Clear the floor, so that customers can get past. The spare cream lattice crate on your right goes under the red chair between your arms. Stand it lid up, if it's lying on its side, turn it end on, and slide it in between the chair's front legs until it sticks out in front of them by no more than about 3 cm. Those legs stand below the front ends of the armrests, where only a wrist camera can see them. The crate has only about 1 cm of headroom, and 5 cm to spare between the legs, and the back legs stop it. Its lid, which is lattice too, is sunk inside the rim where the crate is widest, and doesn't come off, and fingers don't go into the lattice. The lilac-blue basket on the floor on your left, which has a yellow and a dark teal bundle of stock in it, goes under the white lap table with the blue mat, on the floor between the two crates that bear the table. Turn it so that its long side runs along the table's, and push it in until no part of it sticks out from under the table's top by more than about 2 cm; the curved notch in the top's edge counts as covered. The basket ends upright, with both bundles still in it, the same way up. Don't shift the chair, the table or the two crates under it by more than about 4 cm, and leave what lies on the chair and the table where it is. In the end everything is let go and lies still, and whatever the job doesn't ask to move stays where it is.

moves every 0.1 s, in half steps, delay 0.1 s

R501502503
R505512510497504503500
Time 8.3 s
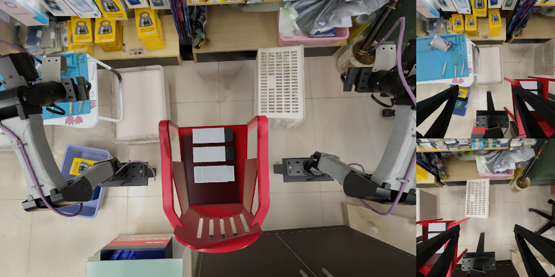C582 R614668321500587549600500499090 L391670318501588548600497503090

R511526523491508508500
R520544536485514514500
R528560547480520521500
R536572556478526527500
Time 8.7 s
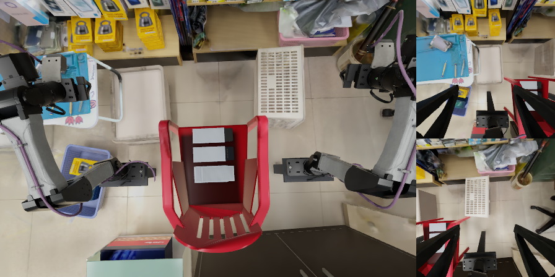C582 R616673324499590544600503495090 L391670318501588548600497503090

R539582559477530530500
R545596561474534533500
R549608561473540537500
R554620558471544541500
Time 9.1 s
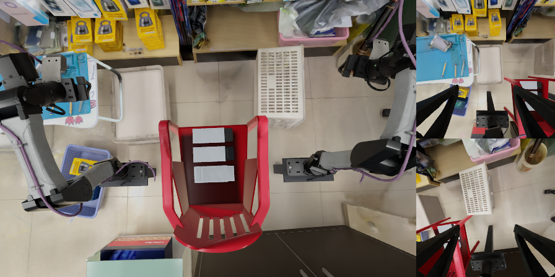C582 R623690333491596528596515478090 L391670318501588548600497503090

R558634549469548542500
R557646538466552544500
R554658522466554545500
R548666508463558547500
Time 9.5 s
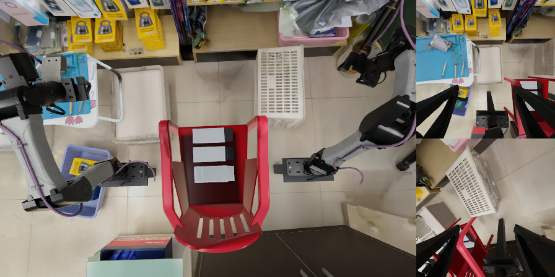C582 R634715341477596512583526451090 L391670318501588548600497503090

R540670492463560547500
R532672481461560546500
R522668467461560546500
R510662457461558546500
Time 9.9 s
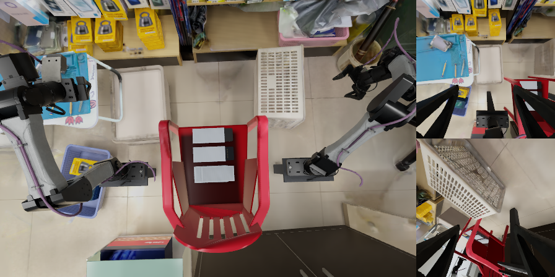C582 R643745338457590501558528423090 L391670318501588548600497503090

R499654447461558546500
R488642441462556544500
R478630440463552542500
R470612439466548539500
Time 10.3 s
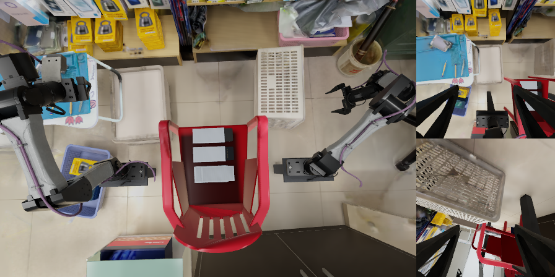C582 R645773329439579499527520406090 L391670318501588548600497503090

R464596444467542535500
R461576447470538534500
R462558456475532530500
R466540463478526527500
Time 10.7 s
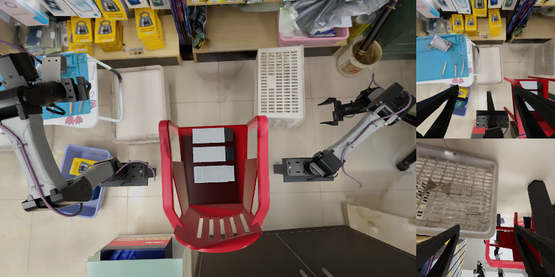C582 R641791320428570501506508400090 L391670318501588548600497503090

R473520474485520520500
R478504484488512517500
R480494491491508514500
R480490491491506514500
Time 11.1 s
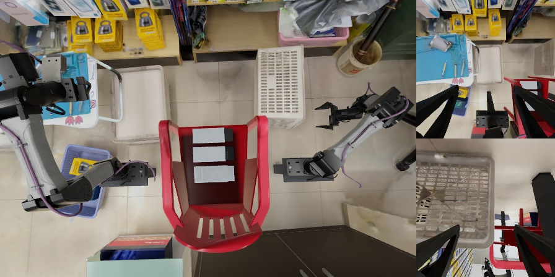C582 R640796317425566505497504400090 L391670318501588548600497503090

R479490489489504513500
R479490487489504513500
R479490487489504513500
R479490487491504514500
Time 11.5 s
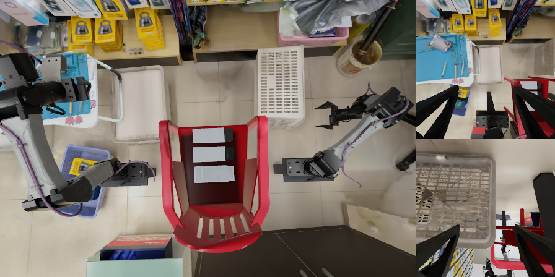C582 R640796318425566505496503400090 L391670318501588548600497503090

R481490487492502512500
R487490489493500508500
R494492494
R499496497
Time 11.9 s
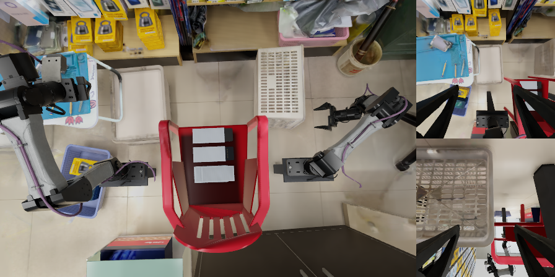C582 R638795316422562504495500400090 L391670318501588548600497503090

hold
hold
hold
hold
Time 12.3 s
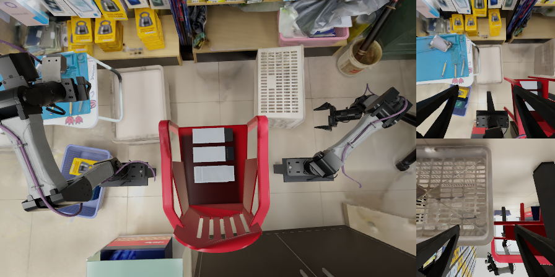C582 R637795316421562503495499400090 L391670318501588548600497503090

R495530496501500498473
R487558494501500498473
R488564492501500498486
R486578491
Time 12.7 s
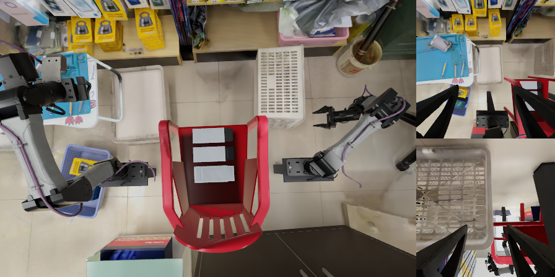C582 R636799315421561503495498400064 L391670318501588548600497503090

R491582497
R497574503506500494500
R480568504506500494500
R467556504506500496500
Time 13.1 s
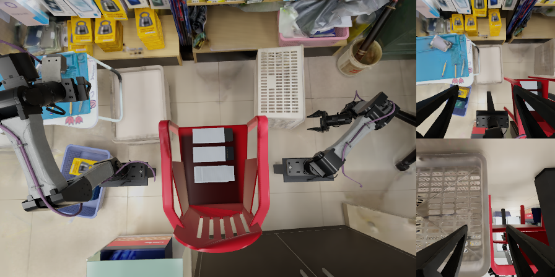C582 R634810312420561503494497400064 L391670318501588548600497503090

R461550508506500496500
R470536507506500496500
R470524507
R474514508505502497500
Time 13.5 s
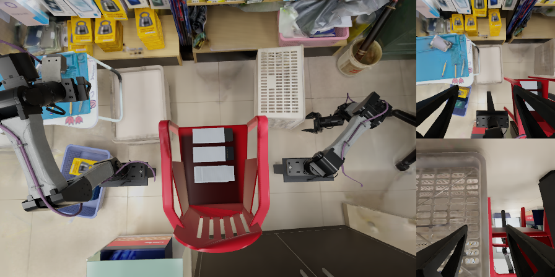C582 R628816312421561502495497400064 L391670318501588548600497503090

R473512512506502496500
R478508516506500496500
R482506515506500496500
R489504520506502494500
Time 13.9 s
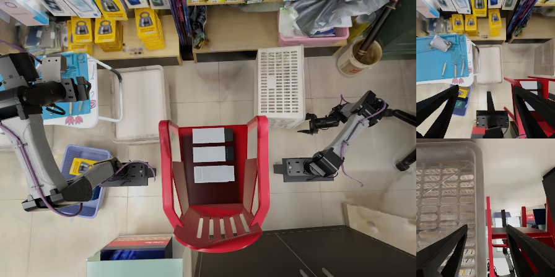C582 R623818311420560502495496400064 L391670318501588548600497503090

R492502518506502494500
R492500518506502494500
R499500523508500494500
R504498525511500493500
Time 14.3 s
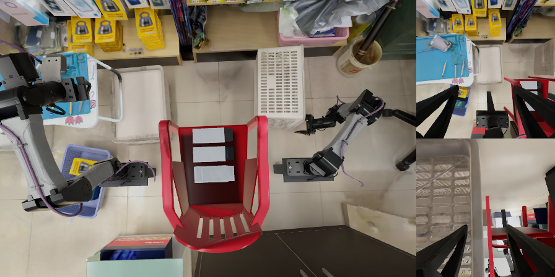C582 R619819310420560502494495400064 L391670318501588548600497503090

R507496523510500495500
R507494523508500494500
R508492522508500494500
R506492521508500496500
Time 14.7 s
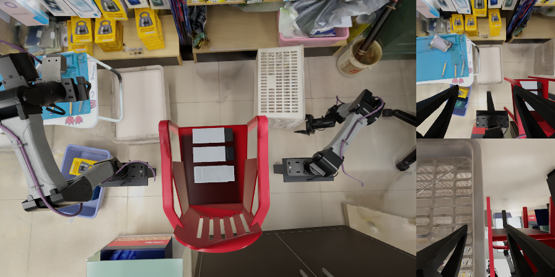C582 R619819311421561502494496400064 L391670318501588548600497503090

R508492522508500496500
R509492522508500496500
R507492517505500497500
R506494513
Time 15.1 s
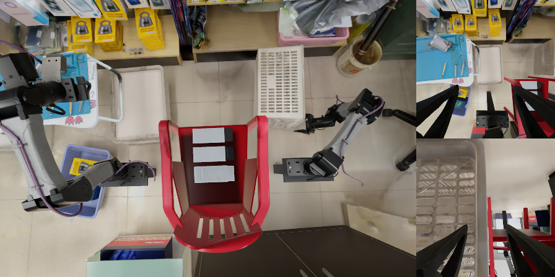C582 R619819312421561503494498400064 L391670318501588548600497503090

R507498504
R504500499
hold
hold
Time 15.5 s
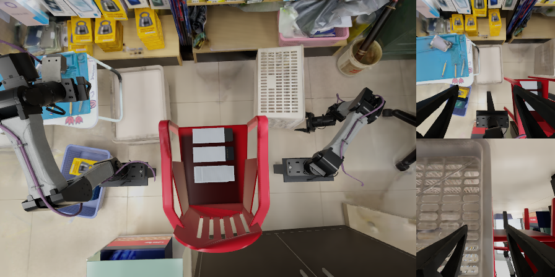C582 R620818313421562504494499400064 L391670318501588548600497503090

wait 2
R503500499501500498460
R501500498501498498460
R501502498501498498460
R502502501501498498476
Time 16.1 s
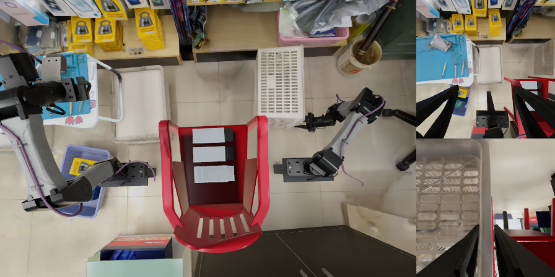C582 R619818313421562504494499400016 L391670318501588548600497503090

R504502501501500498486
R504502501501500498486
R502502501501500498485
hold
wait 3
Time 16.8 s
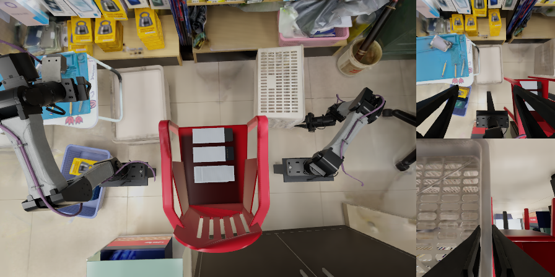C582 R619818313422562504494499400016 L391670318501588548600497503090

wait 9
R511484499500496494490
R519468500501492485490
R535442501500488475490
R549422504500482468490
R553410505499482464490
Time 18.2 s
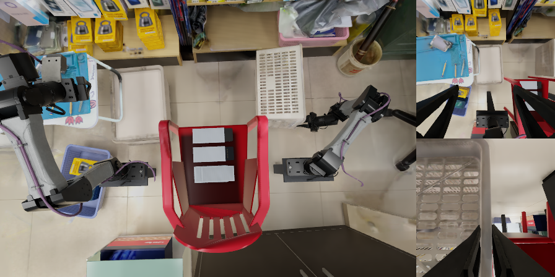C582 R623814312428570501498500400016 L391670318501588548600497503090

R549404506501484466490
R537404504502488469490
R526408504505488472490
R512422508510490472490
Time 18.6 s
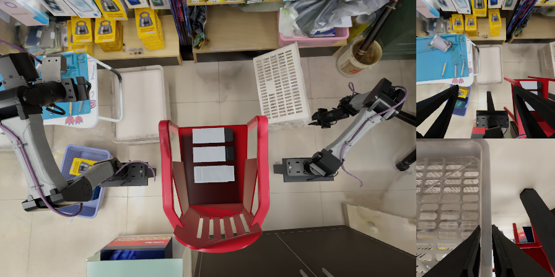C582 R634799311452587492509496401016 L391670318501588548600497503090

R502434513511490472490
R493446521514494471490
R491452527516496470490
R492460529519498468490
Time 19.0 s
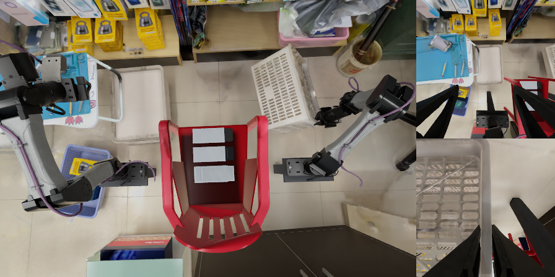C582 R635792309470595489514493401016 L391670318501588548600497503090

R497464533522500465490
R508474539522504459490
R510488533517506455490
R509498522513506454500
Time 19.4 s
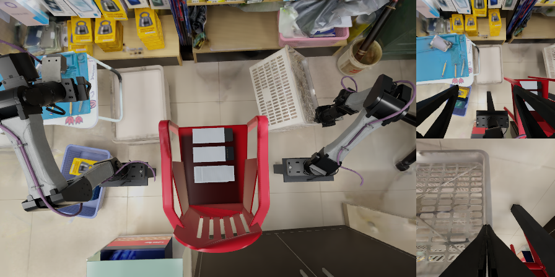C582 R633785312487599497516499401000 L391670318501588548600497503090

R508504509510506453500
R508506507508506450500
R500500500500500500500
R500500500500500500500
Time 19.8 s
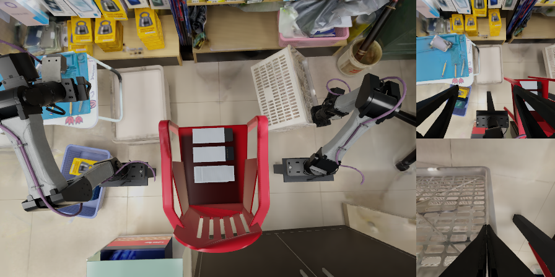C582 R631786313509600501516500401000 L391670318501588548600497503090

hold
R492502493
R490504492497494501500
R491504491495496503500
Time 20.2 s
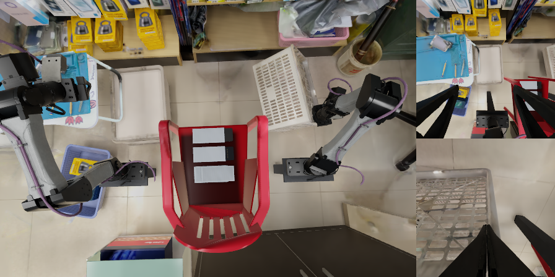C582 R633785314509600503514501401000 L391670318501588548600497503090

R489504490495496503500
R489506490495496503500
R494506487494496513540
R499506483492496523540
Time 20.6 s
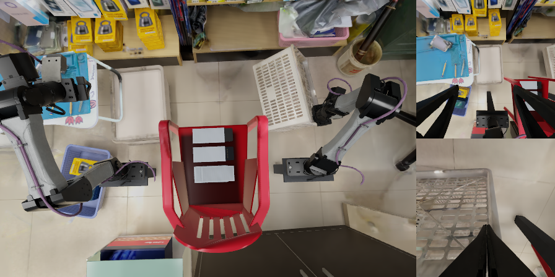C582 R633785314509600503514502401007 L391670318501588548600497503090

R503506478488494536540
R506508470485494544515
R501514477487492551508
R491524472485490556500
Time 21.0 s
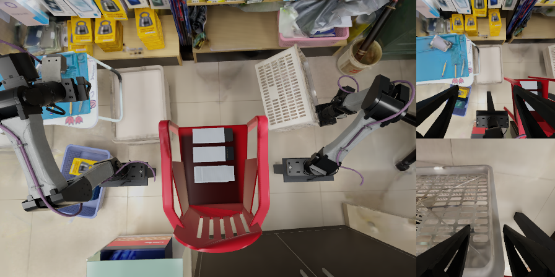C582 R637784314497600501514502401054 L391670318501588548600497503090

R481534468483490558500
R476536471484492560500
R475536475485492558500
R475534475486494561500
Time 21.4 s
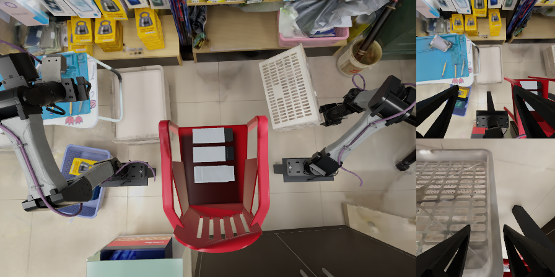C582 R640788314475597496516500401054 L391670318501588548600497503090

R463534471486496554500
R450532466488496549500
R441528461488496542500
R442518464489498534500
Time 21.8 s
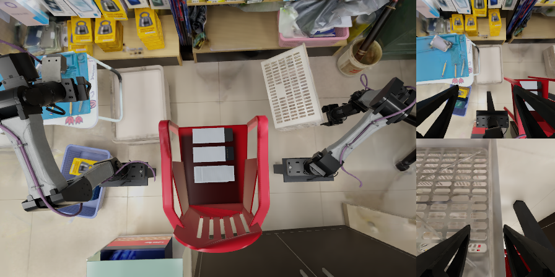C582 R642793314459591494517501401054 L391670318501588548600497503090

R449516468491498527500
R460514476493500521500
R464518482496500520500
R464522482494500519500
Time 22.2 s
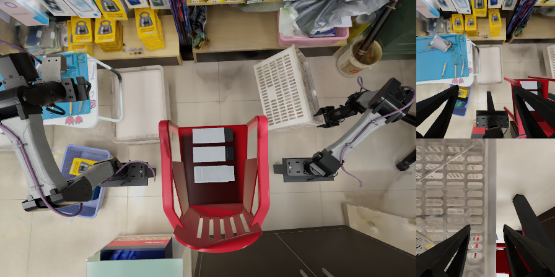C582 R638795312451587491518499402054 L391670318501588548600497503090

R463524484494500519500
R467520485494500517500
R468514483495500515500
R472510484495500515500
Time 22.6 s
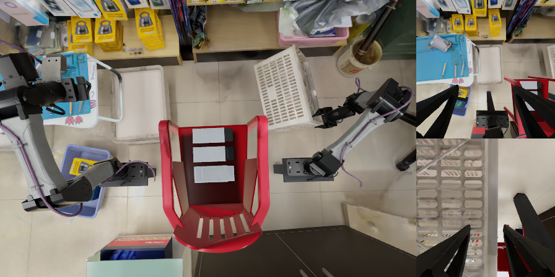C582 R637797312449586490518499402054 L391670318501588548600497503090

R472508482495500515500
R472508484495500515500
R470508482495500515500
R472508482496500513500
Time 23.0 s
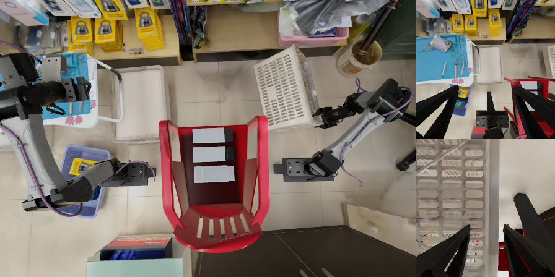C582 R636797312448585491518500402054 L391670318501588548600497503090

R477506482495500509500
R487504487496500505500
R496500494
R503498503
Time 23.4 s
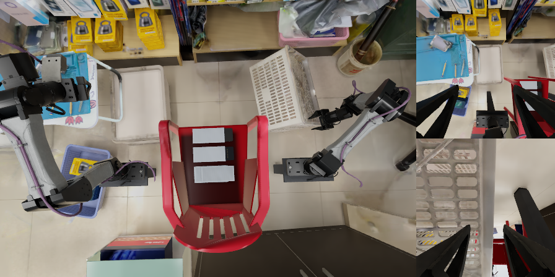C582 R633798309443582488518498402054 L391670318501588548600497503090

R505498504
R505498504
R505498504
R506498506
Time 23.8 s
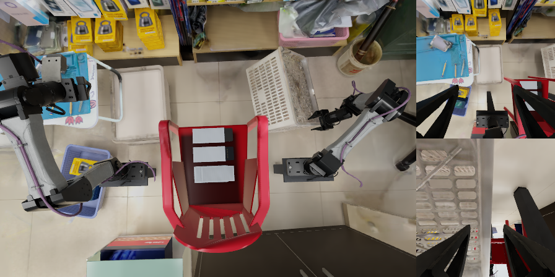C582 R632798309443581488518498402054 L391670318501588548600497503090

R508498507
R508498507
R506498506
R511500506
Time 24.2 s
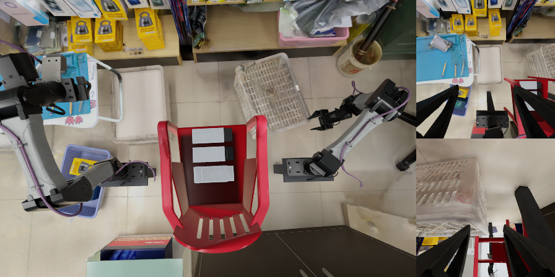C582 R632798309442581488518499402054 L391670318501588548600497503090

R511500506
R509498505
R509498505
R507498504
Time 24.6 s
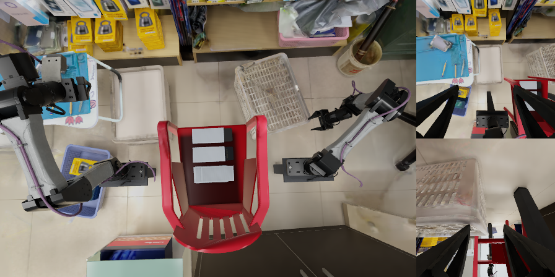C582 R632798309443581488518498402054 L391670318501588548600497503090

R507498504
R504496506
R504496506
R511468518503500499518
R515440532503500499518
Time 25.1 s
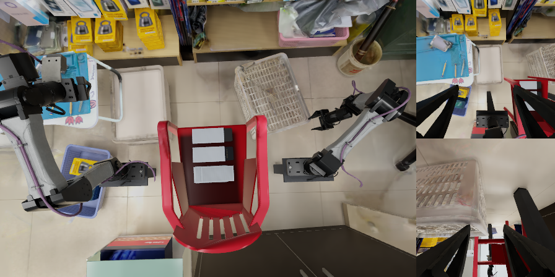C582 R633798309444582488518499402058 L391670318501588548600497503090

R506438551510488495510
R494448563518478491500
R474472565522468491500
R465490560524464491500
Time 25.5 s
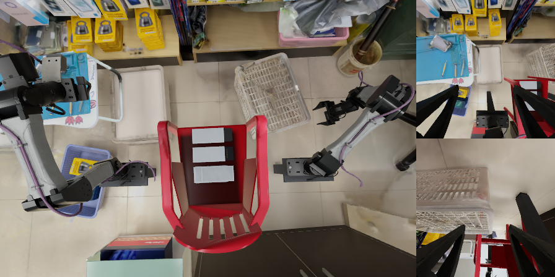C582 R635789320450586492526506404072 L391670318501588548600497503090

R470500559529462489500
R475502561534462488500
R480500567536462487500
R482500574537460485500
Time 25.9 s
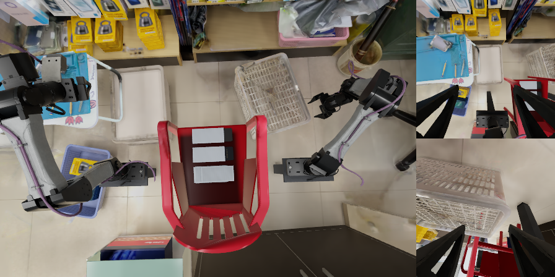C582 R631788327456590494542515410072 L391670318501588548600497503090

R481500576537460483500
R481500576537460483500
R483500577538460481500
R485500577540460482500
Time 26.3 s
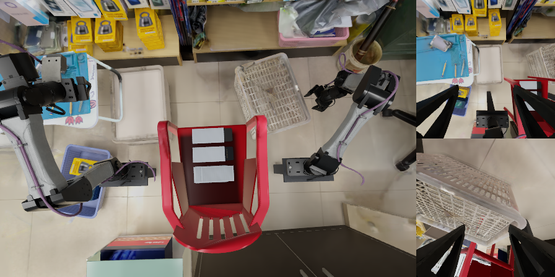C582 R627788338463593502559525423072 L391670318501588548600497503090

R485498577540458482500
R484498579540458482500
R483496581540458482500
R484494585540458480500
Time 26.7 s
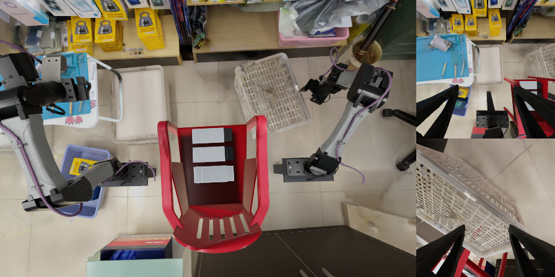C582 R623788348470595512576532443072 L391670318501588548600497503090

R487492590542458480500
R487492595545458479500
R487492597545458479500
R483496594543456479500
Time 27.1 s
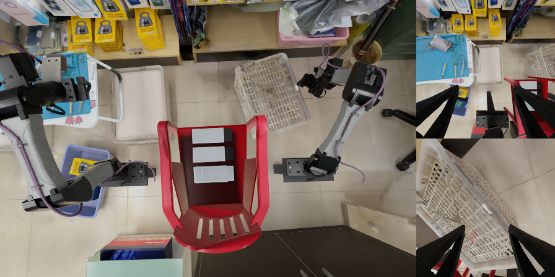C582 R621787359475594524588533464072 L391670318501588548600497503090

R482500591542456480500
R481506589540456480500
R479516582538458481500
R475524574535456482500
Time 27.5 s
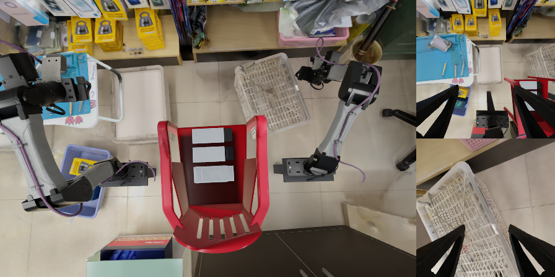C582 R619783372478590537595528488072 L391670318501588548600497503090

R477526549525468487500
R478524546525468487500
R478520546525470489500
R477520549527470490500
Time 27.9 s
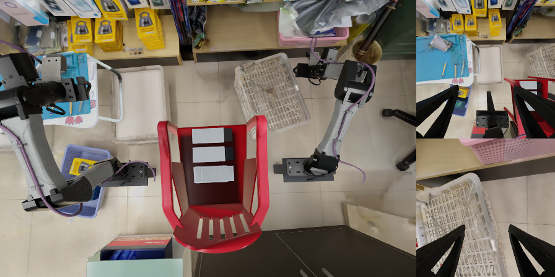C582 R618784378478588543597523503072 L391670318501588548600497503090

R477522537521476494500
R477522530518478496500
R478522527516480497500
R478522528516480497500
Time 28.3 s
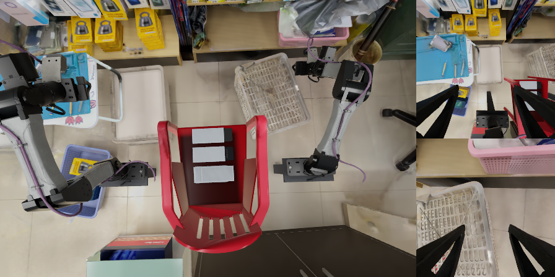C582 R617784383478585548598517514072 L391670318501588548600497503090

R477522526516482497500
R477522526515482499500
R477522524515482499500
R477524524513482498500
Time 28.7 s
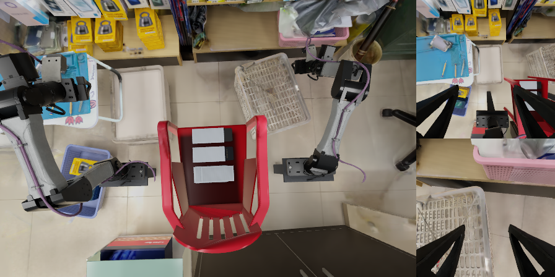C582 R616783386477583551597514520072 L391670318501588548600497503090

R480522516511486499500
R480524510508488501500
R481524506508490503500
R482526504506492502500
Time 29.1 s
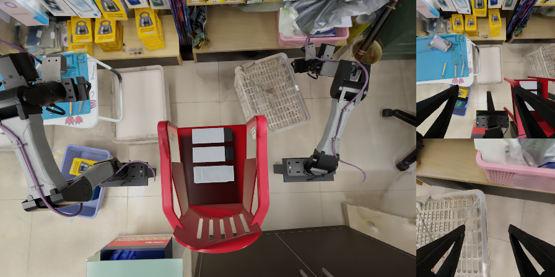C582 R615783388477582552596512524072 L391670318501588548600497503090

R484526505506492502500
R484526505506492502500
R485522501504494501500
R489512501
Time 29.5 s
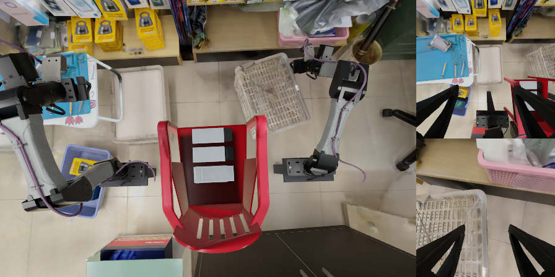C582 R614786388475581553596512526072 L391670318501588548600497503090

R496498505
R500494506
R501498503
hold
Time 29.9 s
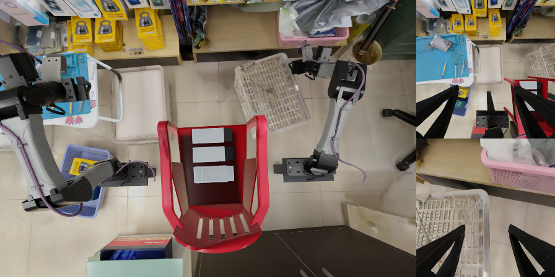C582 R613787389474580554595512528072 L391670318501588548600497503090

hold
hold
R500526500499500502487
R496554501499500502487
R494574498499500502492
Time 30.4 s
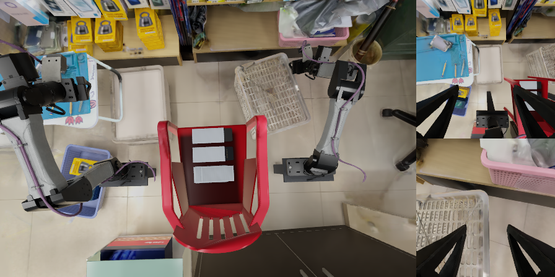C582 R613788390474580555595512528060 L391670318501588548600497503090

R491578491
R490564492
R493534502
R494520511
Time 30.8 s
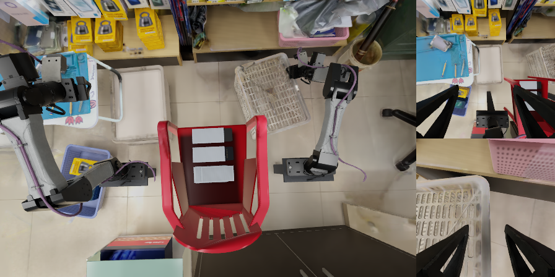C582 R612800387473581552595513528059 L391670318501588548600497503090

R497516509
R496522505
R495528496
R496528494
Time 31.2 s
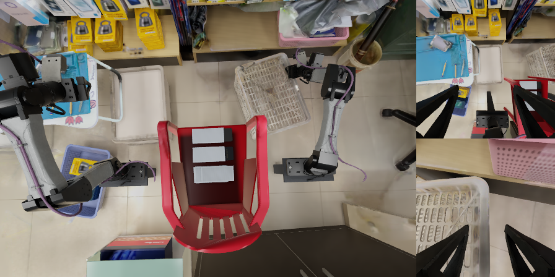C582 R612802389474580554595512529059 L391670318501588548600497503090

R495526496
R496522499
R496518499497502501500
R497512497
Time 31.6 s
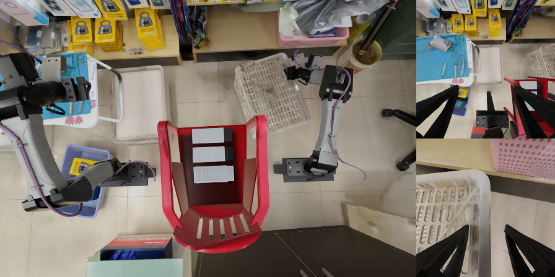C582 R611806389473580554595512529059 L391670318501588548600497503090

R497508497
R497508495
R497508495
R498508493
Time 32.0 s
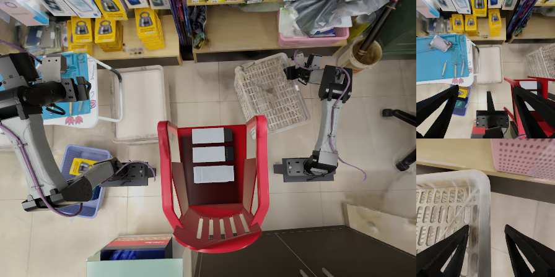C582 R611806390473580554595512529059 L391670318501588548600497503090

R499510491
R499508491
R500506494
R500506494
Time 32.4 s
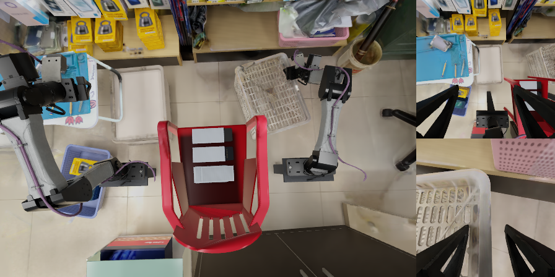C582 R611806389473580554595513528059 L391670318501588548600497503090

R500504494
R499504496
R499504496
R499504496
R502504494
R499504496
R499504496
R499504496
R499504496
R499504496
R501504496
R501504496
R501504496
R501504496
R501504496
hold
R501502498500500500460
R501502498500500500460
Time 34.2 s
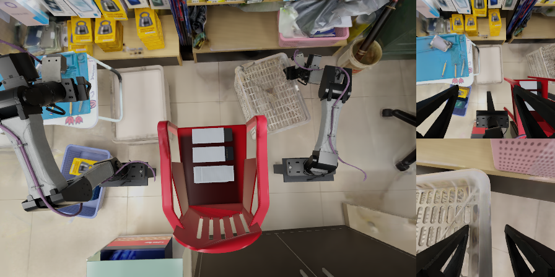C582 R610806389472580554595514529050 L391670318501588548600497503090

R507504498499502497460
R510506495499502497480
R506506494498500499485
R506506494498500499484
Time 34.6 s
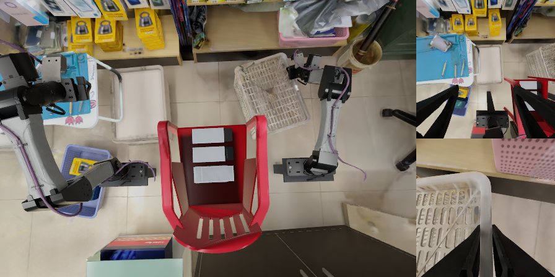C582 R610806390472579555595514529017 L391670318501588548600497503090

R504506493498500499484
R503484492
R502462494
R502462494
R501464498
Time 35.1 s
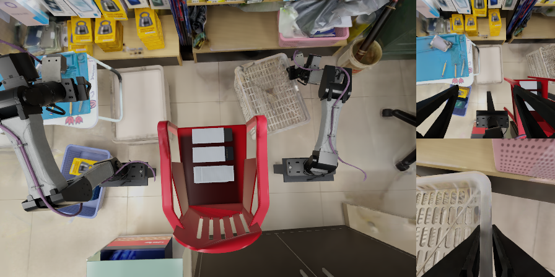C582 R611806389474580554595512529017 L391670318501588548600497503090

R497464508
R495464509
R495464509
R494466513
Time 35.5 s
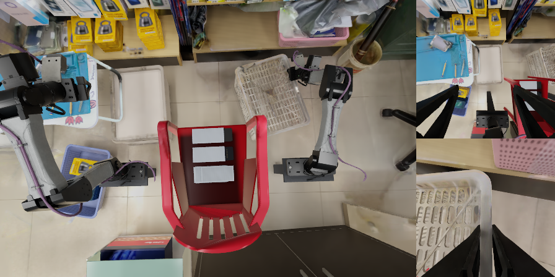C582 R611806387475582552595511528017 L391670318501588548600497503090

R494466517504498506490
R492466523506498506490
R492468525508498507490
R493468527510500508490
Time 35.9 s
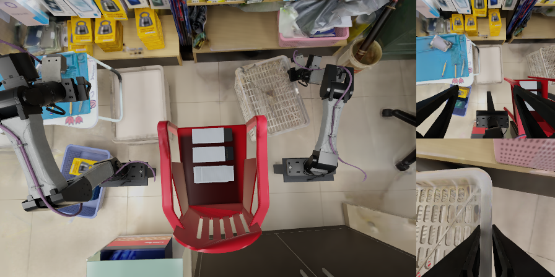C582 R611806385476584549595511528017 L391670318501588548600497503090

R493468527511500506490
R493470527511500506490
R493470527511500506490
R496472526511500506490
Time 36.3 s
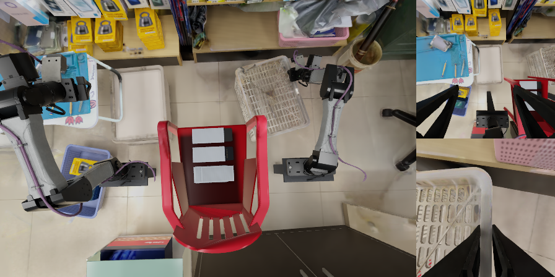C582 R611805385476584549595512528017 L391670318501588548600497503090

R496472526511500506490
R496474524511500506490
R495480521509500505490
R497486516507500504490
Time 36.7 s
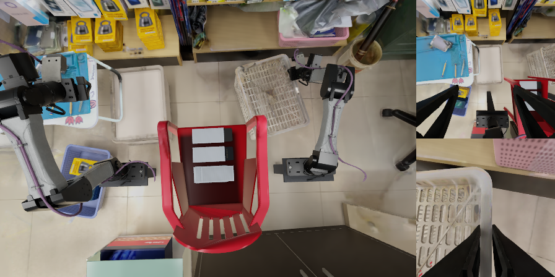C582 R611803387475583550595512528017 L391670318501588548600497503090

R498492512
R498498506
R498498506
R498498506
R515498492504506501490
R532498481504510501490
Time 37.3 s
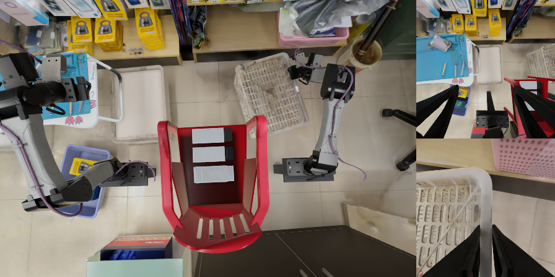C582 R611802388474582552595513528017 L391670318501588548600497503090

R558500484502518501490
R581504491500526500490
R590510507497528497490
R592510522497526495490
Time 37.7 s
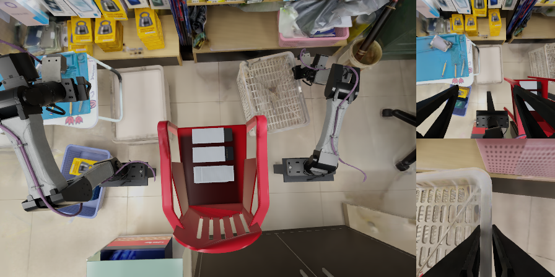C582 R620800388477579556597515519017 L391670318501588548600497503090

R582514538496526494490
R573528539491528495490
R558554517485528495490
R544578494478528497490
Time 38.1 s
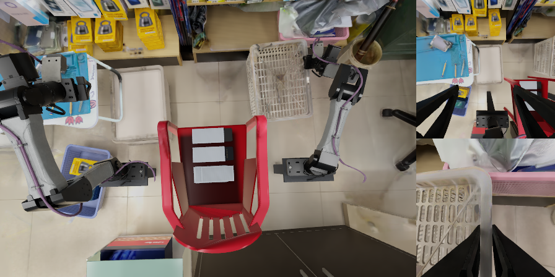C582 R631791402482573565598514511017 L391670318501588548600497503090

R521590475474524496490
R503582478477522492490
R478576472480518491490
R455572470480516491490
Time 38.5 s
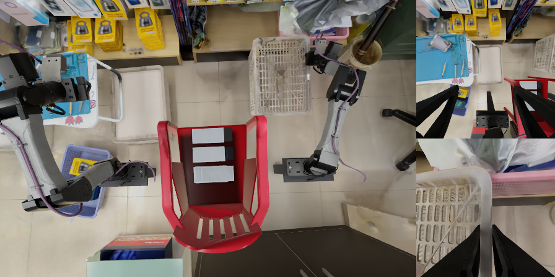C582 R632793404484575564599516505017 L391670318501588548600497503090

R430570470482512492490
R414566467484510492490
R431560466486508491490
R437554468487508489490
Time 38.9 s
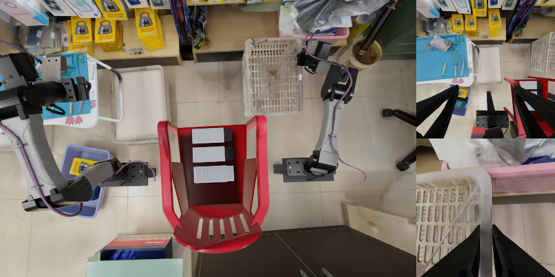C582 R618797403483577561598518505017 L391670318501588548600497503090

R442544472489508488490
R446542473490508486490
R430542475488508485490
R417542477488506485490
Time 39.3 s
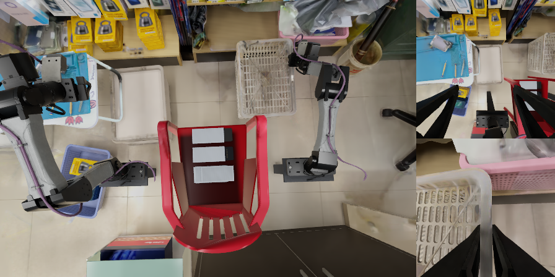C582 R609797404482577561598518506017 L391670318501588548600497503090

R417542477488508485490
R420542473488508485490
R433540473491512484490
R449540477491514482490
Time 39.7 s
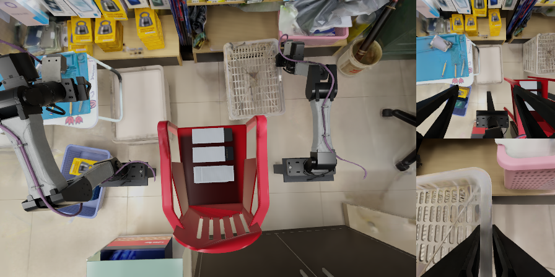C582 R589797403479578559598519510018 L391670318501588548600497503090

R453538478493516483490
R449538481496516482490
R448536485496516482490
R444536485498514480490
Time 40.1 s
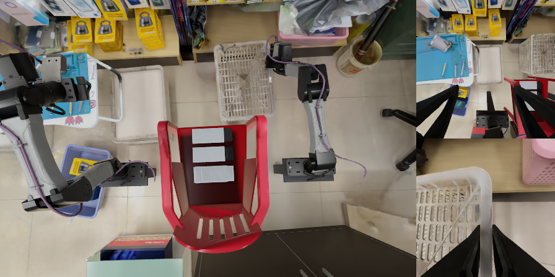C582 R578798402479579557598520509018 L391670318501588548600497503090

R442538485500514481490
R449544483500516481490
R453552478500516481490
R453558476500516481490
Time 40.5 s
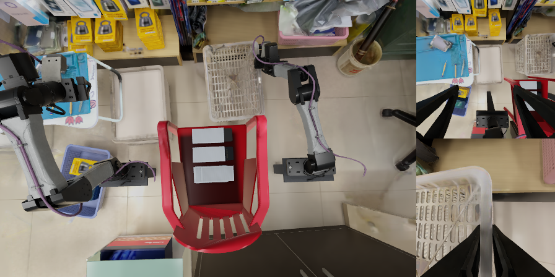C582 R563797401478579557598520510018 L391670318501588548600497503090

R468558477500516481490
R465558480501520479490
R460558480501522477490
R482554485501520477490
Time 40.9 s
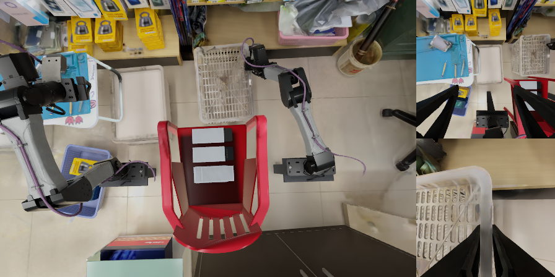C582 R549799399478580556597521508018 L391670318501588548600497503090

R481550475503520478490
R484548465504520476490
R489548450504520476490
R488546435506516477490
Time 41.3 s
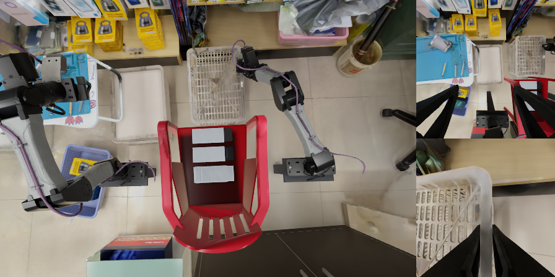C582 R540799396480581555598521505018 L391670318501588548600497503090

R498544417508512477490
R509532410508506475490
R514518414503502473490
R515502425500498475490
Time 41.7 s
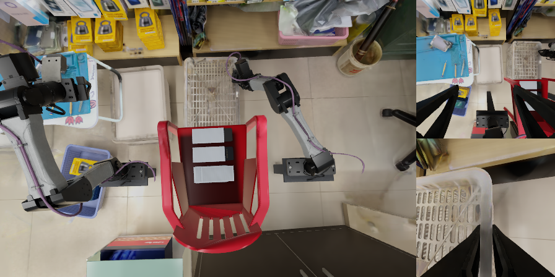C582 R536805380481584551598522500018 L391670318501588548600497503090

R520500454502500475490
R524502447494498475490
R525504437485496476490
R527504439483496475490
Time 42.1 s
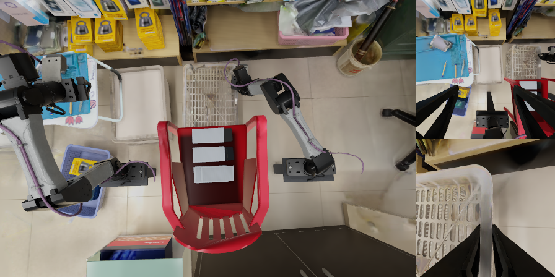C582 R535805372482587547598521499018 L391670318501588548600497503090

R523508423476492477490
R522512410470490477490
R523514417473490478490
R522516408469488479490
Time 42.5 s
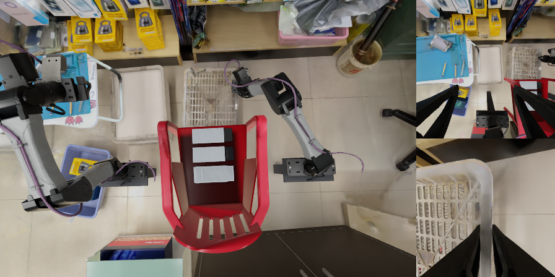C582 R535804363483592535598520497018 L391670318501588548600497503090

R524518398465486478490
R527518408469486479490
R528518398465484478490
R529520387461482478490
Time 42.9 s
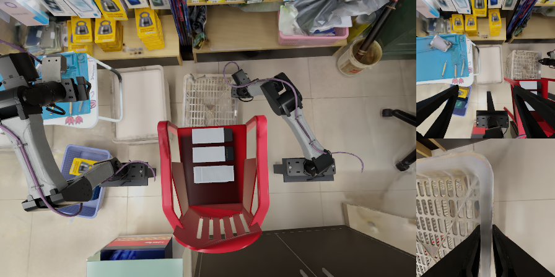C582 R534803353482596521598520495018 L391670318501588548600497503090

R532520399467482478490
R532520391463478479490
R534522387463478479490
R536520387461476478490
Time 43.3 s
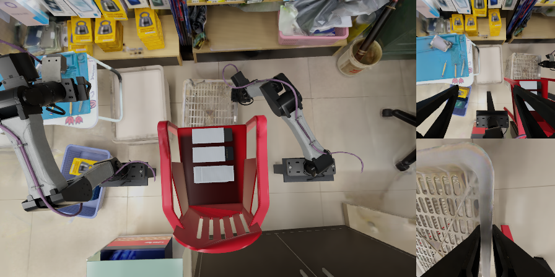C582 R534803346481598510598520494018 L391670318501588548600497503090

R537520401467478478490
R538520405469476479490
R541520410471476480490
R543520409471476480490
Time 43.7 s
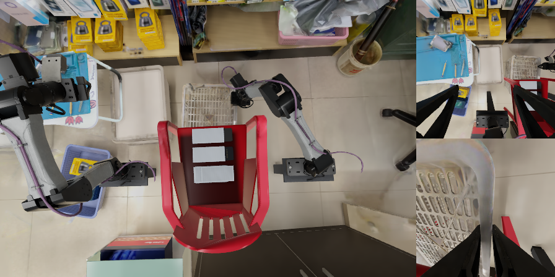C582 R533803340481598501598519493018 L391670318501588548600497503090

R543518409471476480490
R543518409473476480490
R543518409473476480490
R545518410473476480490
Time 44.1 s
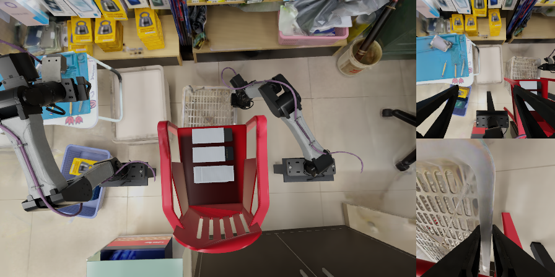C582 R533803336480598495598519493018 L391670318501588548600497503090

R544518412473476480490
R544518418475476479490
R544518424477476480490
R544518430482476479490
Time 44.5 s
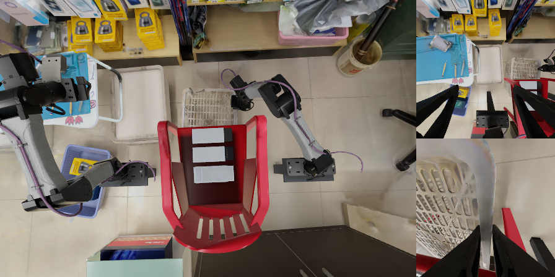C582 R533803333480598490598519493018 L391670318501588548600497503090

R545518435484476480490
R544518437484476480490
R546518439484476480490
R545518441485478480490
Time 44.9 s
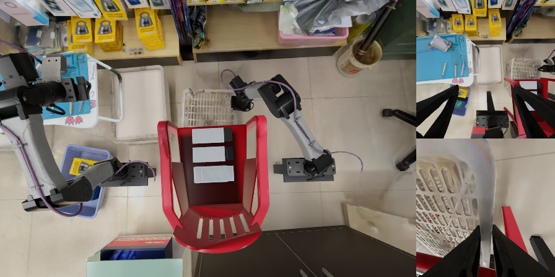C582 R533803332480597489598519493018 L391670318501588548600497503090

R544516445487478481490
R542514457489480482490
R535510472492484485490
R528508486496488488490
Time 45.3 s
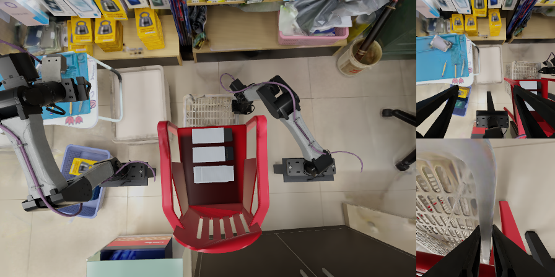C582 R535804326484597483599515498017 L391670318501588548600497503090

R523508495499494491490
R516508501500498494490
R511508506
R508508507
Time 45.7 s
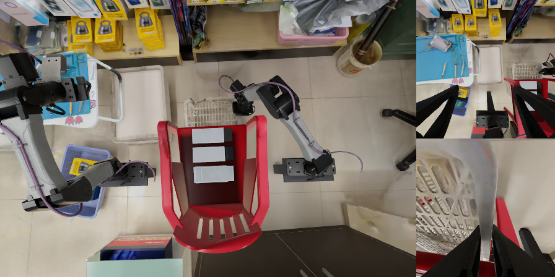C582 R537804324488597480599513502017 L391670318501588548600497503090

R508508507
R508508507
R506508506
R504492506503502497540
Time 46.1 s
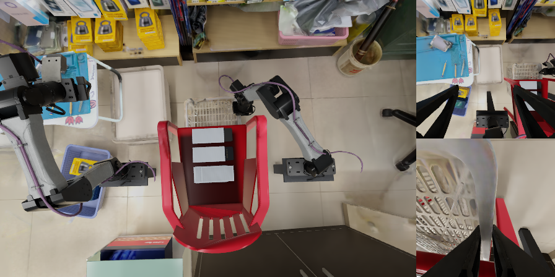C582 R537804324489597480599512503017 L391670318501588548600497503090

R504478506503502497540
R497450516506502500533
R485422531512506502500
R461426559525506506500
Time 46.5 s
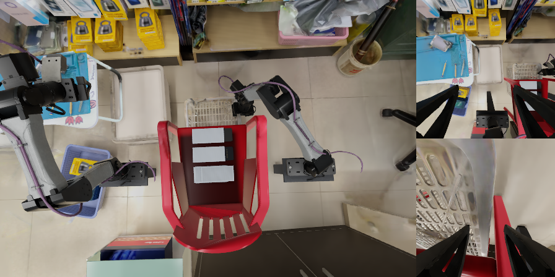C582 R538801322491597477599510505058 L391670318501588548600497503090

R444446580535506510500
R439474587539508509500
R432490589541508510500
R427494592545510511500
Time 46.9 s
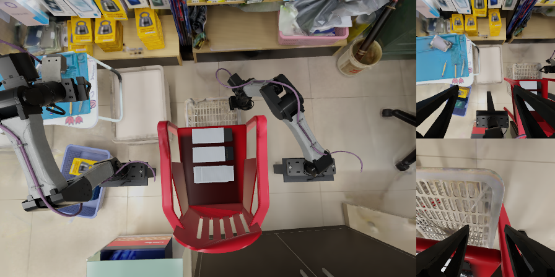C582 R533793331488599489599513508058 L391670318501588548600497503090

R430502590542510512500
R435512588542512512500
R437518587540512511500
R439518583541512510500
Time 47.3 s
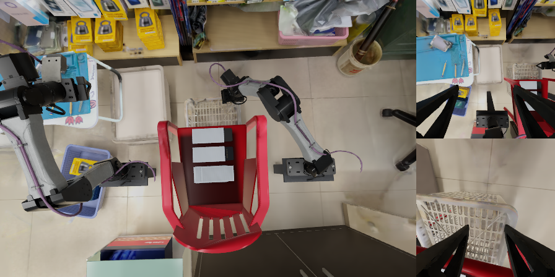C582 R522792344483598508598516512058 L391670318501588548600497503090

R433522585540512511500
R430526588540512513500
R433530585537512515500
R442546571535512514500
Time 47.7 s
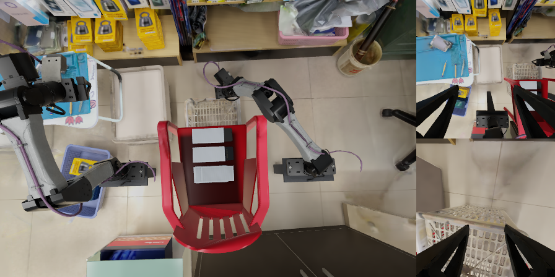C582 R514795353480596521597517515058 L391670318501588548600497503090

R448560561534510513500
R454562550530510512500
R464562520521510511500
R472558495514510509500
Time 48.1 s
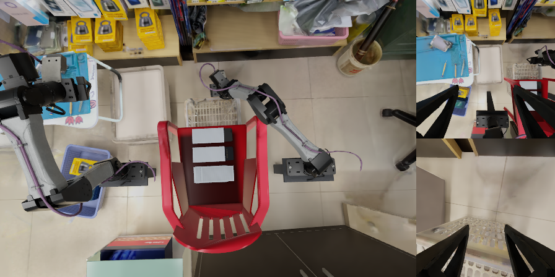C582 R508804360478592532597518517058 L391670318501588548600497503090

R478534472500512506500
R479516457487512506500
R487514426472512503500
R489512399460512499500
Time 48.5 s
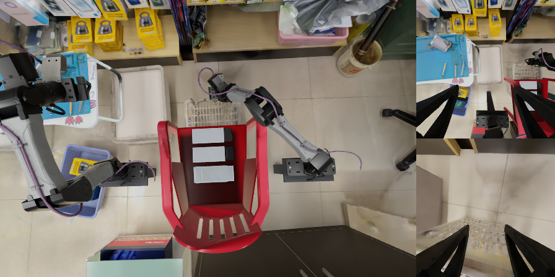C582 R506808358479592533597517517059 L391670318501588548600497503090

R489512401460512499500
R488512384456510498500
R487510373455508496500
R489510368455508496500
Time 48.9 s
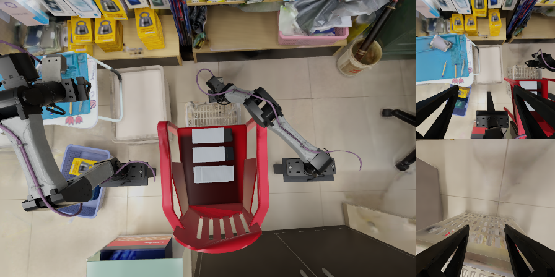C582 R506807350482596522598516512059 L391670318501588548600497503090

R491510358452506492500
R492508354453506490500
R496508361453506490500
R501506384461506491500
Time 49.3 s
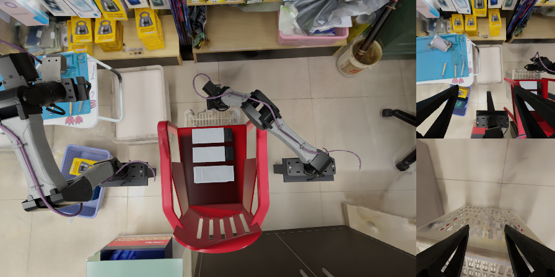C582 R504807337485599506599515508059 L391670318501588548600497503090

R503506398465506492500
R503504408469508492500
R503504415471506492500
R502502418475506494500
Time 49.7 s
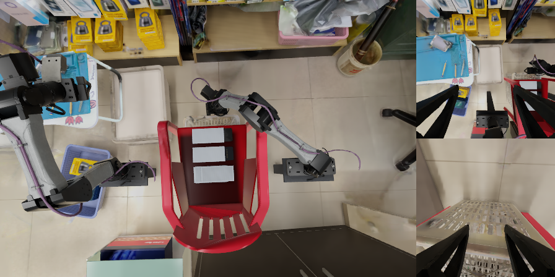C582 R504807327488599494599512506059 L391670318501588548600497503090

R498502425477506494500
R497502434479506495500
R496500437480506496500
R494500441482506496500
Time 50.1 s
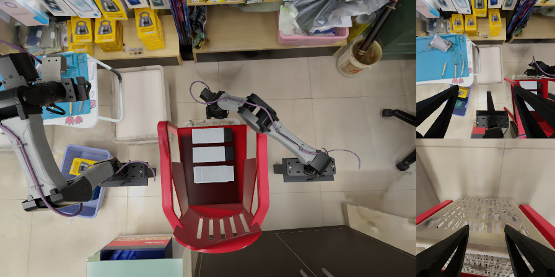C582 R505807322491599488599510505059 L391670318501588548600497503090

R493498445484506497500
R492500447484504497500
R493500451486504497500
R494500456488504498500
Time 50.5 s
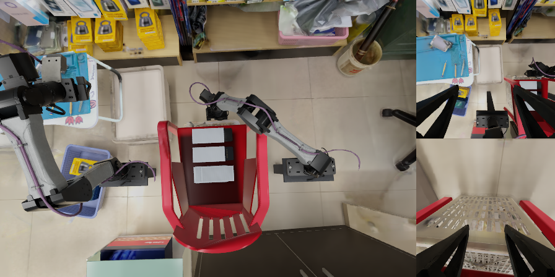C582 R505807319492598485599509504059 L391670318501588548600497503090

R494502460490504499500
R494502462490506499500
R493502464490506499500
R494502462490504499500
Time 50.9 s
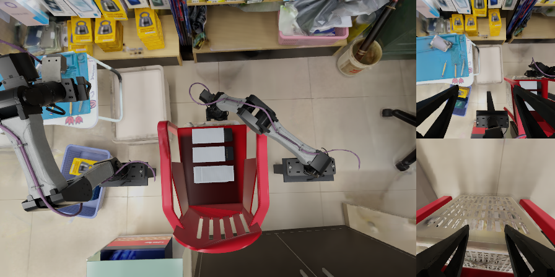C582 R505807318492598484600509504059 L391670318501588548600497503090

R494502466492504499500
R496502473494504500500
R500500487
R499496504
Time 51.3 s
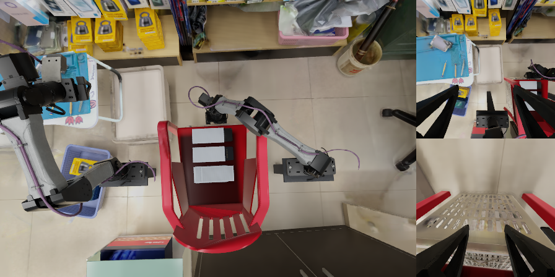C582 R504807313493598479600508503059 L391670318501588548600497503090

R496494513
R495494515
R495494515
R495494515
R496494513
R496494513
R496494513
R496494513
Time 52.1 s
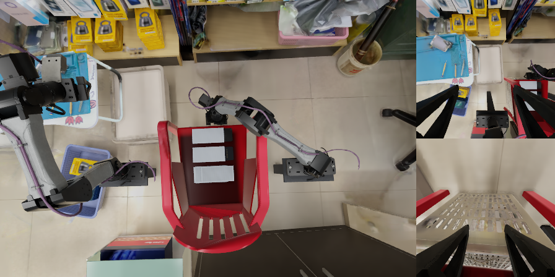C582 R504807312493597478600508502059 L391670318501588548600497503090

R496494513
R496496511
R497496509
R497498508
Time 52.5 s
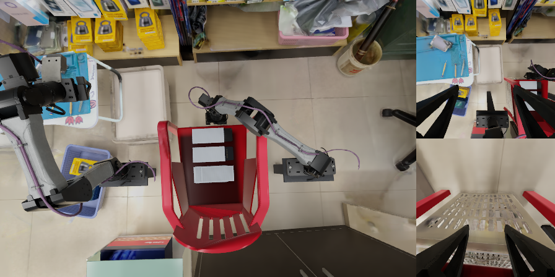C582 R504807312492597478600508502059 L391670318501588548600497503090

R498500506
R499502504
R499502504
hold
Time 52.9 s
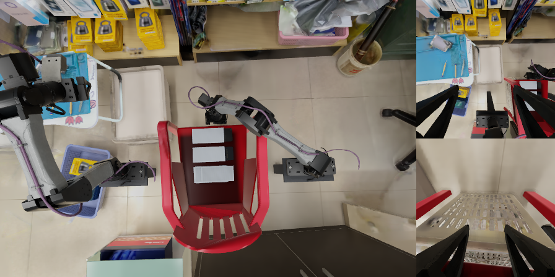C582 R504806313492597479600509502059 L391670318501588548600497503090

hold
R500496532
R499488561
R500492557
R532492551503496492500
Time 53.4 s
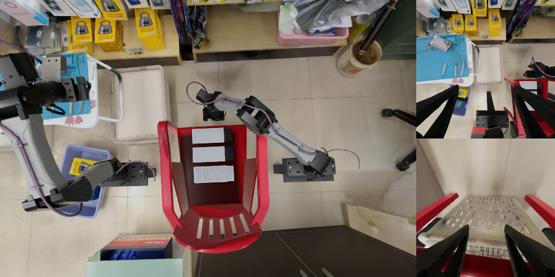C582 R497799324484598485599516502059 L391670318501588548600497503090

R567500527502492482500
R582478521510488478500
R570440532523484482500
R549400550533482490500
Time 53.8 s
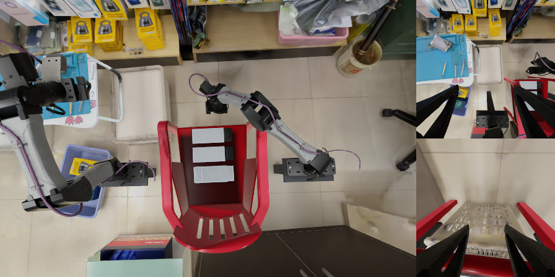C582 R507799326493599485600508504059 L391670318501588548600497503090

R525382576544482500500
R525386582546482501500
R537402573544482496500
R532448549530488493500
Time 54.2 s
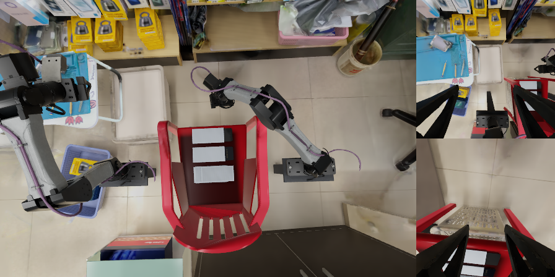C582 R512779334494600503599505513059 L391670318501588548600497503090

R521482530519492494500
R510506514510494495500
R509514503504496495500
R508512503
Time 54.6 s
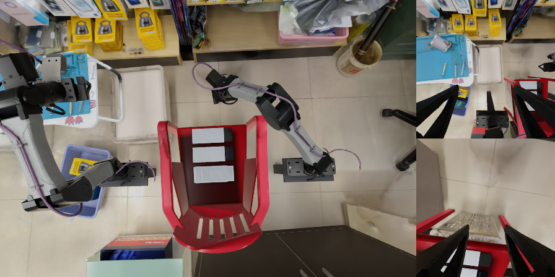C582 R514773339495599513598503517059 L391670318501588548600497503090

R506510502
R506510502
R505510497
R505510497
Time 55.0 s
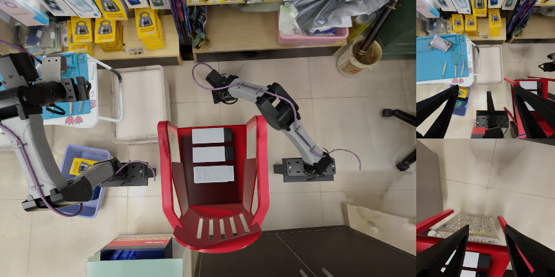C582 R514773339495599514598502518059 L391670318501588548600497503090

R506510496
R503510497
R503510497
R503508497
R503508497
R503508497
R503508497
R503508497
R503508497
R503506497
hold
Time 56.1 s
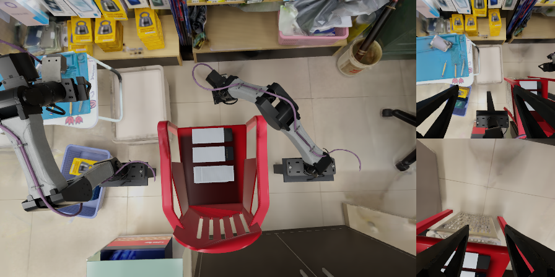C582 R515774339496599514598501518059 L391670318501588548600497503090

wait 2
L495504503500498500500
L480514510499488497500
L455532521498474493500
L424556532495458490500
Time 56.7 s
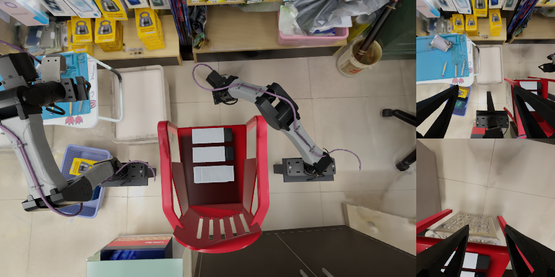C582 R515775339496599513598501518059 L389671318500588548600496506090

L395580537492444485500
L370598535496430482500
L347614523498418480500
L328628504501408479500
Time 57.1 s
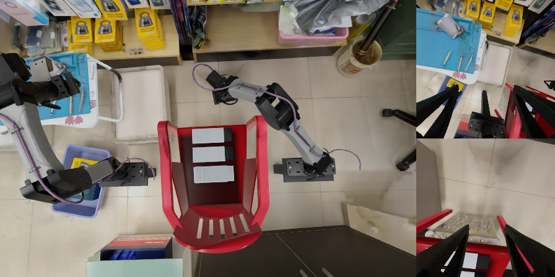C582 R515775339496599513598501518059 L373684320494591541593490535090

L315642478503398480500
L311654447505390479500
L318664414507384479500
L333670381508378482500
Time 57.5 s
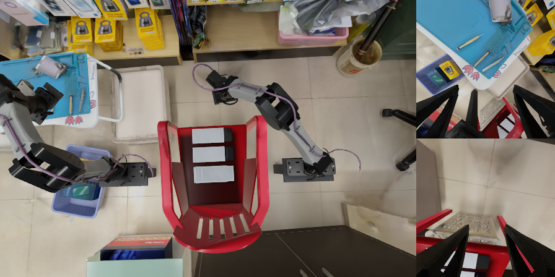C582 R515775339496599513598501518059 L345709312487594531559482579090

L357672353510376482500
L390670330510374484500
L424664317511374487500
L459654313510376489500
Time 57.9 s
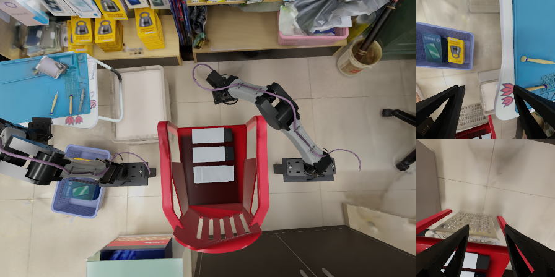C582 R515775339496599513598501518059 L325742280483597520486478597090

L493642318509378491500
L520626332509384492500
L542612350506390494500
L556596369506398494500
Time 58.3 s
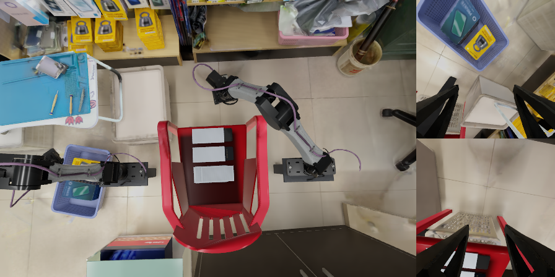C582 R515775339496599513598501518059 L329762254483598513435479573090

L563578393506408496500
L567562415504420495500
L561548436503434497500
L549536455501448496500
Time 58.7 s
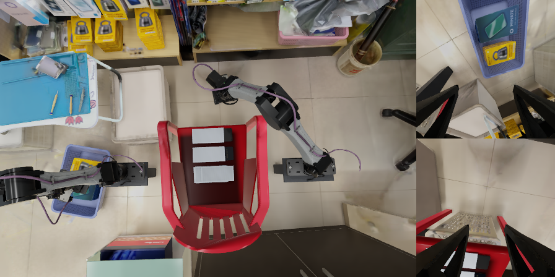C582 R515775339496599513598501518059 L341774238483598509408481535090

L535526472501464498500
L522516486499480497500
L515510492499490496500
L518510497500494494500
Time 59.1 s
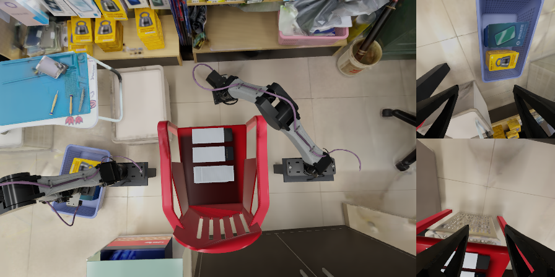C582 R515775339496599513598501518059 L344777233480598506404479518090

L520510498499494491500
L520510498499496491500
L522510499499496491500
L519508500500498494500
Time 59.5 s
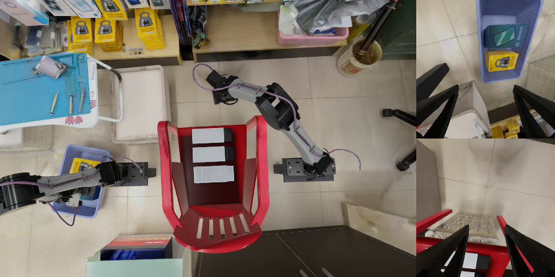C582 R515775339496599513598501518059 L344778233481598506404480517090

L516506501500498494500
L512504502
L508502501
L506500502
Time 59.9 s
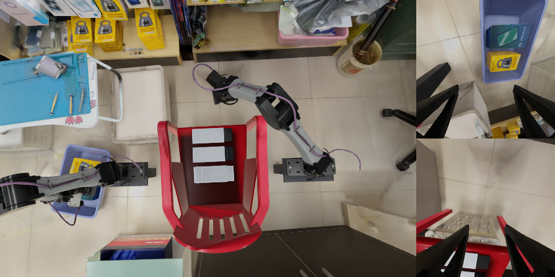C582 R515775339496599513598501518059 L345778233482598505403481516090

L504500501
hold
hold
hold
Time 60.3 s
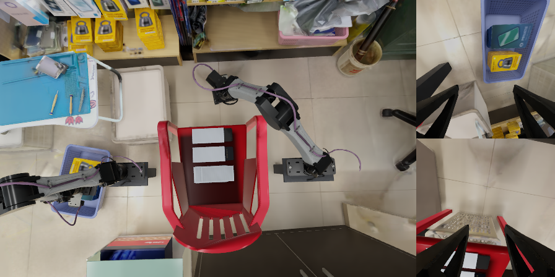C582 R515775339496599513598501518059 L346778233483598505403482516090

hold
L496504499
L489518496501500503500
L478538490500500506500
L463558485501500511500
L446574480501500517500
L438586477501500523500
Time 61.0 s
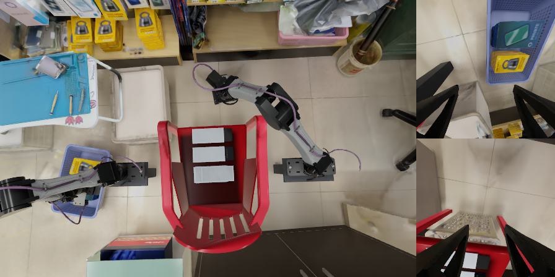C582 R515775339496599513598501518059 L347788232486599506402486514090

L440594478501502528500
L451598484501504530500
L458596488501506530500
L465590492499506529500
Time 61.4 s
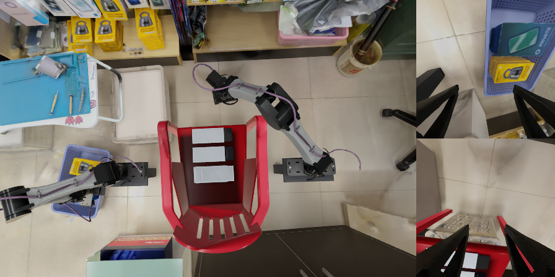C582 R515775339496599513598501518059 L345804230482598507403481512090

L466574493498506531500
L472556495497506527500
L472532495498506525500
L466512493497506520500
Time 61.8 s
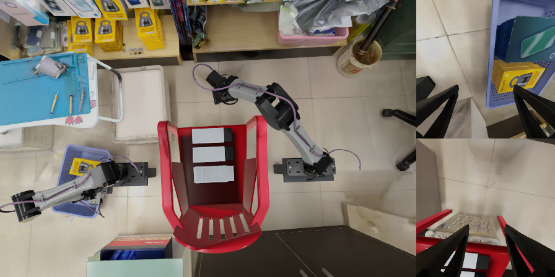C582 R515775339496599513598501518059 L346818230475597508404475511090

L464498494498506518500
L470496496497506514500
L477496499499506510500
L481498500499506508500
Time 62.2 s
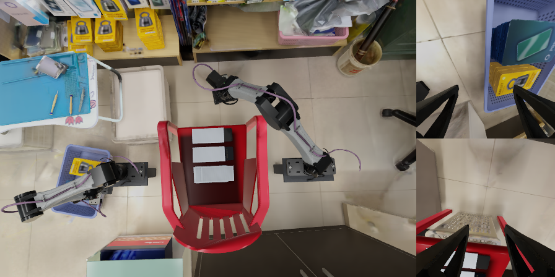C582 R515775339496599513598501518059 L344818229471595506405470512090

L483498501499506508500
L485498501500506506500
L492500504501504504500
L497500503
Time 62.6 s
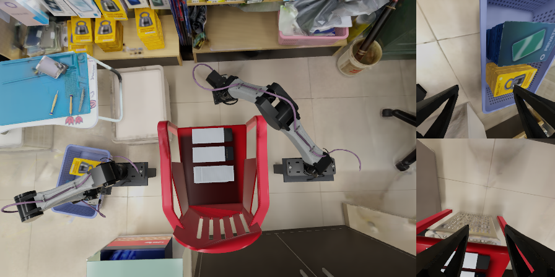C582 R515775339496599513598501518059 L342818229468595506406467513090

hold
hold
hold
hold
L497520501500500500460
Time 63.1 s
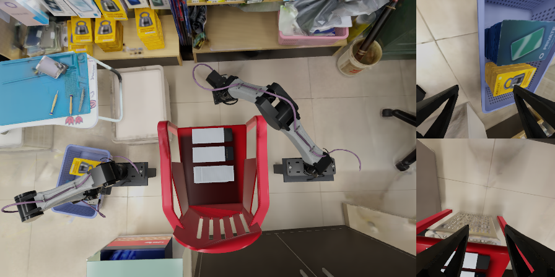C582 R515775339496599513598501518059 L341818229467594507407467514090

L493540502500500500460
L491560503501500498475
L492562506
L491554508
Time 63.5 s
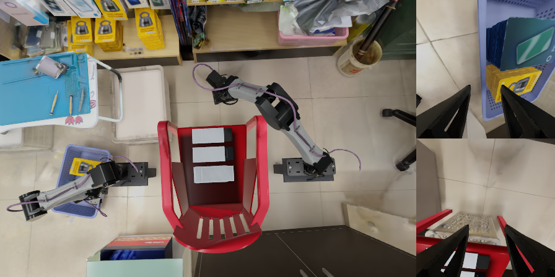C582 R515775339496599513598501518059 L340825229467594507407466515048

L497536508
L503530505
L503526503
L503528503
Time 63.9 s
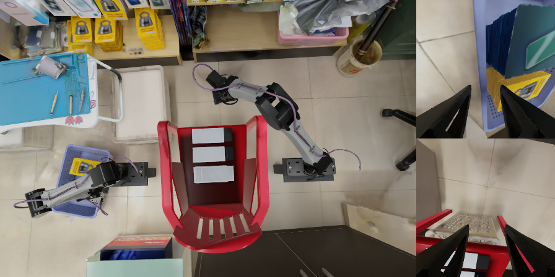C582 R515775339496599513598501518059 L338832230466594507408465516047

L507526504
L507522504501496496500
L507520504
L505520504
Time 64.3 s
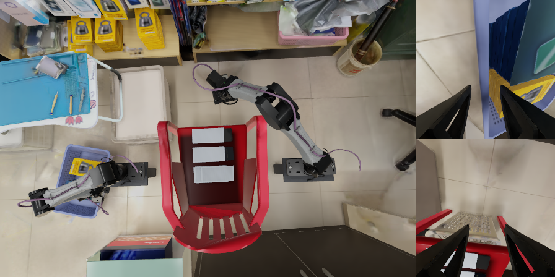C582 R515775339496599513598501518059 L338836230466594507408465516047

L501520503
L501514503
L504508501501496496500
L508504503502496494500
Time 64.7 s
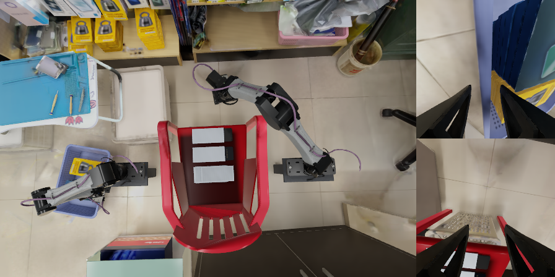C582 R515775339496599513598501518059 L337838230466594507408465516047

L508502503502496494500
L508502503502496494500
L508502503501496496500
L504502501
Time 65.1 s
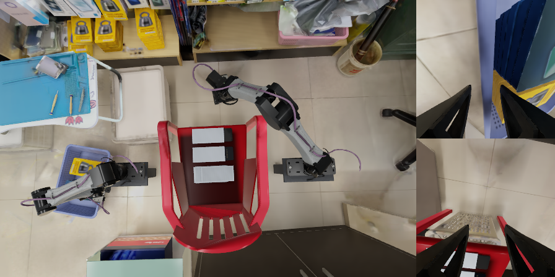C582 R515775339496599513598501518059 L338838230467594508407466515047

hold
hold
hold
hold
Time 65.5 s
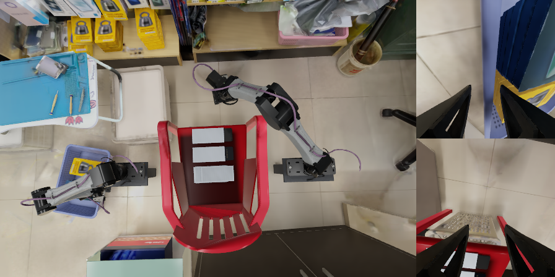C582 R515775339496599513598501518059 L338838230467594508407466514047

hold
L500500500498500499460
L500500500498500499460
L501500498498500499473
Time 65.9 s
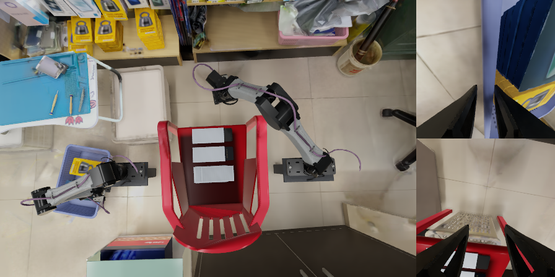C582 R515775339496599513598501518059 L337838231466594508407465515017

L509502497499498496494
L511502497499498496494
L509502499501498496494
L509488499
L509474499
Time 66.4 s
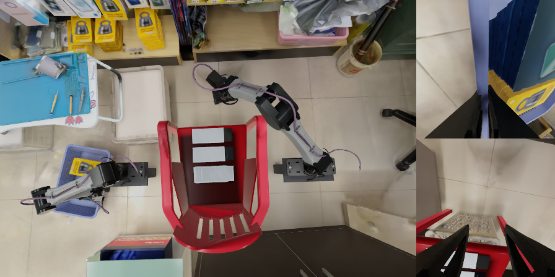C582 R515775339496599513598501518059 L337838230465594508408465515006

L511474499
L510476501
L487476500
L472476497501502511496
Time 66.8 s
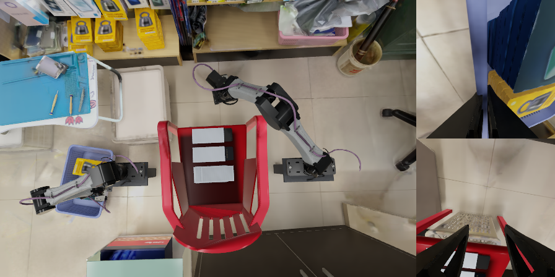C582 R515775339496599513598501518059 L342838231472596506405471514005

L472476497501502511496
L472476497501502511496
L470478496501502511496
L464482494502502513496
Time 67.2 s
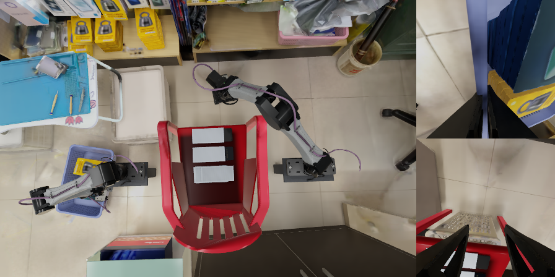C582 R515775339496599513598501518059 L343837231474596506405473514005

L460486495502502513496
L461488496501502515496
L461488496501502515496
L461488496501502515496
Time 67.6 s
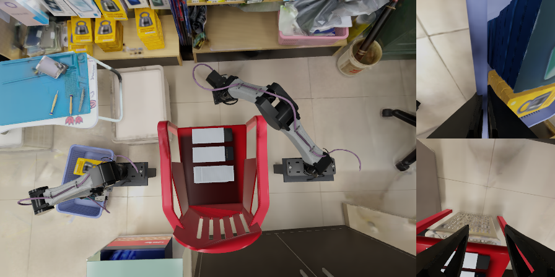C582 R515775339496599513598501518059 L344836231474596506405474514005

L463488496501502515496
L479484495502506513496
L492478493501512511496
L484474486501524511496
L464470482501536511496
L441476480501544515496
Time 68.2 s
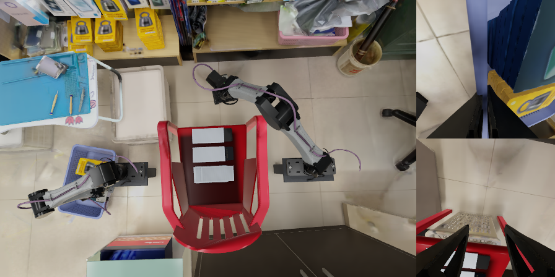C582 R515775339496599513598501518059 L347835230477597507405476518005

L428480482504550518496
L425484490508556520496
L425484496510558520496
L430484502511558518496
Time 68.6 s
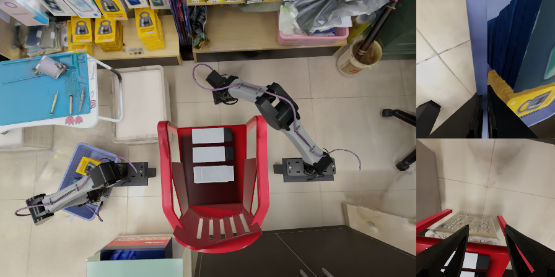C582 R515775339496599513598501518059 L342834224479597511410476538005

L434484508514556515496
L437484513515556513496
L439484518517556512496
L442482521518556510496
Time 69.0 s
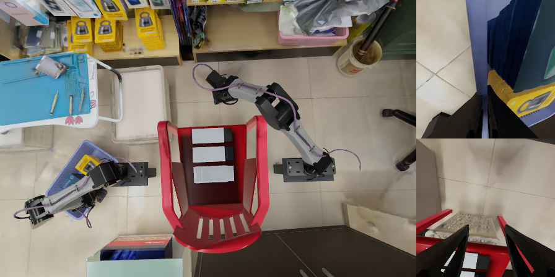C582 R515775339496599513598501518059 L335834221479597514420475554005

L445482526519558506496
L447482533520558504496
L450482536522558503496
L454484544523558501496
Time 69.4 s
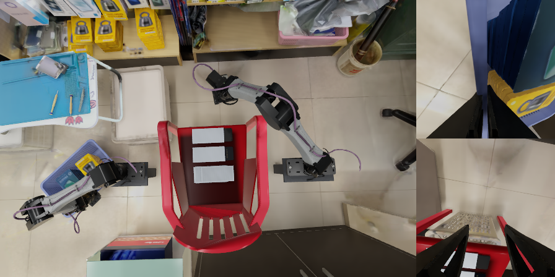C582 R515775339496599513598501518059 L327834218481597518434474570005

L458486551523558499496
L463488561526556498496
L471492568527556494496
L479498575530554491496
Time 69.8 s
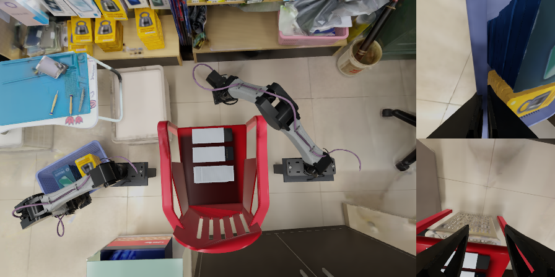C582 R515775339496599513598501518059 L315832216483597519454475585005

L489504583532550485496
L496508600537548483496
L502506614542548480496
L519506637546540482496
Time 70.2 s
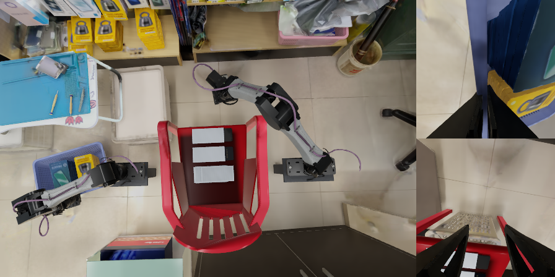C582 R515775339496599513598501518059 L302831218486597521477476594005

L538504658549532480496
L557506644548520476496
L562506635550514477496
L562504637548506476496
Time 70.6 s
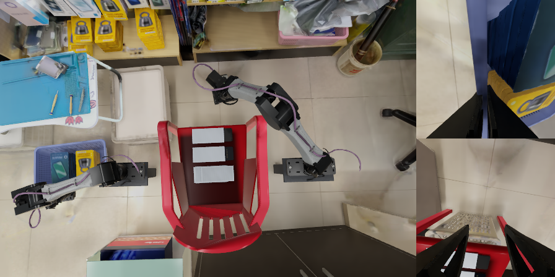C582 R515775339496599513598501518059 L298831229489596524492475596005

L556500647547502478496
L550496647546498477496
L536490658545500479496
L526486663544500481496
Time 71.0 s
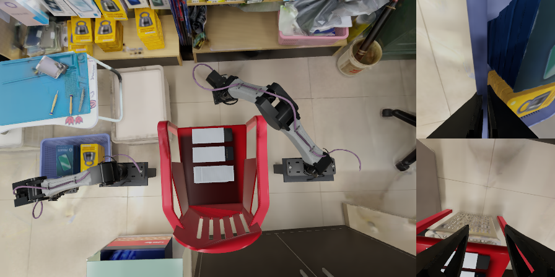C582 R515775339496599513598501518059 L302833240493596526493474596005

L522484649542498482496
L525484645542496482496
L528484644542494482496
L528482636540494480496
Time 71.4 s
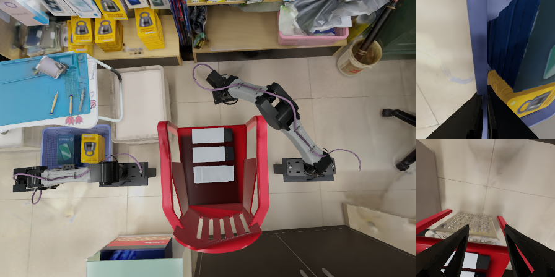C582 R515775339496599513598501518059 L300833253493596527496473596005

L525482639540494482496
L519480644540496482496
L516480636539496484496
L512480639537496485496
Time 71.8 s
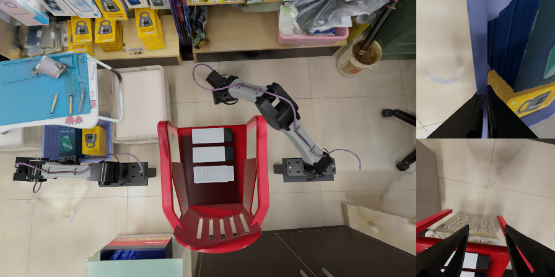C582 R515775339496599513598501518059 L302834266494596528494472596005

L506480639537496485496
L500480633536496487496
L492480637535498489496
L494482639535498489496
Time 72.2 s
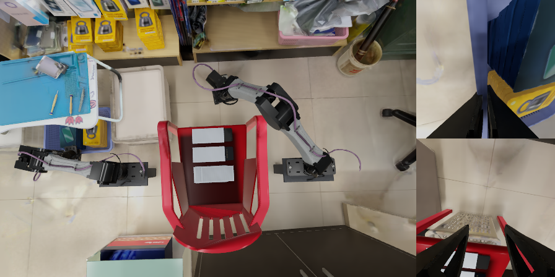C582 R515775339496599513598501518059 L302833279496596529493471596005

L499484630534498488496
L503486623532498487496
L507486612530500487496
L504486602530500487496
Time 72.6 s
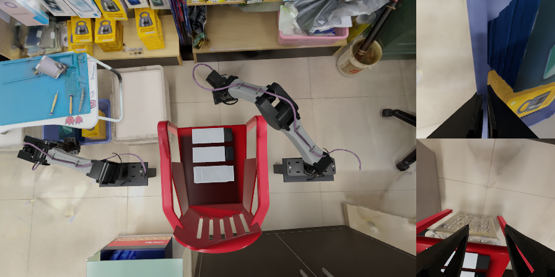C582 R515775339496599513598501518059 L301833293495595530493470595005

L499484592529500489496
L495482578530500491496
L488486568532500494496
L483488562533502496496
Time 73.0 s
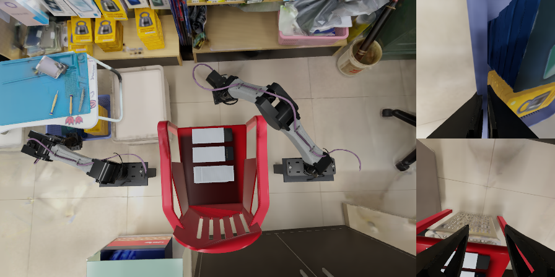C582 R515775339496599513598501518059 L303835297498595530491470595005

L483492562535502497496
L486492561537504498496
L486490561537504498496
L482490561539504498496
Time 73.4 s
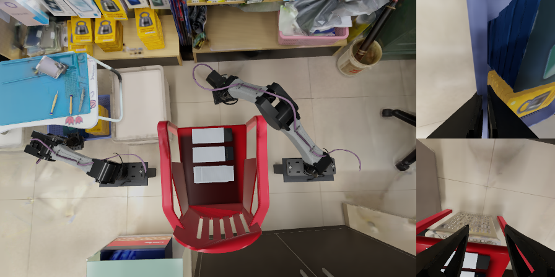C582 R515775339496599513598501518059 L303838297498595530490470595005

L482488561539506498496
L484488560537506498496
L490488556534506499496
L495488553532506498495
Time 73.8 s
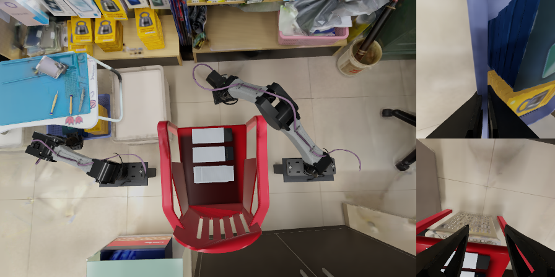C582 R515775339496599513598501518059 L301838298498594533489467594005

L495488553532506498495
L496488551532506498495
L497488552530506498495
L501488547528506497495
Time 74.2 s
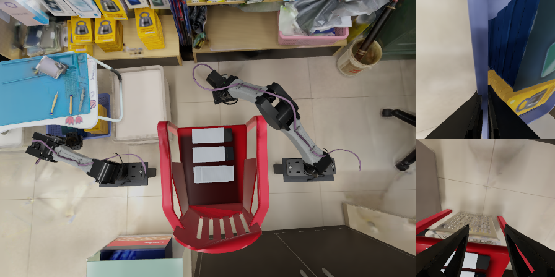C582 R515775339496599513598501518059 L300838299498593535489465593006

L504490539524504497494
L506490532520504496494
L509490528518504496494
L509490528518504497494
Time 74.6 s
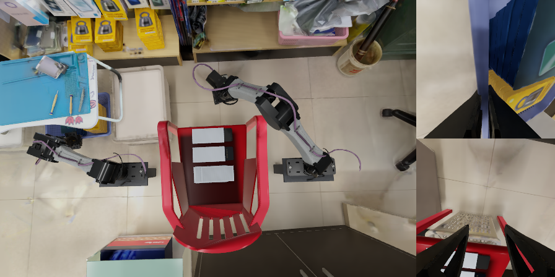C582 R515775339496599513598501518059 L299838301497592539489461591007

L510490527516504497494
L510490527516504497494
L511490525516504497494
L511490525516504497494
L507480504507502498529
L505468485499500497529
L513438454491500497521
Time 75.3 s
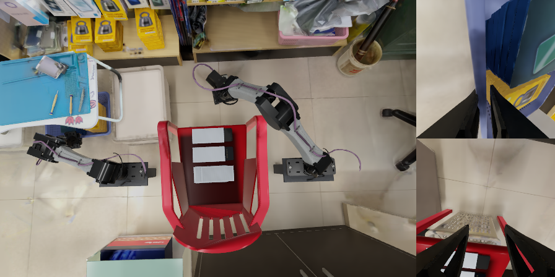C582 R515775339496599513598501518059 L298836304495588547491453588024

L523418411475496492500
L536412373470496490500
L549426348466498489500
L572490349458496480500
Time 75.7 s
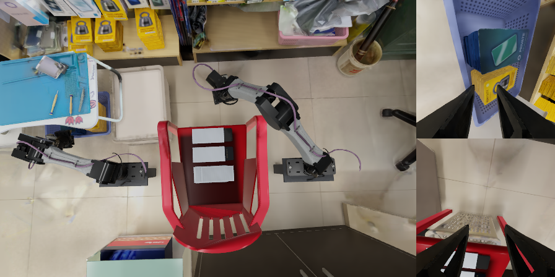C582 R515775339496599513598501518059 L293816304488581558498442581036

L601554363451492465500
L619590396449494458500
L629596417448496453500
L627594418448496453500
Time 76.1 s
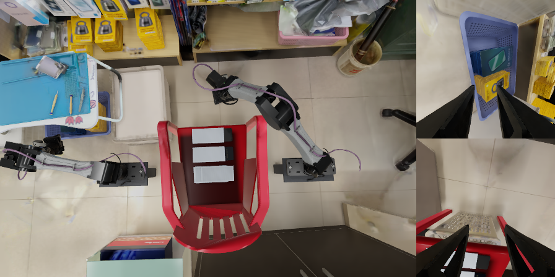C582 R515775339496599513598501518059 L288807296481578559502440580036

L622592414448494453500
L614588412450492454500
L599580417453490457500
L597546387456490462500
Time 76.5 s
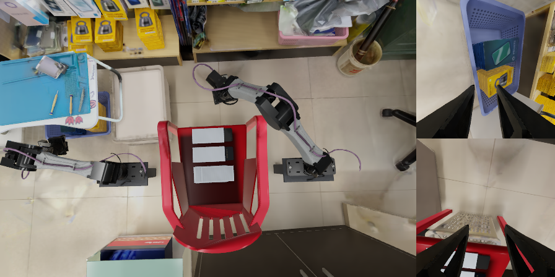C582 R515775339496599513598501518059 L294811294486582556500444583036

L598508358460492468500
L577494372467492474500
L524476409471494486500
L484472454475498498500
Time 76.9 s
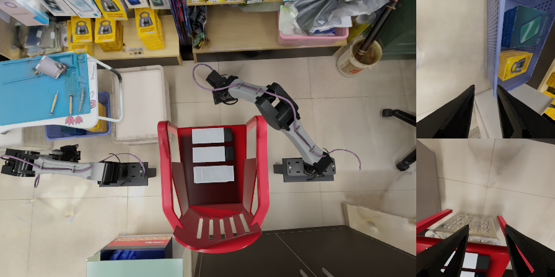C582 R515775339496599513598501518059 L308815279495586550489450586036

L489476475476502496500
L496484473475500492500
L501488471476498490500
L501488471478498490500
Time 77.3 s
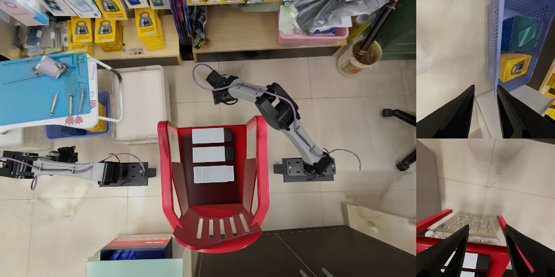C582 R515775339496599513598501518059 L306813279494587549492451587036

L506494475480498489500
L516504478485498489500
L525510483489498488500
L527512488493498489500
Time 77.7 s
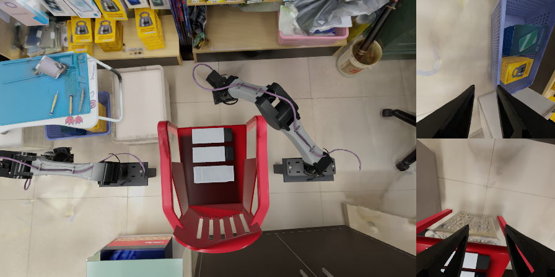C582 R515775339496599513598501518059 L303811277493590543492457590036

L521508494496498492500
L514506496
L511504499
L506504502
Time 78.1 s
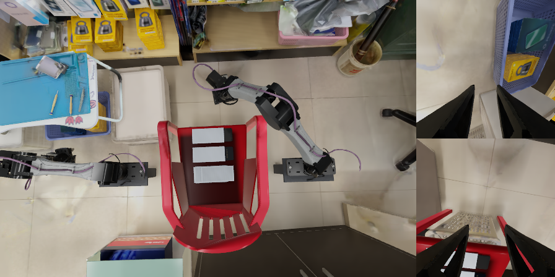C582 R515775339496599513598501518059 L306811275496591540490460591036

L504502501
hold
hold
hold
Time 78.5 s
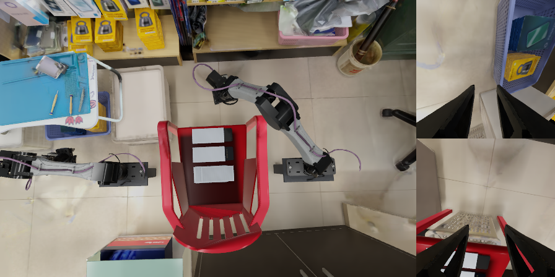C582 R515775339496599513598501518059 L307812275497592540490460591036

hold
hold
hold
hold
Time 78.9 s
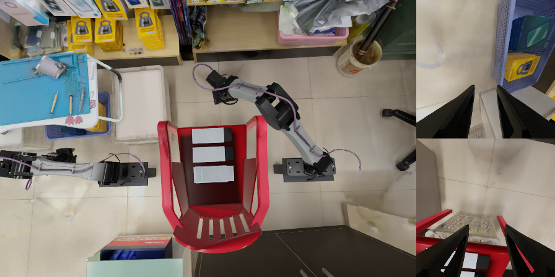C582 R515775339496599513598501518059 L307812275497592540490460591036

hold
hold
hold
hold
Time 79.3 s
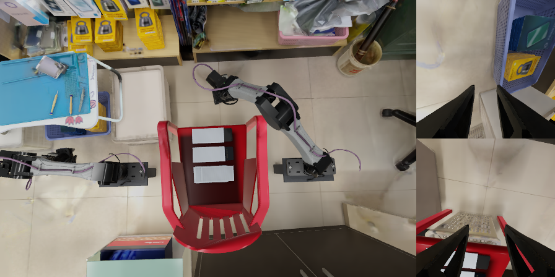C582 R515775339496599513598501518059 L307812275497591540490460591036

hold
hold
hold
hold
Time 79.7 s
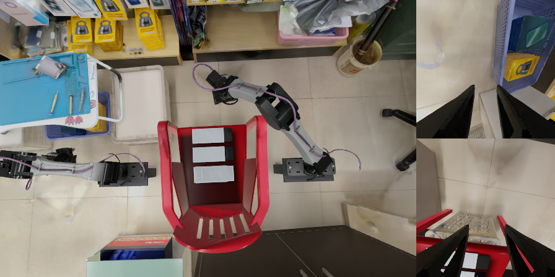C582 R515775339496599513598501518059 L307812275497591541490459591036

done
